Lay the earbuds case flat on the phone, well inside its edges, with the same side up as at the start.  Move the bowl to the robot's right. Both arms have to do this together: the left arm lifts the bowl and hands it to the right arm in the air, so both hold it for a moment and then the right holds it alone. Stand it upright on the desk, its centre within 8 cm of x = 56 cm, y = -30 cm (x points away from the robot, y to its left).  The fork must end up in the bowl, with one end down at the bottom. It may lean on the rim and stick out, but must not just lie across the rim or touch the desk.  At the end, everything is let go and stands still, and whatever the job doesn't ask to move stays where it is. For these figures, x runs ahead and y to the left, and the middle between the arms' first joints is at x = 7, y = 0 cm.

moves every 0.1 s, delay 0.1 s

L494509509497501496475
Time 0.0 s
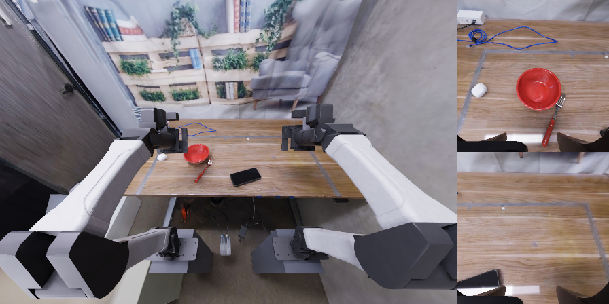C546 R569602357502568573600499498074 L443603355500568573600499502073

L488518518493502491475
L483526527490504487486
L484535530488506486507
L490538528488509485500
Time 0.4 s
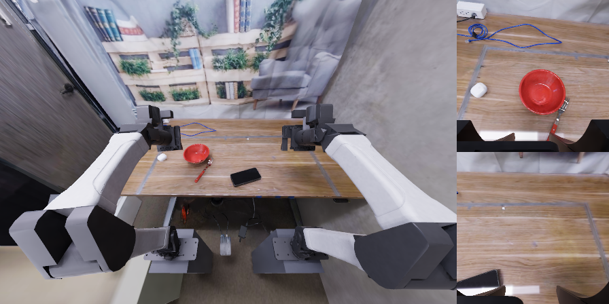C546 R569602357502568573600499498074 L437606361503571570600491505049

L493535527489510484500
L493533527489510483500
L492534525488509483500
L494538520486509482500
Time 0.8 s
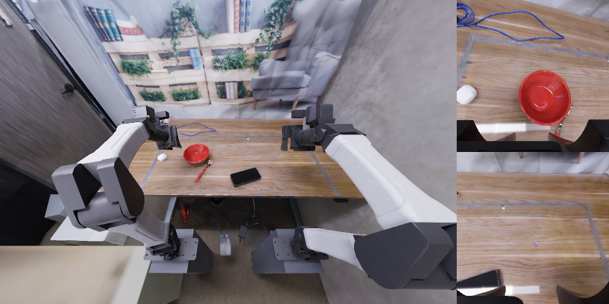C546 R569602357502568573600499498074 L431615372516576564597478502047

L496542515484509482500
L502534504486508486500
L504533501487507486500
L505530499487507487500
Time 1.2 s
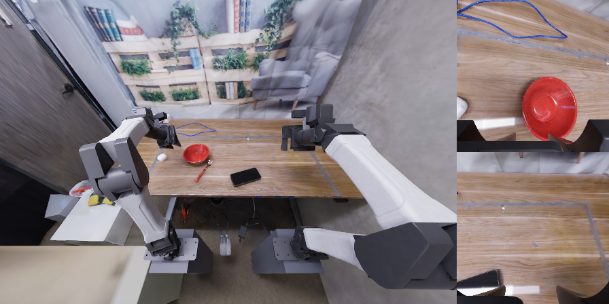C546 R569602357502568573600499498074 L427624381530578555594465499047

L502530503488506487500
L501529497488504489500
L504529492488504490500
L507526491488504490500
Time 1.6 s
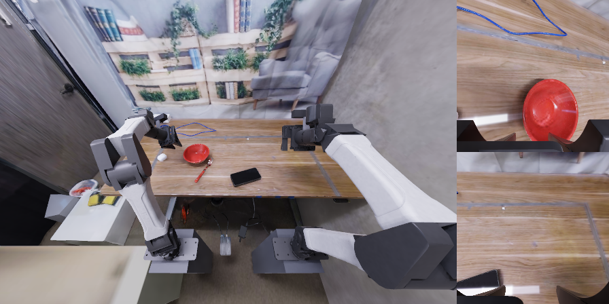C546 R569602357502568573600499498074 L426628386536578552591459498047

L507524495489504491500
L506525494490503491500
L506525492489503491500
L505525491489503492500
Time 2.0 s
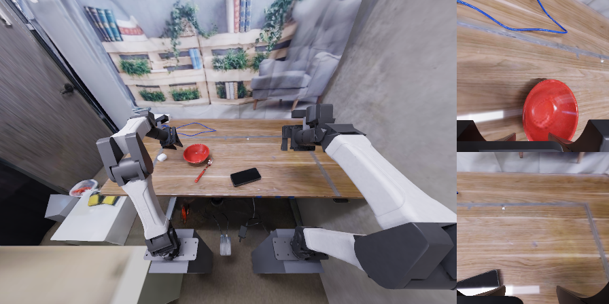C546 R569602357502568573600499498074 L427630387541577548589455497047

L504524493490503492500
L504524492490502492500
L504521490491502493500
L504519489491502494500
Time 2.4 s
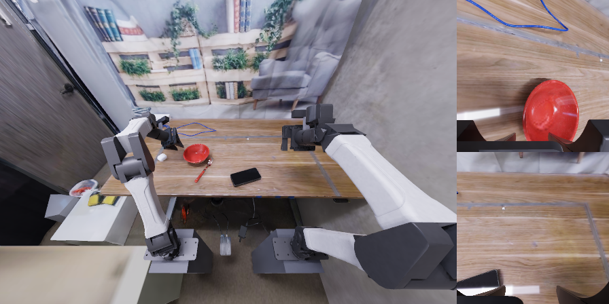C546 R569602357502568573600499498074 L427633389544577546587451498047

L504517488492502495500
L503516489492501495500
L503517489492501495500
L503517488492501495500
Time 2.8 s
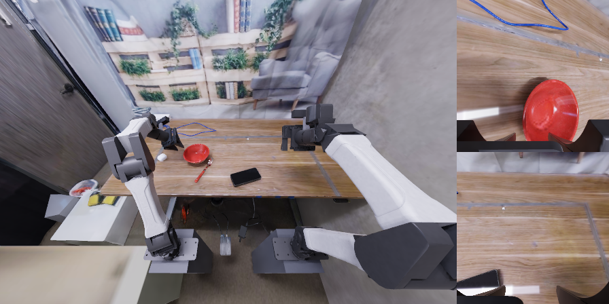C546 R569602357502568573600499498074 L427633389545577545587451498047

L503515490493501496500
L502510492495501497500
L502504496
hold
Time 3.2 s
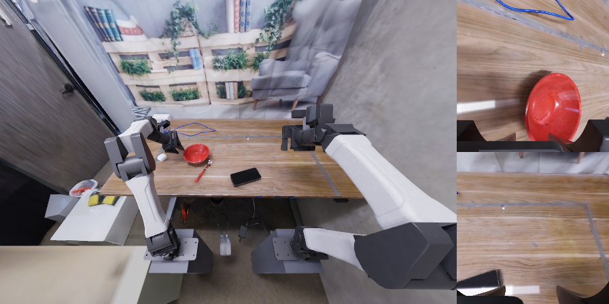C546 R569602357502568573600499498074 L428637386548578539585447501047

hold
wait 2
L503513507
L507526512
L511535516
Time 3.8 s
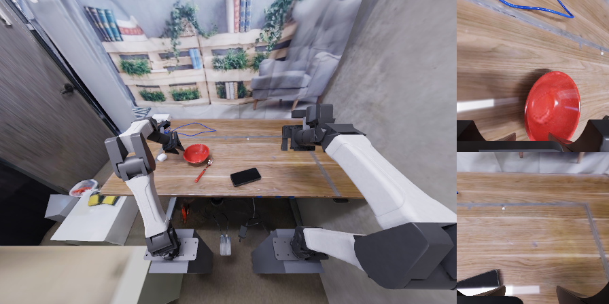C546 R569602357502568573600499498074 L428638386549578539585447501047

L512540517
L514535515
L513527515502498501500
L508519513503497502500
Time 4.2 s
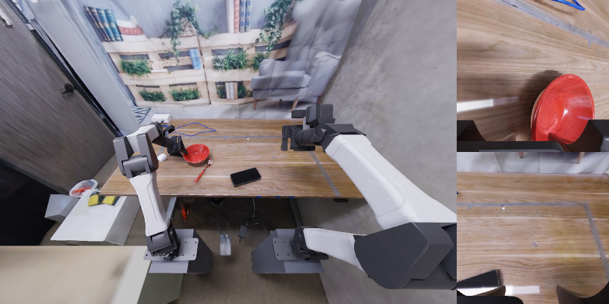C546 R569602357502568573600499498074 L431648388550578537584446500047

L505515512503497502500
L503511509502497502500
L502509507501498502500
L502509505
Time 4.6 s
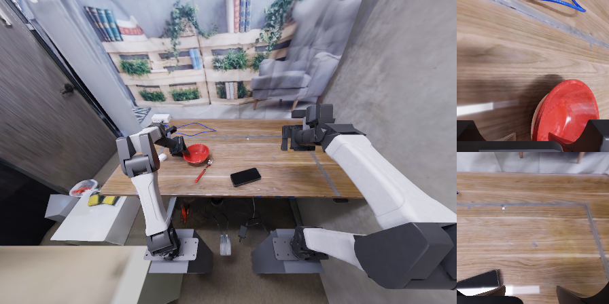C546 R569602357502568573600499498074 L432650391550577540585447499047

L503509503
L503509503
L503508503
L502508503
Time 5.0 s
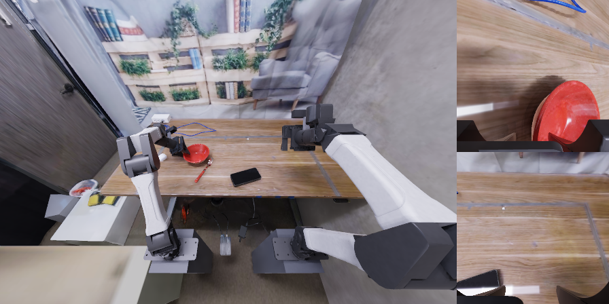C546 R569602357502568573600499498074 L433651391549577540585447499047

L501507501
L499505500499498501460
L498503500500499500460
L498500500500499500466
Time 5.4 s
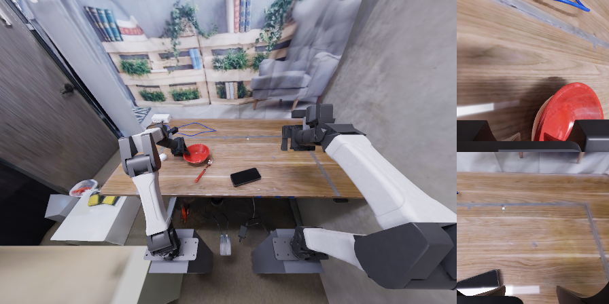C546 R569602357502568573600499498074 L433653392548578540585447500023

L498499500500500500487
L498499500500500500492
L499499500500500500492
L499499500500500500492
L499498500
L499497500
L501484500
L503471500
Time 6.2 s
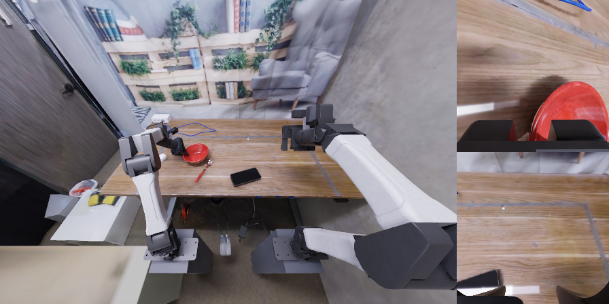C546 R569602357502568573600499498074 L433653392548578540585447500009

L505458500
L507448499
L508456497
L510466494
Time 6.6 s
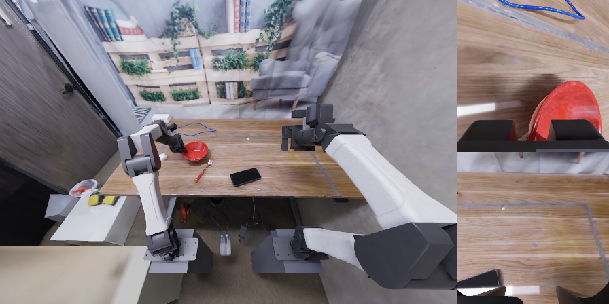C546 R569602357502568573600499498074 L433646393547579540586449501008

L509474493
L508475494
L507475496
L506475497
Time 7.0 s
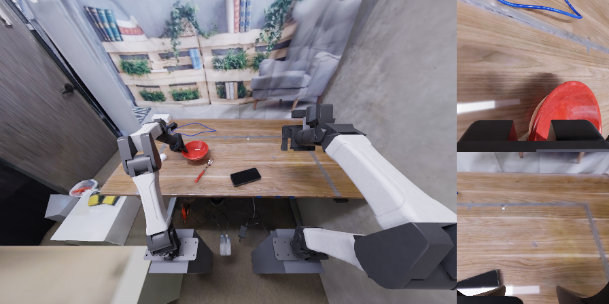C546 R569602357502568573600499498074 L433645392547579538586448502008

L505475499503500499492
L504476501504500499492
L502480502505500500492
L501488503503501500492
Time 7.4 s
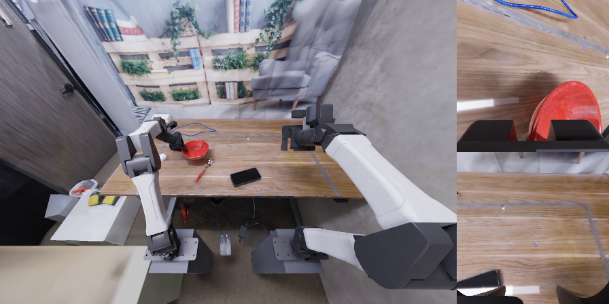C546 R569602357502568573600499498074 L434641391547579539585448502008

L502498501
L502505500
L502509498
L502509498
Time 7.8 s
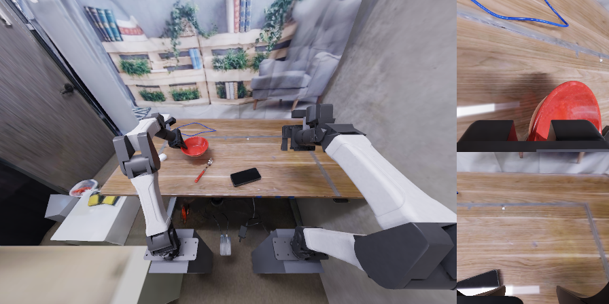C546 R569602357502568573600499498074 L434637392547578541586449500008

L502509498
L501509498
L501509498
L501509498
L500509498
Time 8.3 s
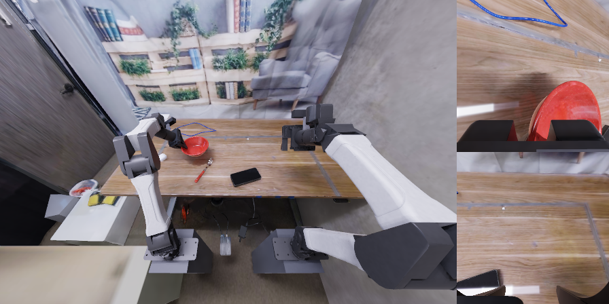C546 R569602357502568573600499498074 L435637392547578541586448500008

L500509498
R486501503497499504474 L504501496
R472502505495498507474 L508492494
R459504507492498510487 L514485491
R454513505488498512508 L519480489
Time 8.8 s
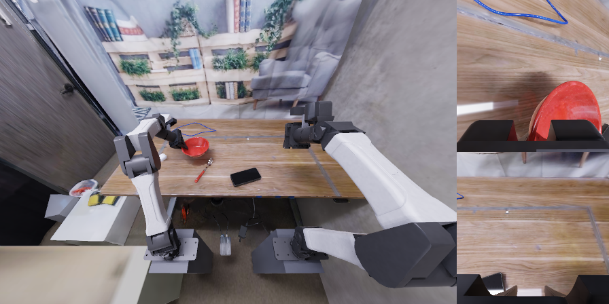C546 R563599360497566575600503501051 L437638391548578539585448500008

R455521501484499513500 L522475487
R457523499482499513500 L523467486503498500492
R456521498482499514500 L522461488506497501492
R454519498483498514500 L521460491507496502492
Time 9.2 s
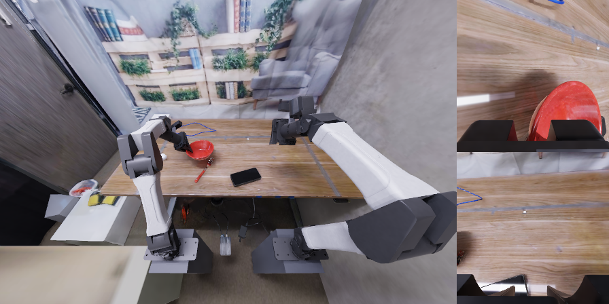C546 R550600364488571570599514503046 L445637385551580532584445501008

R453519497483498514500 L521464495508496503492
R452519497482498514500 L521470498509496503492
R452519497482498514500 L520474499509495503492
R452520497482497514500 L519475499509495504492
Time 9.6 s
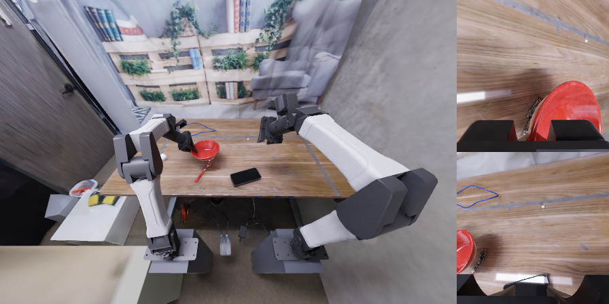C546 R538601366478574564597525504046 L454633380553579532583444501008

R453520496482497513500 L518475501509494504492
R453520496482497513500 L518474502510495504492
R466518494485498509500 L510476506510495504492
R469518493485498509500 L509477507510494504492
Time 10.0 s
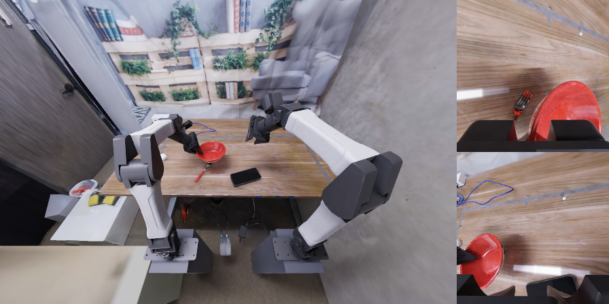C546 R523603369465576556592539505046 L463631375553579531583445501008

R472517493485499508500 L507479508510494504492
R471517496486498508500 L508480506509494504492
R477518493487498505500 L505479508510495503492
R480519492487498504500 L504478510510495503492
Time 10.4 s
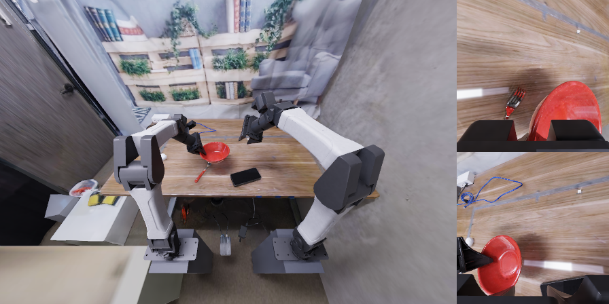C546 R516604370460575552589545504046 L467631374552580531584445502008

R483518493488499504500 L502479510510495503492
R484517494489499504500 L502479510510495503492
R485518494489499503500 L502479509510495503492
R485518495490498503500 L501479509510496503492
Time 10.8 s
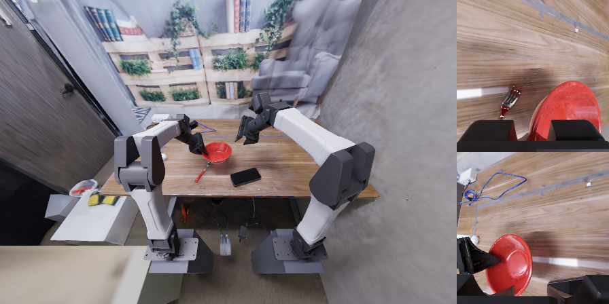C546 R512605370456576548587549502046 L470631373551580531584446502008

R485517496490498503500 L501479510510495502492
R485517495490498503500 L501479510510495502492
R486516496491499503500 L501479510510496502492
R488516495491499502500 L499479511511496503492
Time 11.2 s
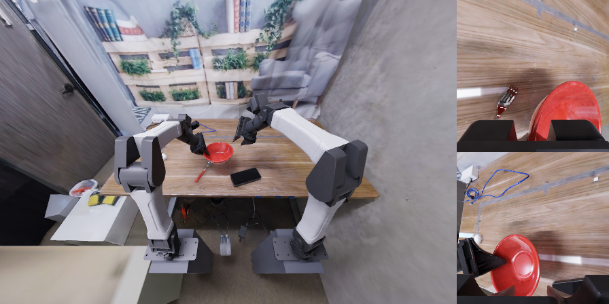C546 R510606371454576546586551502046 L472630372551580531584446503008

R491515495492499501500 L497479511511496503492
R493514495493499501500 L495479512511496503492
R494514495493499500500 L495479511510496502492
R494514495493499500500 L495480512510496502492
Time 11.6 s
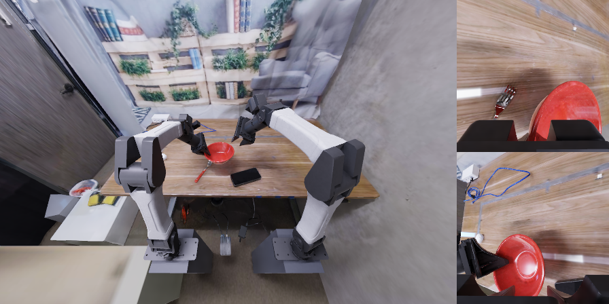C546 R508606371453576545585552501046 L472630373550580532584446502008

R494514495493499500500 L495481510509496502492
R496514495494499500500 L496487508507497501492
R498510494495499500500 L498496504503498501492
R500506495497500500500 L498504501
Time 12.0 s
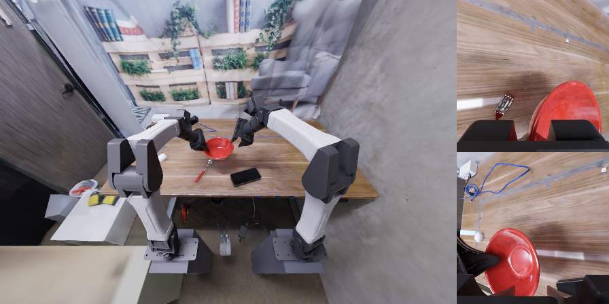C546 R507609371452577542585553500046 L472624376548577541585447499008

R501504496 L499506499
R502504497 L499505499
R502504497 L500503499
R502504497 L500503499
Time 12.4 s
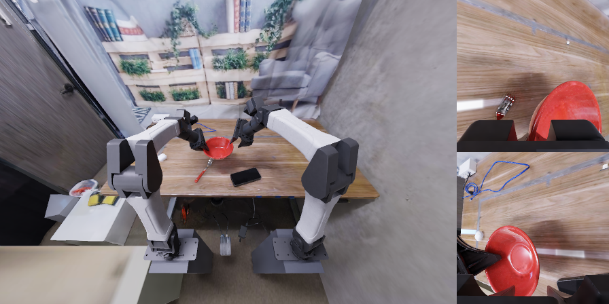C546 R507609370452577542585553499046 L471624375548578541585448500008

R501503498 L501503499
R501503498 L500503499
L500503499
L500503499
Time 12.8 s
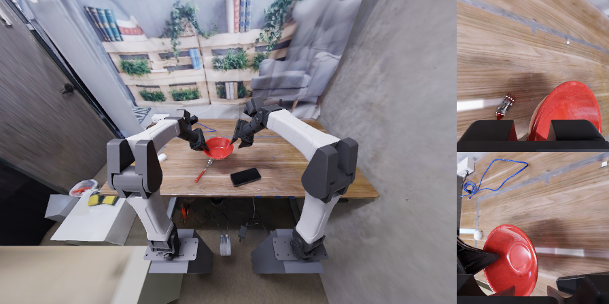C546 R507610370452578541585553499046 L471624375548578541585448500008

L501503499
R500497501 L501503499
R500498501 L500503499
R500498501 L500503499
R500498501 L500503499
R500498501 L500503499
R500498501 L500503499
R500498501 L501502499
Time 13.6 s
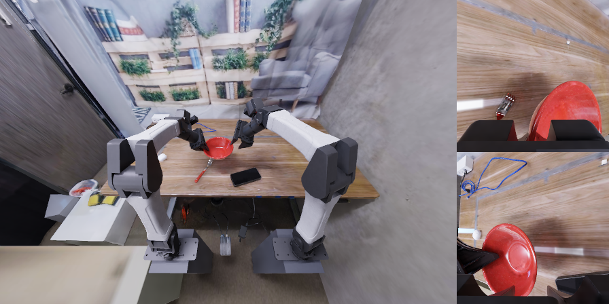C546 R507610369453578540585552498046 L471625375548578541585448500008

R500498501
R500498501
R500498501
R496508506
R492518511500500502500
R488526515
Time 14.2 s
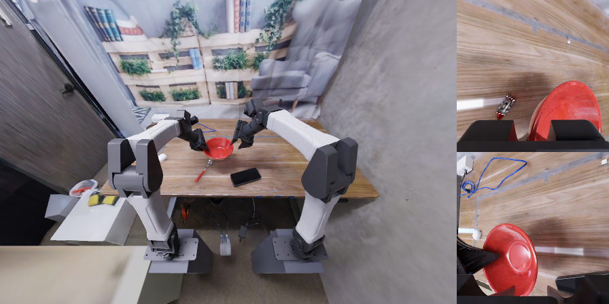C546 R507611370452578540585553498046 L471625375548578541585448500008

R486530517
R486529517501500503500
R487526515501499503500
R489520515501500503500
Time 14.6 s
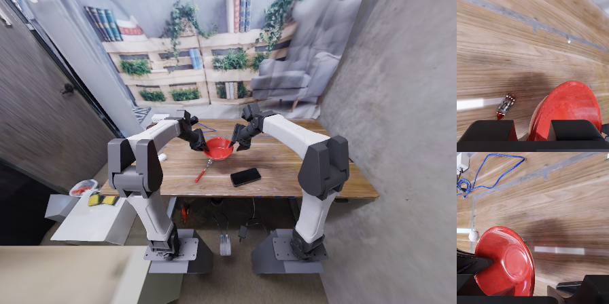C546 R504619372452579539585553498046 L471625375548578541585448501008

R489516515502500503500
R490513512
R491514510
R491515509
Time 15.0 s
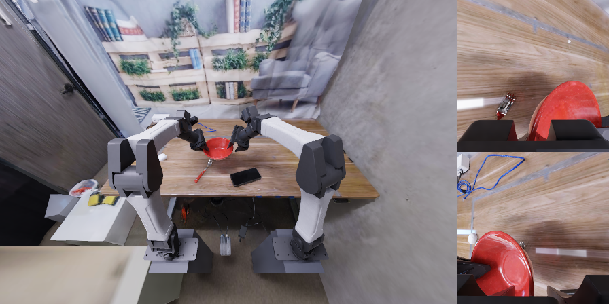C546 R503620374451577541584554498046 L471625375548578540585448501008

R492517509
R493518508
R493518508
R494515507
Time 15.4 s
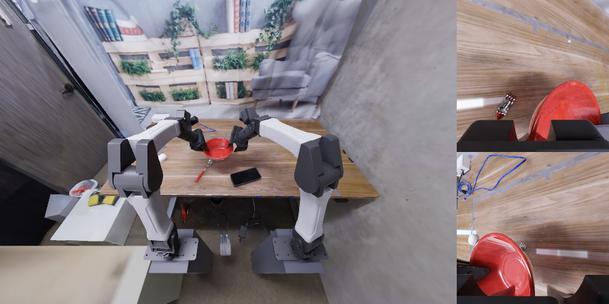C546 R502622375451577541584555499046 L471625375548578540585448501008

R495513507
R495511506
R496511506
R496511506
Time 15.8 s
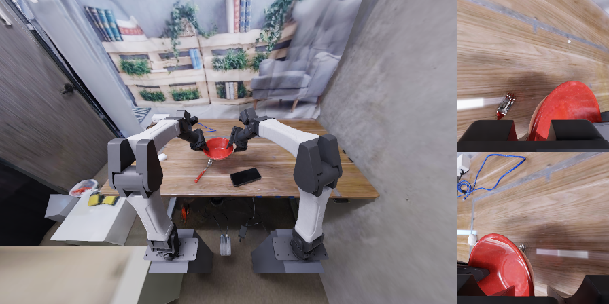C546 R501623375451577541584555499046 L471625375548578540585448501008

R496511505
R497510504
R498506502
R498501501500499501460
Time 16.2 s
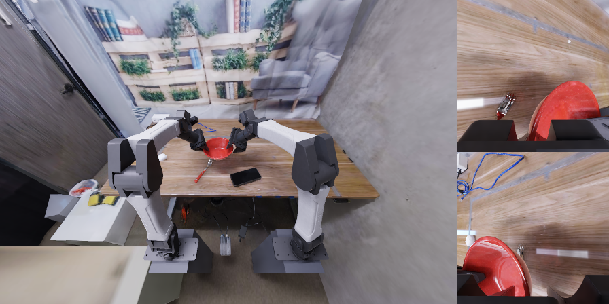C546 R501626376451577541584555498046 L471625375548578540585448501008

R499498501500499501460
R499499500500499500467
R501500501500500499489
R503500501500501499492
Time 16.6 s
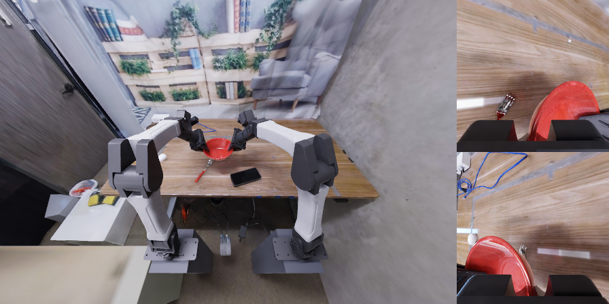C546 R500625376449576540583556500009 L471625375547578540585448501008

R503500501500501499492
R503500501500501499492
R503500501
R502500501
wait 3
L500499501500500499540
L500499501500500499540
L500499501500500500534
R500497500 L499500501500500501513
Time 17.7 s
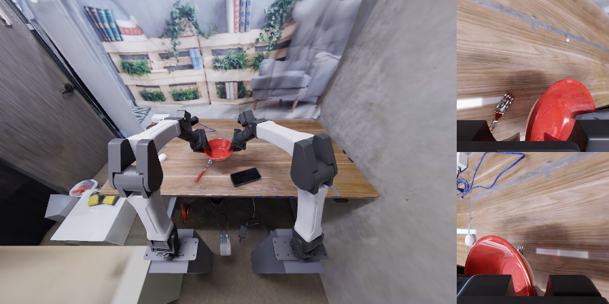C546 R500627376450577540584554499008 L472625375549578540585447500043

R499494500 L498500502
R499494500 L498500502
R499494500 L498501501
R499494500 L498503500
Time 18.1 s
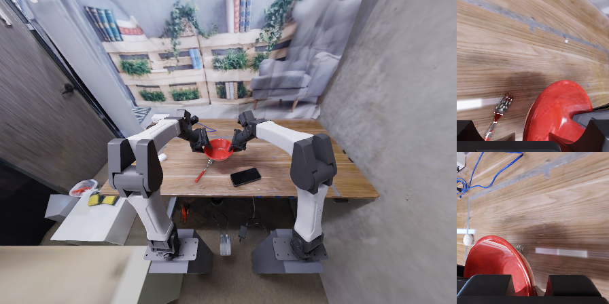C546 R500627376451577540584554499008 L472624375549577540584446499049

R499494500 L493492495
R499494500 L488480490
R499494500 L483469487499497503500
R499495500 L479461484499494504500
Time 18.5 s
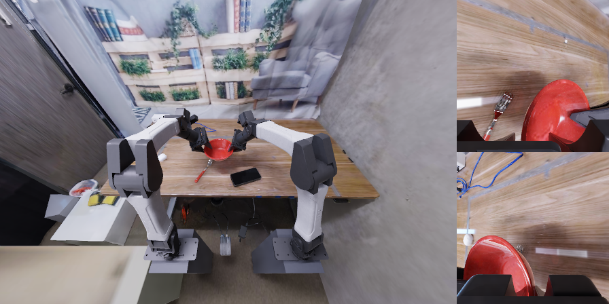C546 R500627376451577540584554499008 L471622375549578539585447501049

R509495500 L469465485499491507525
R519495501 L460470488498487509525
R532495501 L455480492498486510515
R544496501 L455490494498486510500
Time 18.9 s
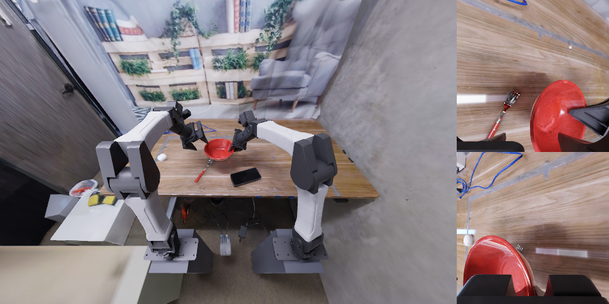C546 R502627377451577540584555498008 L463614374542581541586450509075

R550497498 L459497495497486510500
R549498494500497499492 L461499497497487509500
R545500492500496499492 L462499500498487509500
R542501491500495500492 L460501502498486509500
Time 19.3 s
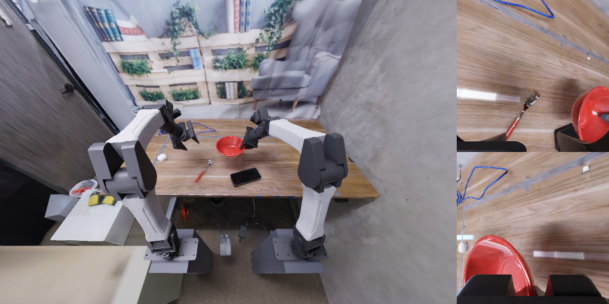C546 R518626381453577543584554496008 L451614374531585544588457521074

R542503490499495500492 L460507503497486509500
R543503491499495500492 L461511503495486509500
R543503492500495500492 L462514504495486509500
R542504492500495500492 L461515505495485508500
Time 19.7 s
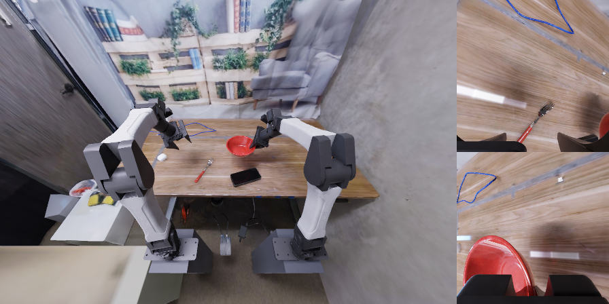C546 R534627382453578543584553495008 L439616376517587546587465534074

R541505493500494501492 L461515504495485508500
R541506494499494501492 L460514506496485509500
R540508496499494501492 L461514507496485509500
R540510499499495501492 L461514507496486509500
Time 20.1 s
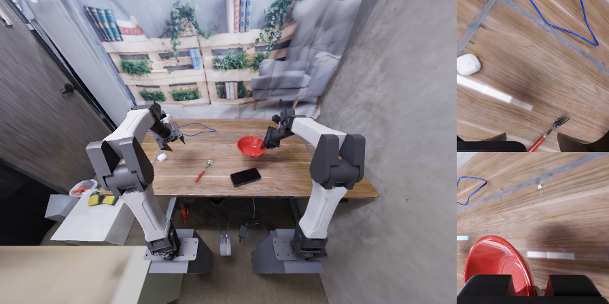C546 R549627382454577543585553496008 L429620378506590543584472546074

R539516501499495501492 L461515508497486509500
R539522500497495501492 L461515507497485509500
R538524499497495501492 L461515508498485509500
R538524500497495501492 L460514510499485510500
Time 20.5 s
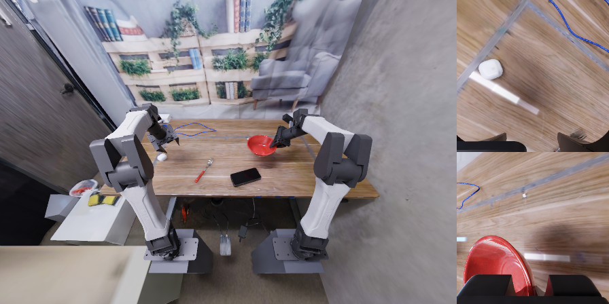C546 R561629384454577544585552497008 L420624379497592539581479556074

R537525500498495501492 L460515512499485510500
R537526500498495502492 L460515513500485510500
R534530499498495502492 L460516515500485510500
R531533498497495502492 L461516514500486510500
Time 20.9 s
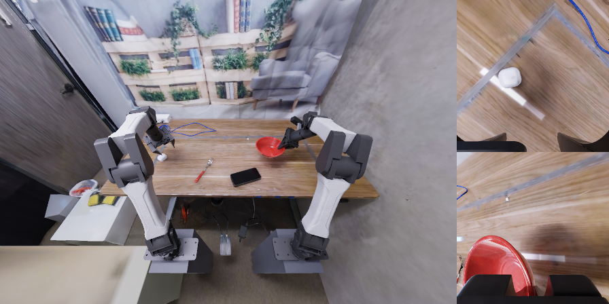C546 R575634386455578544586551497008 L411630381486593533574487566074

R519528497497496502492 L469510512501489509500
R511529497498496503492 L473510510502490508500
R505528496498496503492 L475509510502490508500
R504529497499496503492 L475509512502491508500
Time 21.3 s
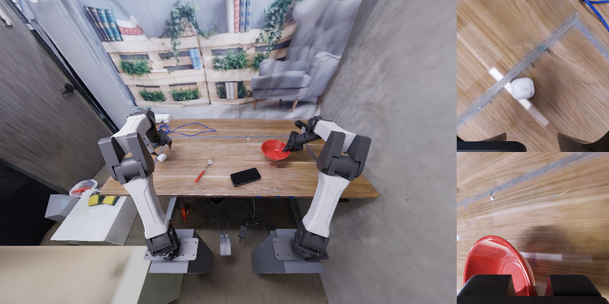C546 R583640387455578542586551498008 L403635382477593529568494573074

R505530498499497502492 L477509511502492507500
R505529498499498502492 L479509509502492506500
R503527499 L481507508503492506500
R501527498 L482506509503493506500
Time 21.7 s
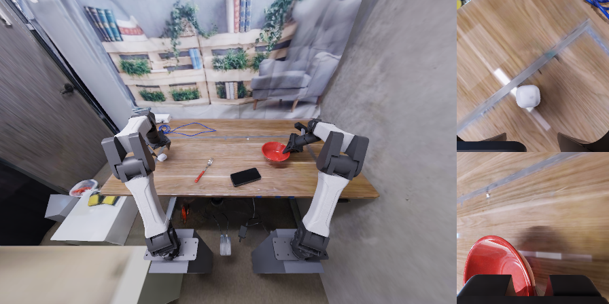C546 R584643387454579541586551498008 L400638383473593526565497576074

R500528497499498503492 L483507510503493506500
R500529496499498503492 L484508509502494505500
R500528497499498503492 L484508509502494505500
R500527496 L484506509503494505500
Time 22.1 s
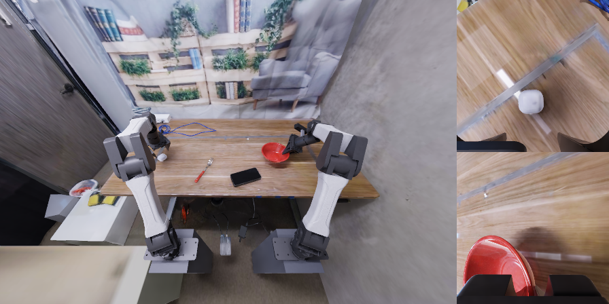C546 R584645387454579541586551499008 L398640384470592525562499579074

R500524497 L485503508503495505500
R500522496 L487501507503496504500
R500521496 L488500507503496504500
R500521496 L489500506503497504500
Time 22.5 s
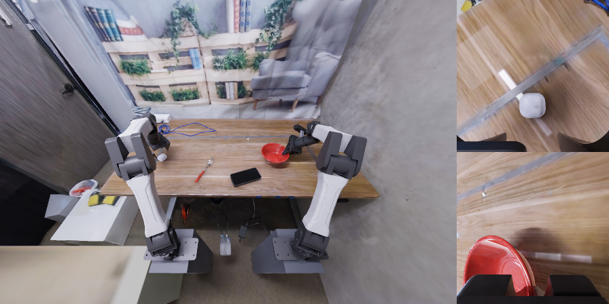C546 R584647387454578542586551499008 L397641385468592524560500580074

R500521495499499503492 L490501506503497503500
R500521495498499503492 L491501505503497503500
R500518496 L492501504502497503500
R500511498 L494502503
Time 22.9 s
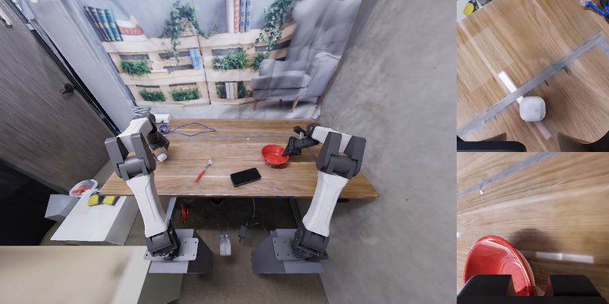C546 R584650386452578541585552499008 L395641386466591525559500581074

R499502500 L498503501
L500502500
hold
hold
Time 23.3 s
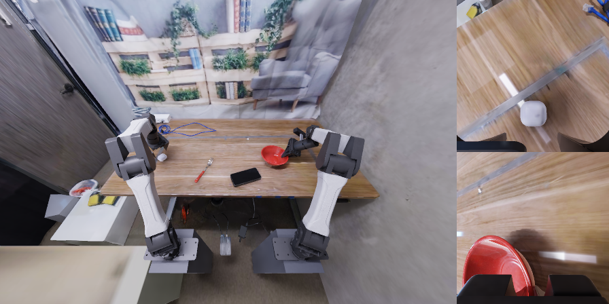C546 R584652386451577540584554499008 L394641387464590525557500582074

hold
R500501499500500498540 L499513502
R500501499500500498540 L496526505
R506489495500500498535 L493534506
R512475493501500498513 L492540504
R516463490501501496500 L492534502
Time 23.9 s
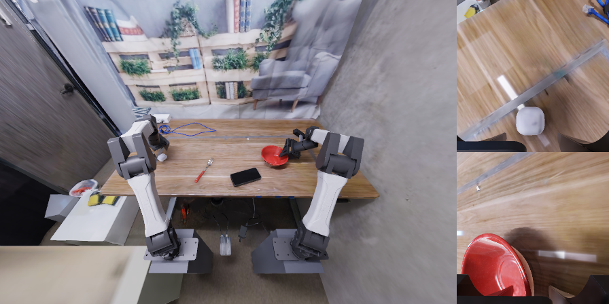C546 R584653385450577539584554500048 L392648389464590525557500582074

R520451487502501494500 L493525502
R525443484504502490500 L495516502
R527438482507502486500 L497512501
R526444481506502485500 L499510500
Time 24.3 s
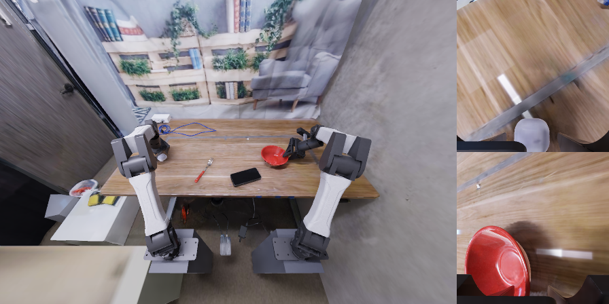C546 R590645381455579541587550500048 L390654390463589525556500583074

R523456479504502487500 L500508498
R519471476501502489500 L501508497
R518481473498502491500 L501506496
R518481472498502491500 L501506496
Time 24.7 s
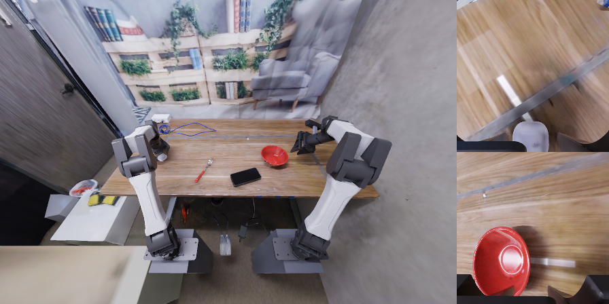C546 R595635379464580547592540502048 L390654391463589526556499583074

R519476474500502490500 L501506496498502499500
R519472474501502489500 L502506496498502499500
R518471474501501489500 L502506496498502499500
R518472475501501490500 L503505497499502498460
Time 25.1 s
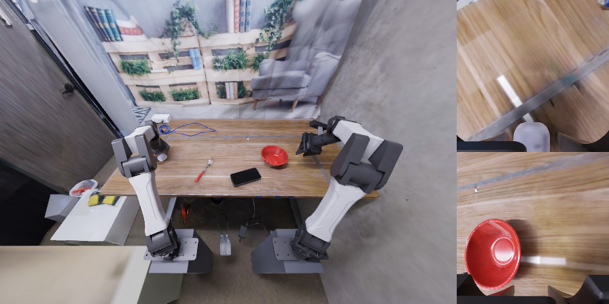C546 R601632374471583548595532502048 L390655390463589525556500583074

R518475474501502490500 L502503499500501499460
R517477472500502490500 L502501500500501499460
R517477472500502490500 L501500501500500499460
R518476474501502490500 L501500501500500499460
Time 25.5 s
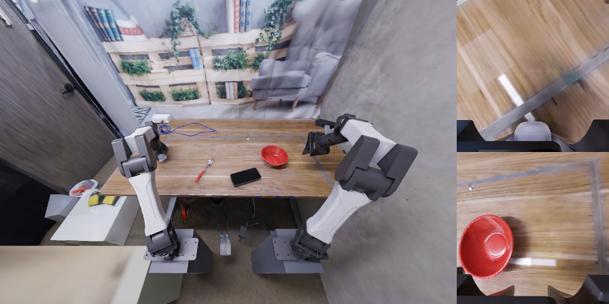C546 R607627369480584551597523502048 L390656390463590525557501582048

R518476474501502490500 L501500501500500499460
R518477473501502490500 L501499501
R517477474501502490500 L501498501
R516477475501501490500 L502487500
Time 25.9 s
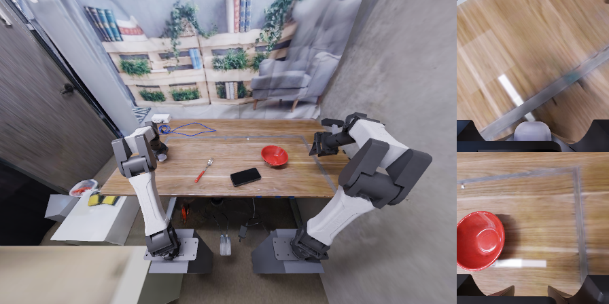C546 R612623364486584553599515501048 L390656390463590525557501582048

R514479477501501491500 L503479500
R512481479500501492500 L503473500
R509484480500502494500 L504470499
R507485482500502495500 L504471497
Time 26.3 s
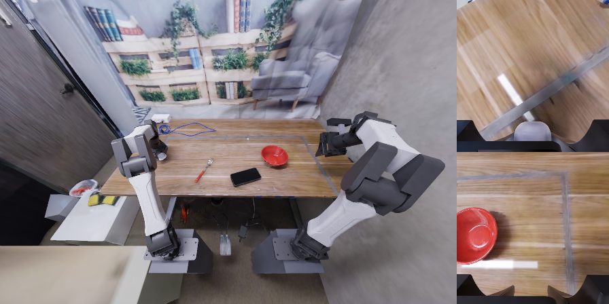C546 R617620360493583555600507501048 L390652391464590525557500582048

R505486483500502495500 L506474495
R505485486500501495500 L506475495
R504485487500501496500 L506474497
R504485487500502496500 L505473498
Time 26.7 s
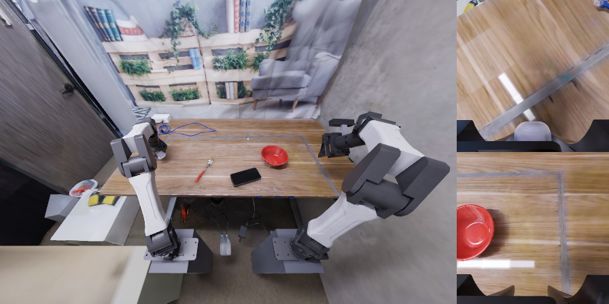C546 R618619358495583555600505501048 L390650390465591524557501582048

R504484487500502496500 L505472498
R504484487501502496500 L505471499
R503485488501502497500 L504473499
R502486488500502497500 L503476499
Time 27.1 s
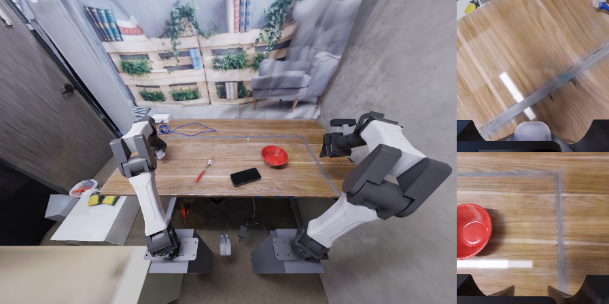C546 R619619358496583555600503501048 L390648389465591523557501582048

R501488490 L504478499
R500488490 L504479499
R499488490 L503479500
R499488490 L503478500503499501490
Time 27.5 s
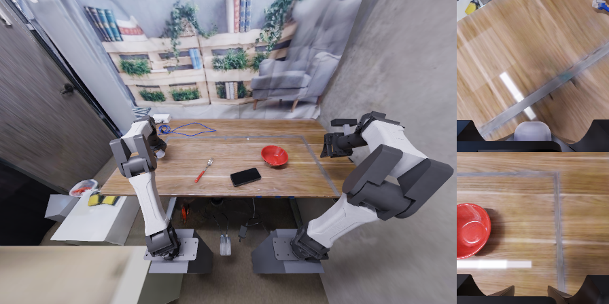C546 R620618357498583556600502501048 L390647389465591522557502582048

R499489491 L503479501503499501490
R499494492 L503481501503500502490
R499499495 L502482502503500502490
R499502498 L501484503504500501490
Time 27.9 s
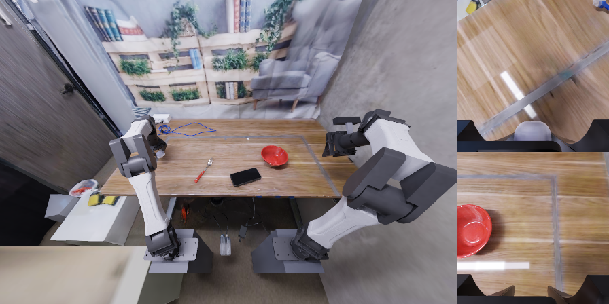C546 R620615355500583556600501500048 L391645388465591523557502582048

L500490503503499501490
L499497501
L499502500
L499504500
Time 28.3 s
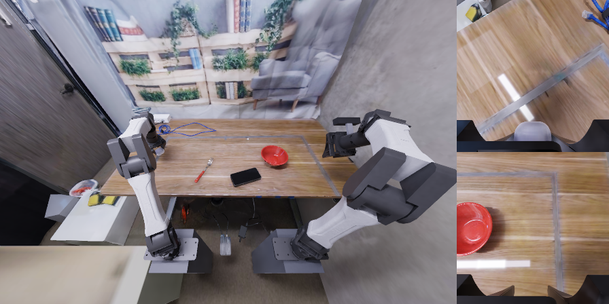C546 R619615355499583555600501500048 L391641389465590525557499582048

L499504500
L499504500
L499504500
L499504500
L499503500
L499503500
L499503500
L510496497499502500490
L521488494499504500490
L534485490499506500490
L543482487500507500490
L545482487501506500490
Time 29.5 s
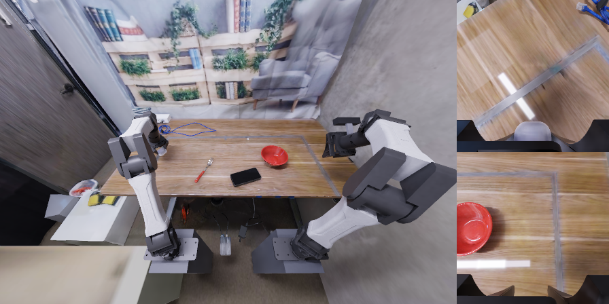C546 R619615355499583555600501500048 L400639387467591525561501579048

L542485488501505501490
L539489490502505501490
L538493489501504501490
L537494490502504502490
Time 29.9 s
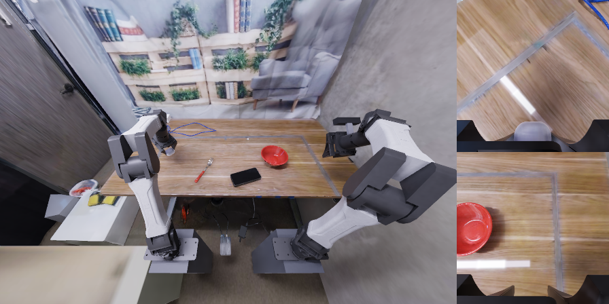C546 R620615355499583556600501500048 L415636382470591527567500574048

L537493491503504502490
L537492492503504502490
L537492492503504502490
L537493493503504502490
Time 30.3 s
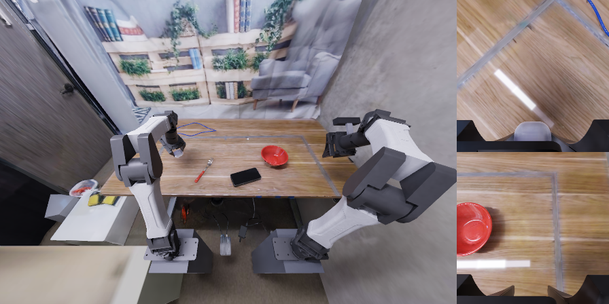C546 R620615355499583555600501500048 L428634379472591529572500570048

L537495490503503502490
L537496490502503502490
L536497489502503502490
L536497490502503502490
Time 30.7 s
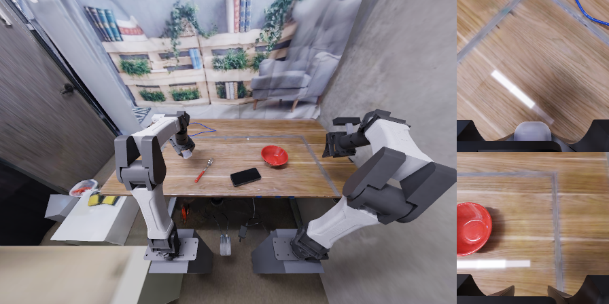C546 R620615355499583555600501500048 L441633376473591531576500565048

L536498487502503501490
L537498487501503501490
L536499486501503501490
L536499486501503502490
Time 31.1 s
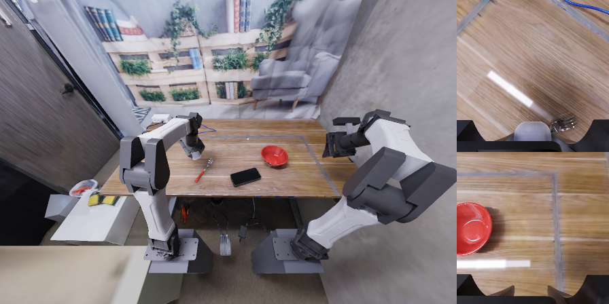C546 R620615355499583555600501500048 L454633373476591534580499560048

L536500484500503502490
L535501483499503502490
L535501482499503502490
L533502481498503502490
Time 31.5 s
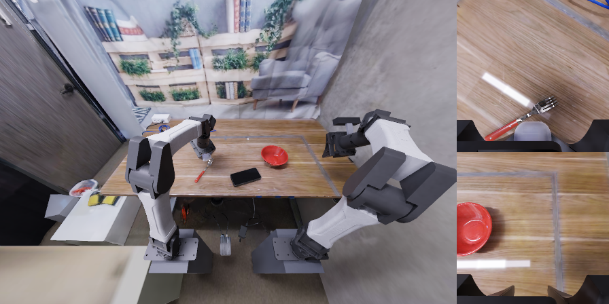C546 R620615355499583555600501500048 L469633370478590537584497555048

L533503481498503503490
L533503482498503503490
L534504484498503503490
L535505486498503503490
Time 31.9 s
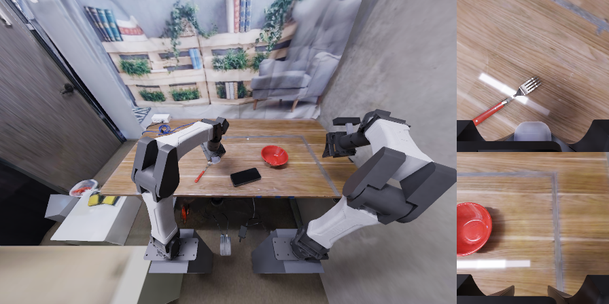C546 R620615355499583555600501500048 L482633365481590539587497549048

L535508488498503503490
L535513488497503504490
L534518487496503505490
L534519487496504505490
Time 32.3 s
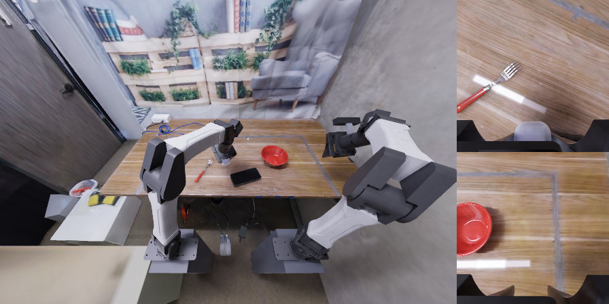C546 R620615355499583555600501500048 L498632361485590542590495543048

L534518487497504505490
L534518488497504504490
L534519488497503504490
L533523489497503505490
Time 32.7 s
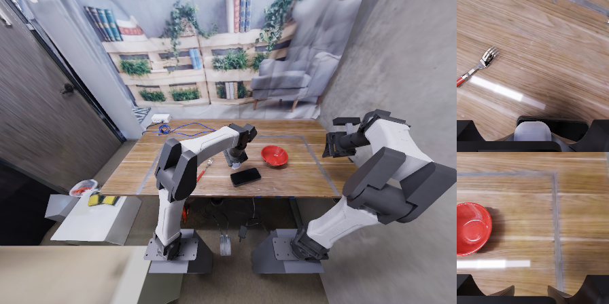C546 R620615355499583555600501500048 L509634357488590542592495538048

L530525489497503505490
L519523491497502505490
L511525493498502505490
L507526496498501505490
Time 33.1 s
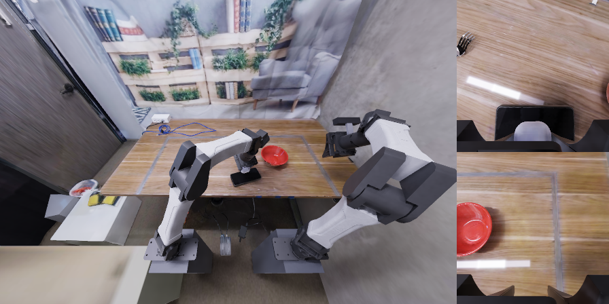C546 R620615355499583555600501500048 L521638353490590542594496533048

L507528498499502505490
L508530499499502505490
L507529500499501504490
L505527502
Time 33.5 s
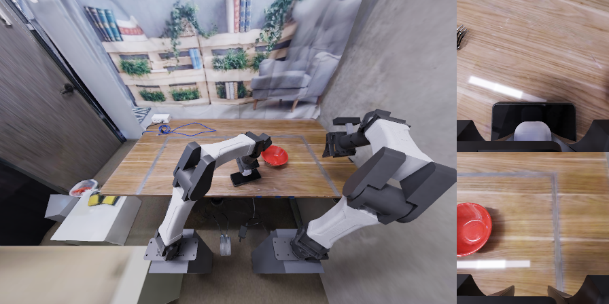C546 R620615355499583556600501500048 L523642352488591541595498531048

L502525503
L500526503
L499528503
L498530501500500503490
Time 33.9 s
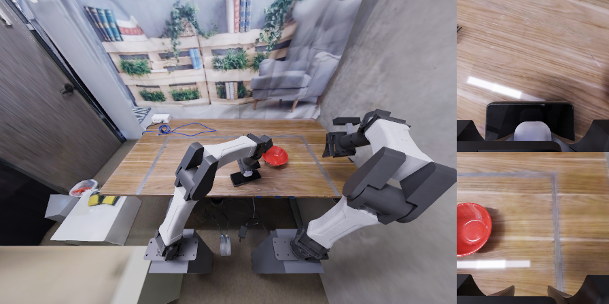C546 R620615355499583556600501500048 L524644352489590541595497531048

L498527501499500503490
L498524501499500503490
L499519502500500503490
L498519502500500503490
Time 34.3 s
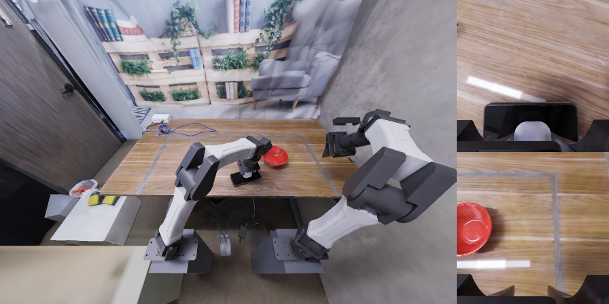C546 R620615355499583556600501500048 L523646352489590541595497531048

L498519501499500504490
L497519500499500504490
L497517500499500504490
L497512500
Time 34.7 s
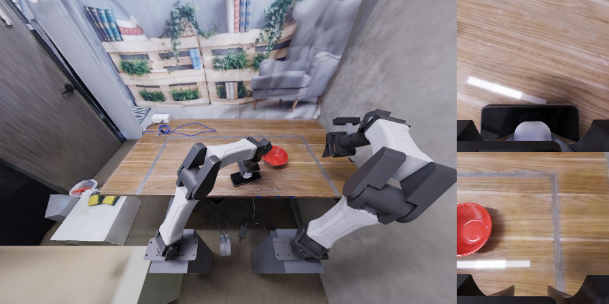C546 R620615355499583556600501500048 L523649353488590541595499531048

L499505500
hold
hold
hold
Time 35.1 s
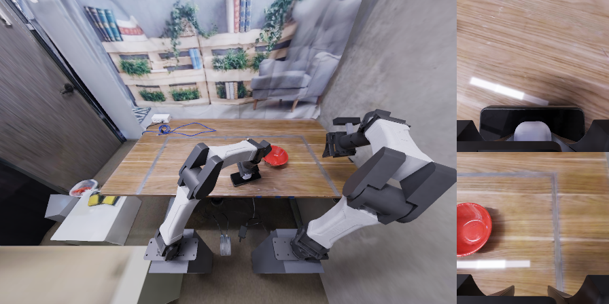C546 R620615355499583556600501500048 L523651353486590541595500532048

hold
L500500499499501500527
L500500499499501500527
L500500499499501500526
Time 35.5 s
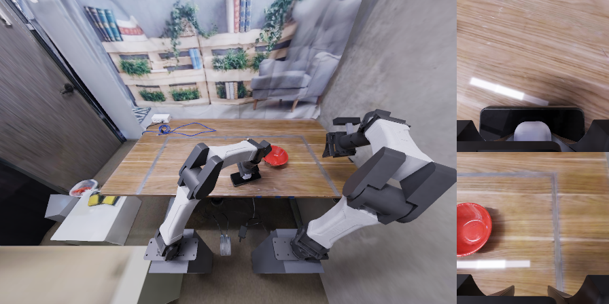C546 R620615355499583556600501500048 L523651353486590541595500532067

L500500499499500500506
hold
hold
hold
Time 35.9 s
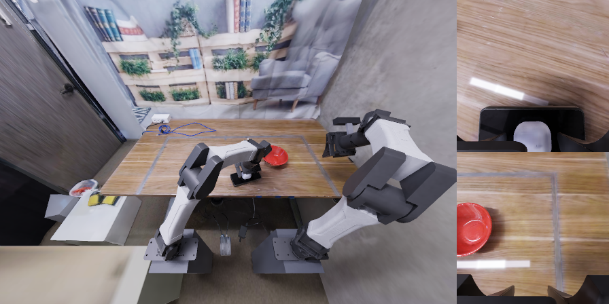C546 R620615355499583556600501500048 L523651353486590541595500532074

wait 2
L501487497500501500500
L502475495
L492467493502506500500
L483462493504510499500
L469464492505513499500
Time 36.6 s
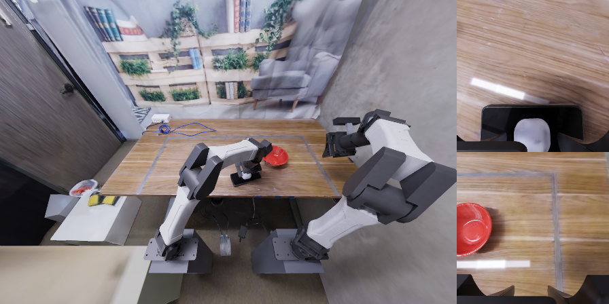C546 R620615355499583556600501500048 L522649352486590541596502529074

L464464495508514497500
L464467502510515495472
L464473507511515494472
L466478509511516494485
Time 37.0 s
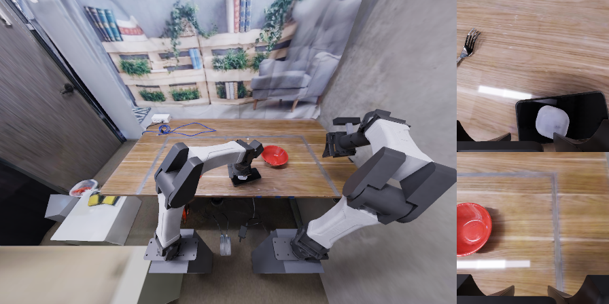C546 R620615355499583556600501500048 L509644346488589544598504517051

L469480508511517494506
L470480508511517493500
L471480508511518493500
L470481508512518493500
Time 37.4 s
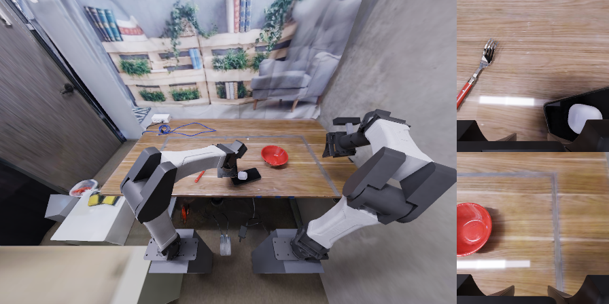C546 R620615355499583556600501500048 L493643345497587549600502503045

L470482508512518494500
L469485507512518495500
L469485507512519495500
L468487507512519496500
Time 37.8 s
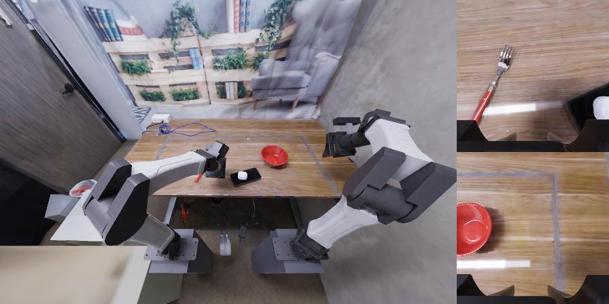C546 R620615355499583556600501500048 L480643345505584553600500491045

L468487507512520496500
L469489507512520496500
L470490507513520497500
L483489506511517498500
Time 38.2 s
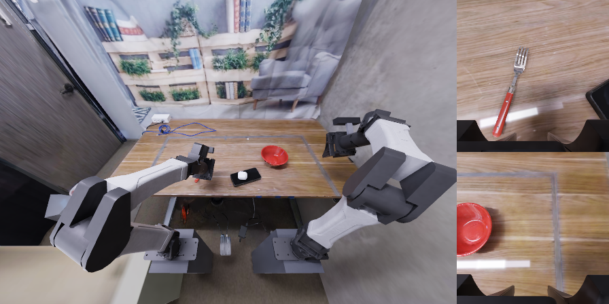C546 R620615355499583556600501500048 L468644345513582556598498480045

L486490506511516498500
L487490508511515498500
L484492506510514497500
L487491506509511498500
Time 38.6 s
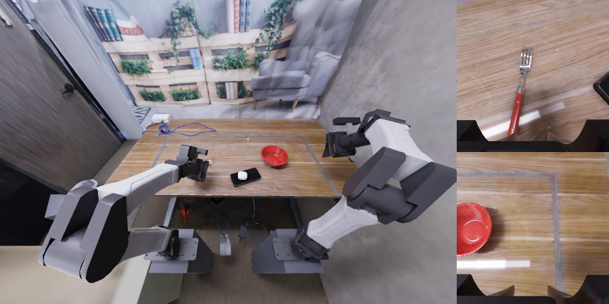C546 R620615355499583556600501500048 L460645346521580557595498468045

L493491507510511498500
L496492508510510499500
L495494508509509499500
L493494508508507499500
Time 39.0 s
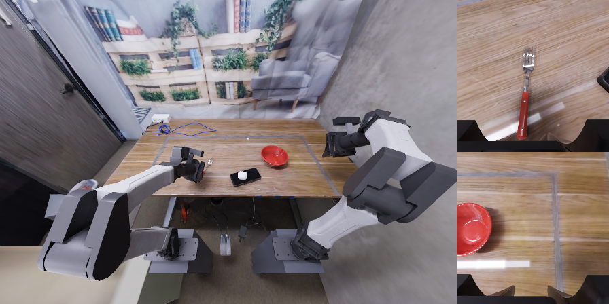C546 R620615355499583556600501500048 L457646347526578557592498461045

L494495508508507499500
L495498507507507499500
L495500506506506500500
L496500505505505500500
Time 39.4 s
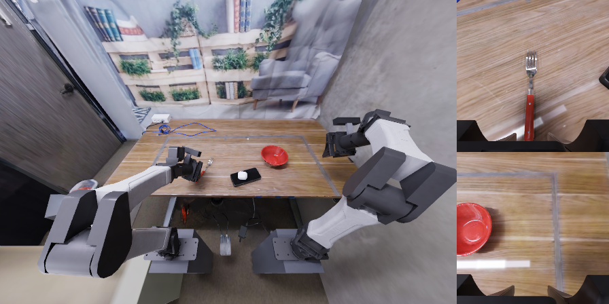C546 R620615355499583556600501500048 L455646349529575559590499457045

L498499504504504500500
L499498503504503500500
L500498502504502500500
L499498502503502500500
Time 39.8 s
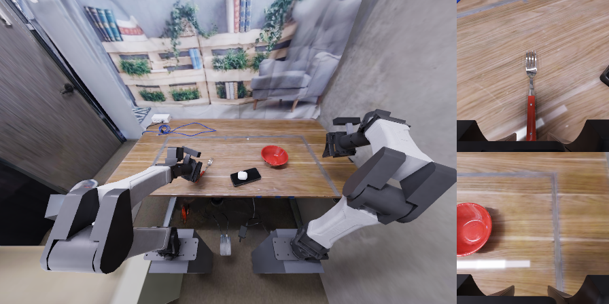C546 R620615355499583556600501500048 L455646349530574559589499455045

L499498501503502500500
L499497502503501499500
L499497501
L500497501
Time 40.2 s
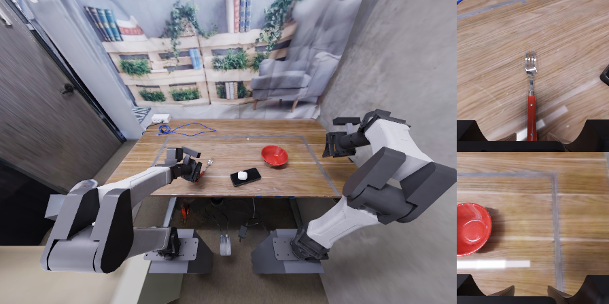C546 R620615355499583556600501500048 L455647349531574560589499454045

L500496501
L500495501
L500496501
L500497501
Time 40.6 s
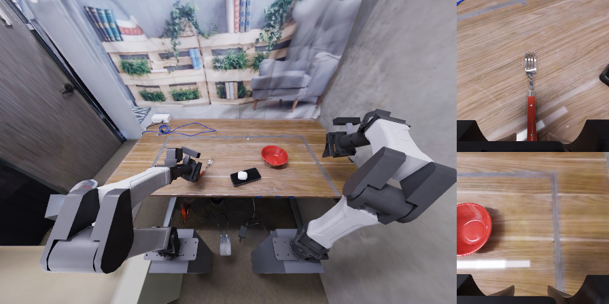C546 R620615355499583556600501500048 L455647349532573560589499454045

hold
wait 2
L504509509
L508518517
L511525522499499500500
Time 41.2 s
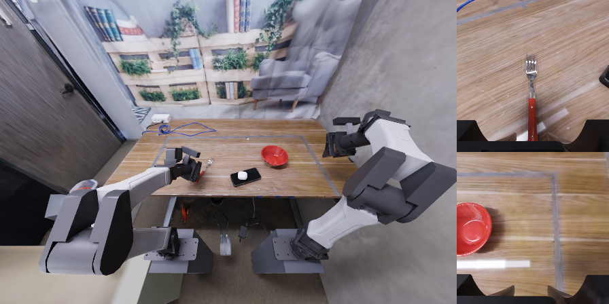C546 R620615355499583556600501500048 L455647352532571562589500454045

L511528521
L509520520500497501500
L506513520501496501500
L504508519502496501500
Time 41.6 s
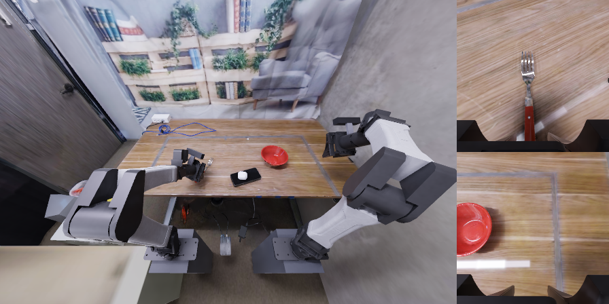C546 R620615355499583556600501500048 L458655355533573560588499452045

L502508516501496501500
L501505514501496501500
L501503511500496501500
L501502509500496500500
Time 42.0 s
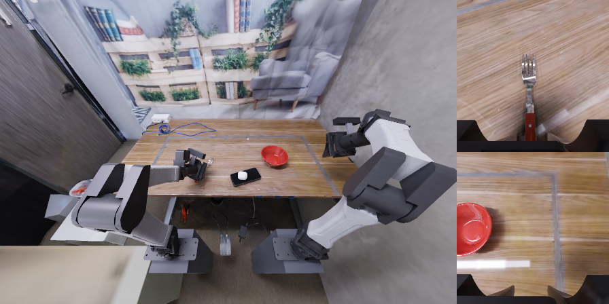C546 R620615355499583556600501500048 L459656357533572561588499452045

L501502508499497500500
L501503507499497501500
L500503507498497501500
L500502506499497501500
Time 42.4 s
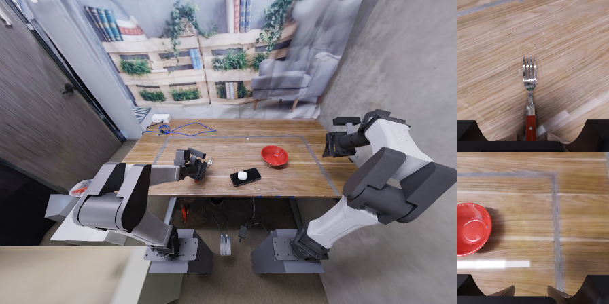C546 R620615355499583556600501500048 L459656358533572561588499453045

L500500504
L500501501499499500460
L500501500499500500460
L500501500500500500468
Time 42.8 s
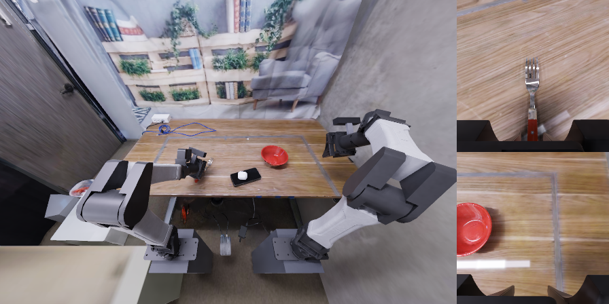C546 R620615355499583556600501500048 L459656359531572562589500455022

L500500499500500500487
L500500499500500500488
L500500499500500500488
hold
L500498499
L501486499
L502473500
L505460500
L507450500
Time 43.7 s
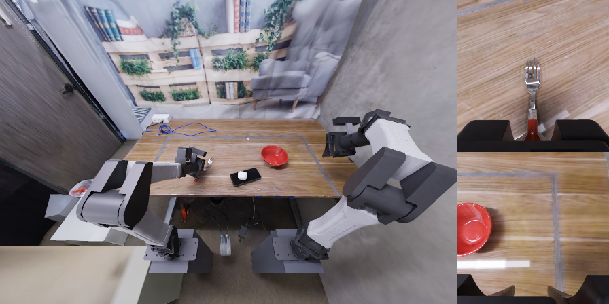C546 R620615355499583556600501500048 L459654360530573561590500456012

L505462497
L502481492
L499499486494500500490
L498504485494500501490
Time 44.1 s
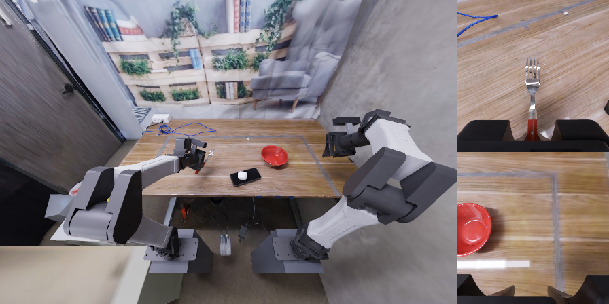C546 R620615355499583556600501500048 L462642363531570565589501455012

L499501489496500500490
L499499492
L499498494
L499497496
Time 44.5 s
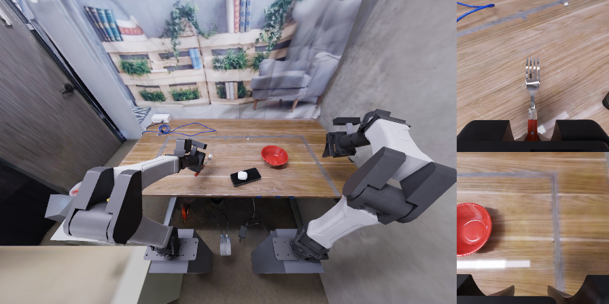C546 R620615355499583556600501500048 L461644360531573561589500455012

L499496499
L500498500
hold
hold
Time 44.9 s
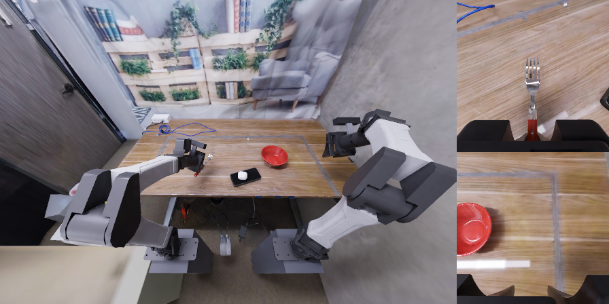C546 R620615355499583556600501500048 L461643360531573561589500455012

hold
L508490502501501500490
L518479505502502499490
L530472509503503498490
L538468514505504497490
L540472515505503496490
L540480513504502497490
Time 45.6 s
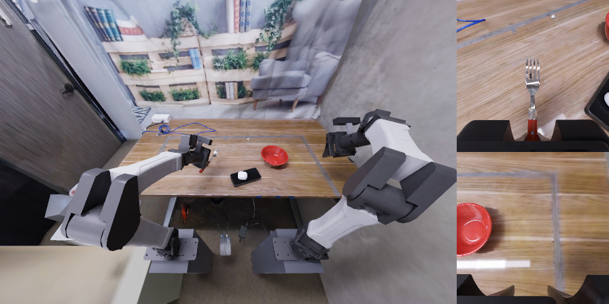C546 R620615355499583556600501500048 L471635362536570562587499451012

L540487512502502497490
L540491513502502498490
L541495515501501498490
L541496517502501498490
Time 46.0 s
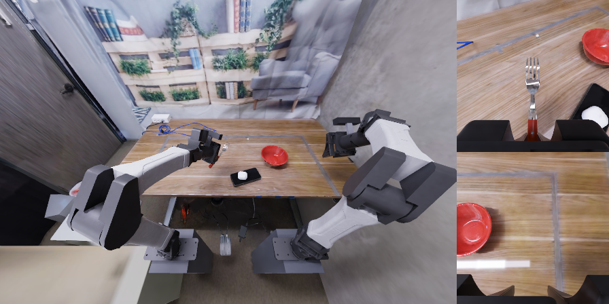C546 R620615355499583556600501500048 L486628364541565563584499446012

L543496519503501497490
L544495520504502497490
L545493522505502496490
L547492523506502496490
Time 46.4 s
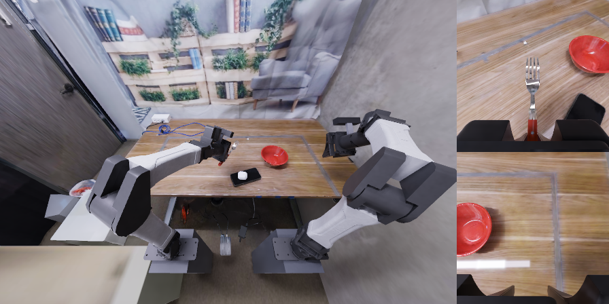C546 R620615355499583556600501500048 L497627366544565562583498444012

L548491524507502496490
L549492524507502495490
L549493524506502495490
L549494524506502495490
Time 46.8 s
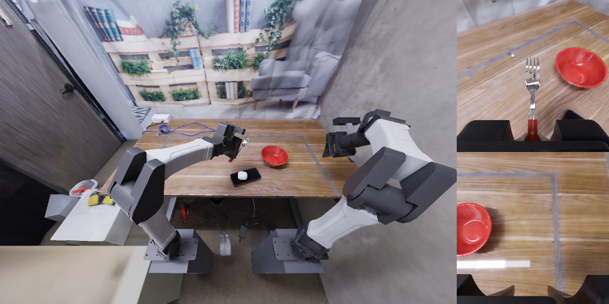C546 R620615355499583556600501500048 L511625370548561563580498440012

L549495524506502495490
L550497522507502495490
L551499521506502496490
L551500521506502496490
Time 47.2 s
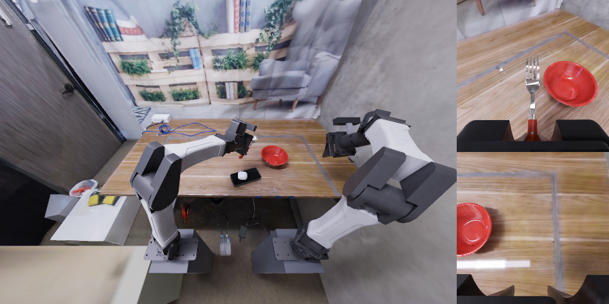C546 R620615355499583556600501500048 L525623374552557563578498438012

L551500522506503496490
L550501521506503495490
L550504520506503495490
L551506519506503495490
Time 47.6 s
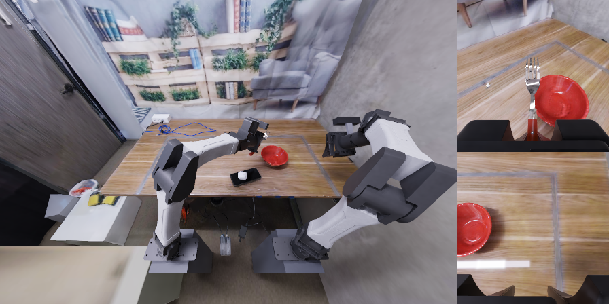C546 R620615355499583556600501500048 L539621379556553563576498435012

L552508519506503496490
L552509519506503496490
L551511518505503496490
L549515517505503496490
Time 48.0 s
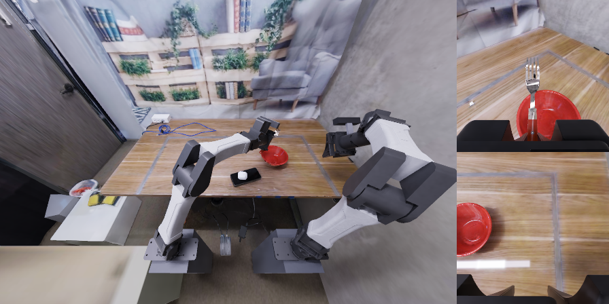C546 R620615355499583556600501500048 L556621384561547564573499431012

L547522516504503497490
L545529514504503497490
L537541511503503498490
L528548507503503498490
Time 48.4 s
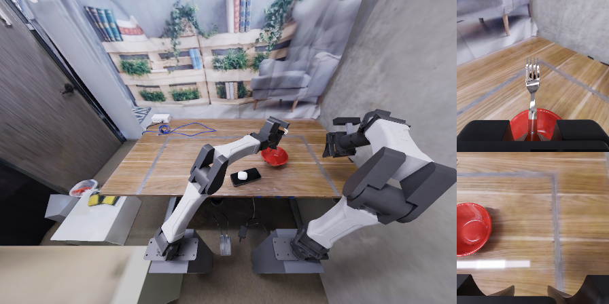C546 R620615355499583556600501500048 L568624387565543563571499429012

L519540506503503498490
L514535506504502498490
L510533505504502498490
L508537504503502498490
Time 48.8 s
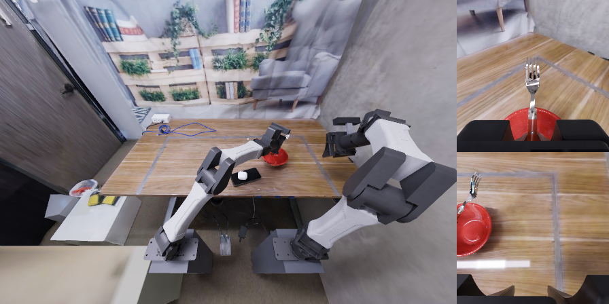C546 R620615355499583556600501500048 L572632388566541563570498428012

L507543502
L506540501
L506538501
L505535501
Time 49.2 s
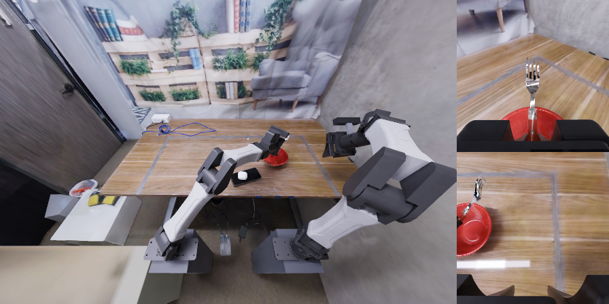C546 R620615355499583556600501500048 L572637389566540564570498428012

L506533501
L505536500
L504538499
L503540499
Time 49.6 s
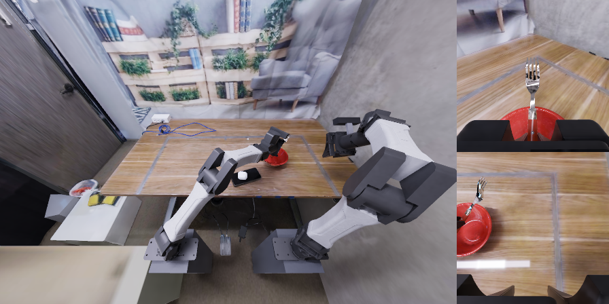C546 R620615355499583556600501500048 L573638389567538564570498428012

L504538499
L504534499
L504530499
L504527499
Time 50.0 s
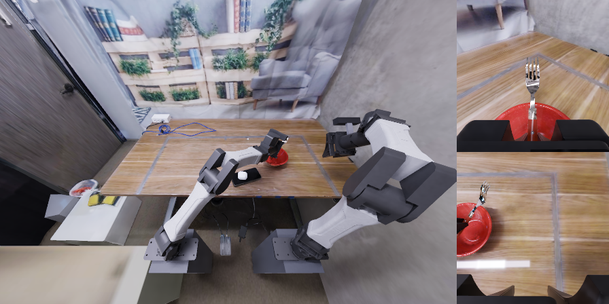C546 R620615355499583556600501500048 L573641389566539564570498428012

L504527499
L503528499
L502526498
L501519497
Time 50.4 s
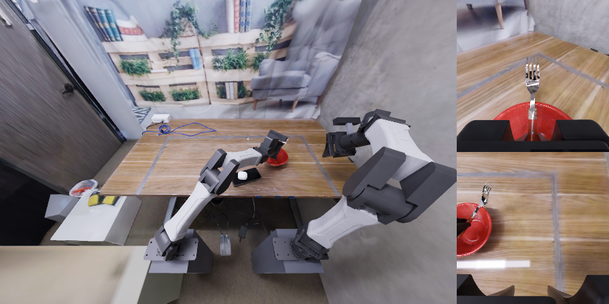C546 R620615355499583556600501500048 L573644389567539564570498428012

L502506499
L503494500
L502494500
L502496499
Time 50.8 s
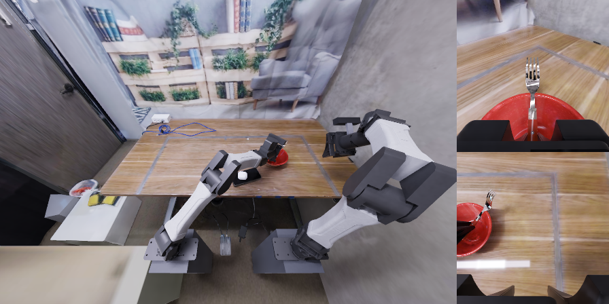C546 R620615355499583556600501500048 L573649389566540563570499428012

L502496499
L502496499
L501496500
L501496500
L500496501
L500496501
L500496501
L500496501
L500496501
L500496501
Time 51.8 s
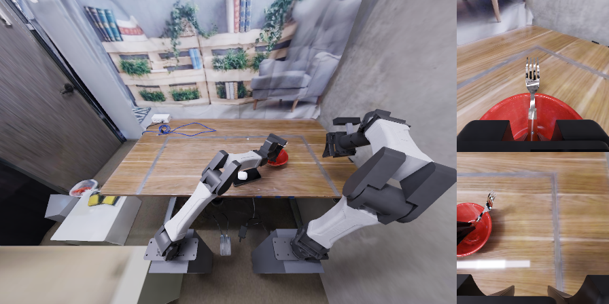C546 R620615355499583556600501500048 L573649389567540563569499427012

L500496501500500500524
L500496501500500500524
L500496501500500500522
L500496501
L500497501
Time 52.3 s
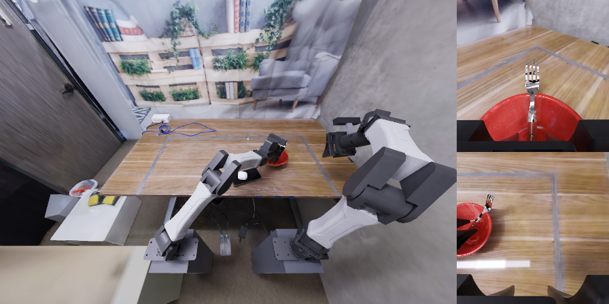C546 R620615355499583556600501500048 L573648389567540563569499427036

L499498501
hold
L499502499
L499490499
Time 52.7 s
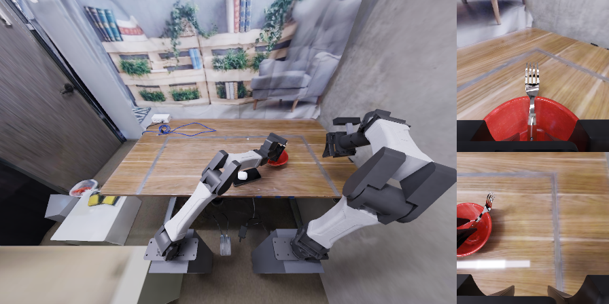C546 R620615355499583556600501500048 L574647389567539563569499427036

L499479499
L498467499
L497457498
L491452493
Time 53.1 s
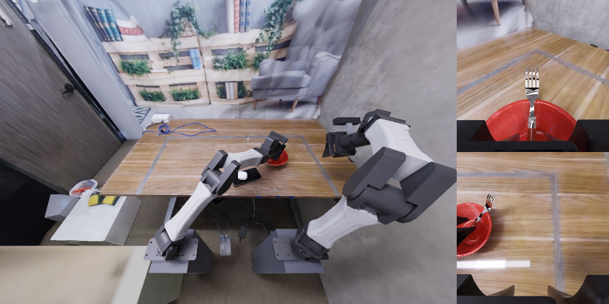C546 R620615355499583556600501500048 L574644389567541563569499427036

L487446488
L483444485
L479451481
L476464479
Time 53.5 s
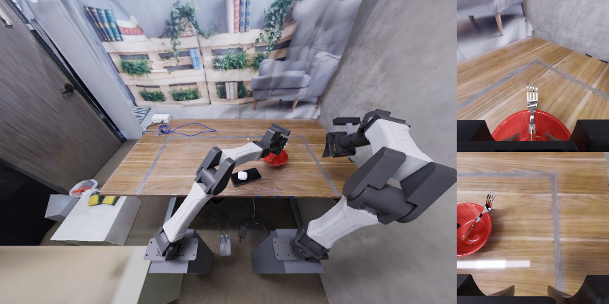C546 R620615355499583556600501500048 L571626387568537564569499427036

L475476477498500502500
L481491483497500503500
L487500488497500503500
L492505493498500503500
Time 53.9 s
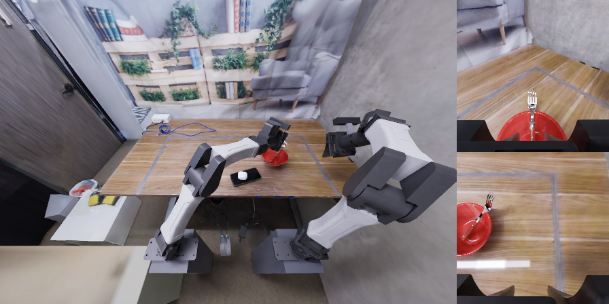C546 R620615355499583556600501500048 L567618383568536564569499427036

L493507493497500503500
L492506494497500503500
L493505494498499503500
L494503494
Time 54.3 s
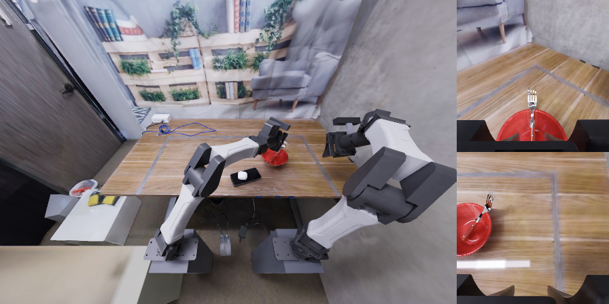C546 R620615355499583556600501500048 L566620382568538563569499427036

L496498497
L498494499
L499494501
L500496501
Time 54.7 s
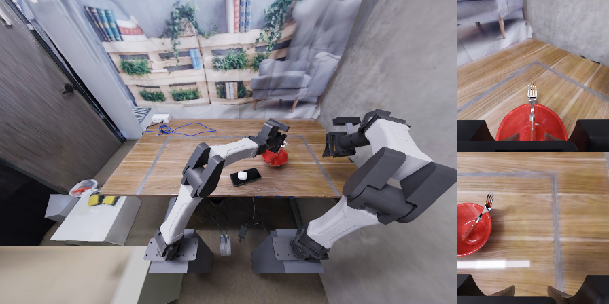C546 R620615355499583556600501500048 L565621381567540563569499427036

hold
L500502501
L501502500
L501502500
L501502501
L500502501
L500502501
L500502501
L500502501
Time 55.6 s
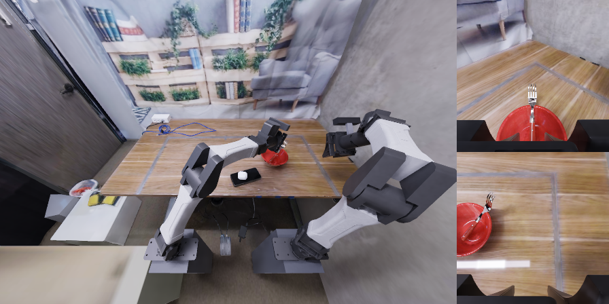C546 R620615355499583556600501500048 L565620381567540563569499427036

L501502500
L501502500
L501502500
L501502500
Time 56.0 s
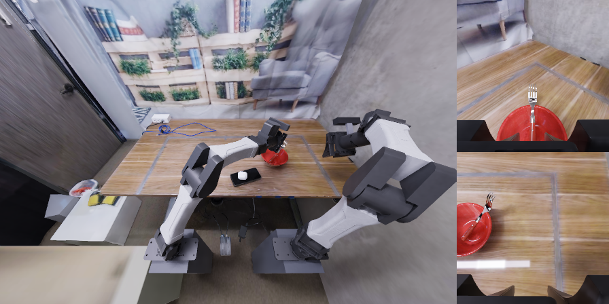C546 R620615355499583556600501500048 L565620381567540563569500427036

L500502501
hold
hold
hold
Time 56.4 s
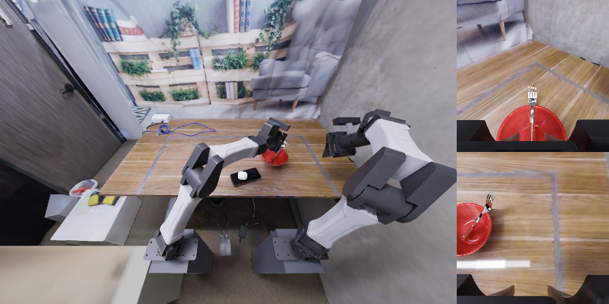C546 R620615355499583556600501500048 L565620381567540563569500427036

hold
hold
hold
hold
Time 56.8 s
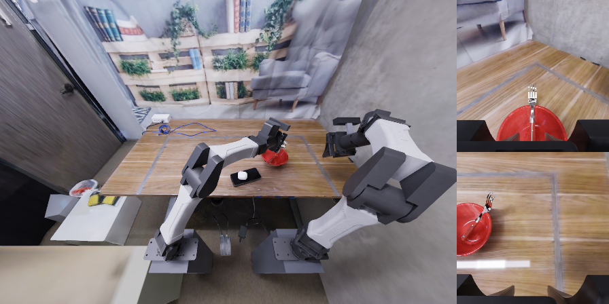C546 R620615355499583556600501500048 L565620381567540563569500427036

done
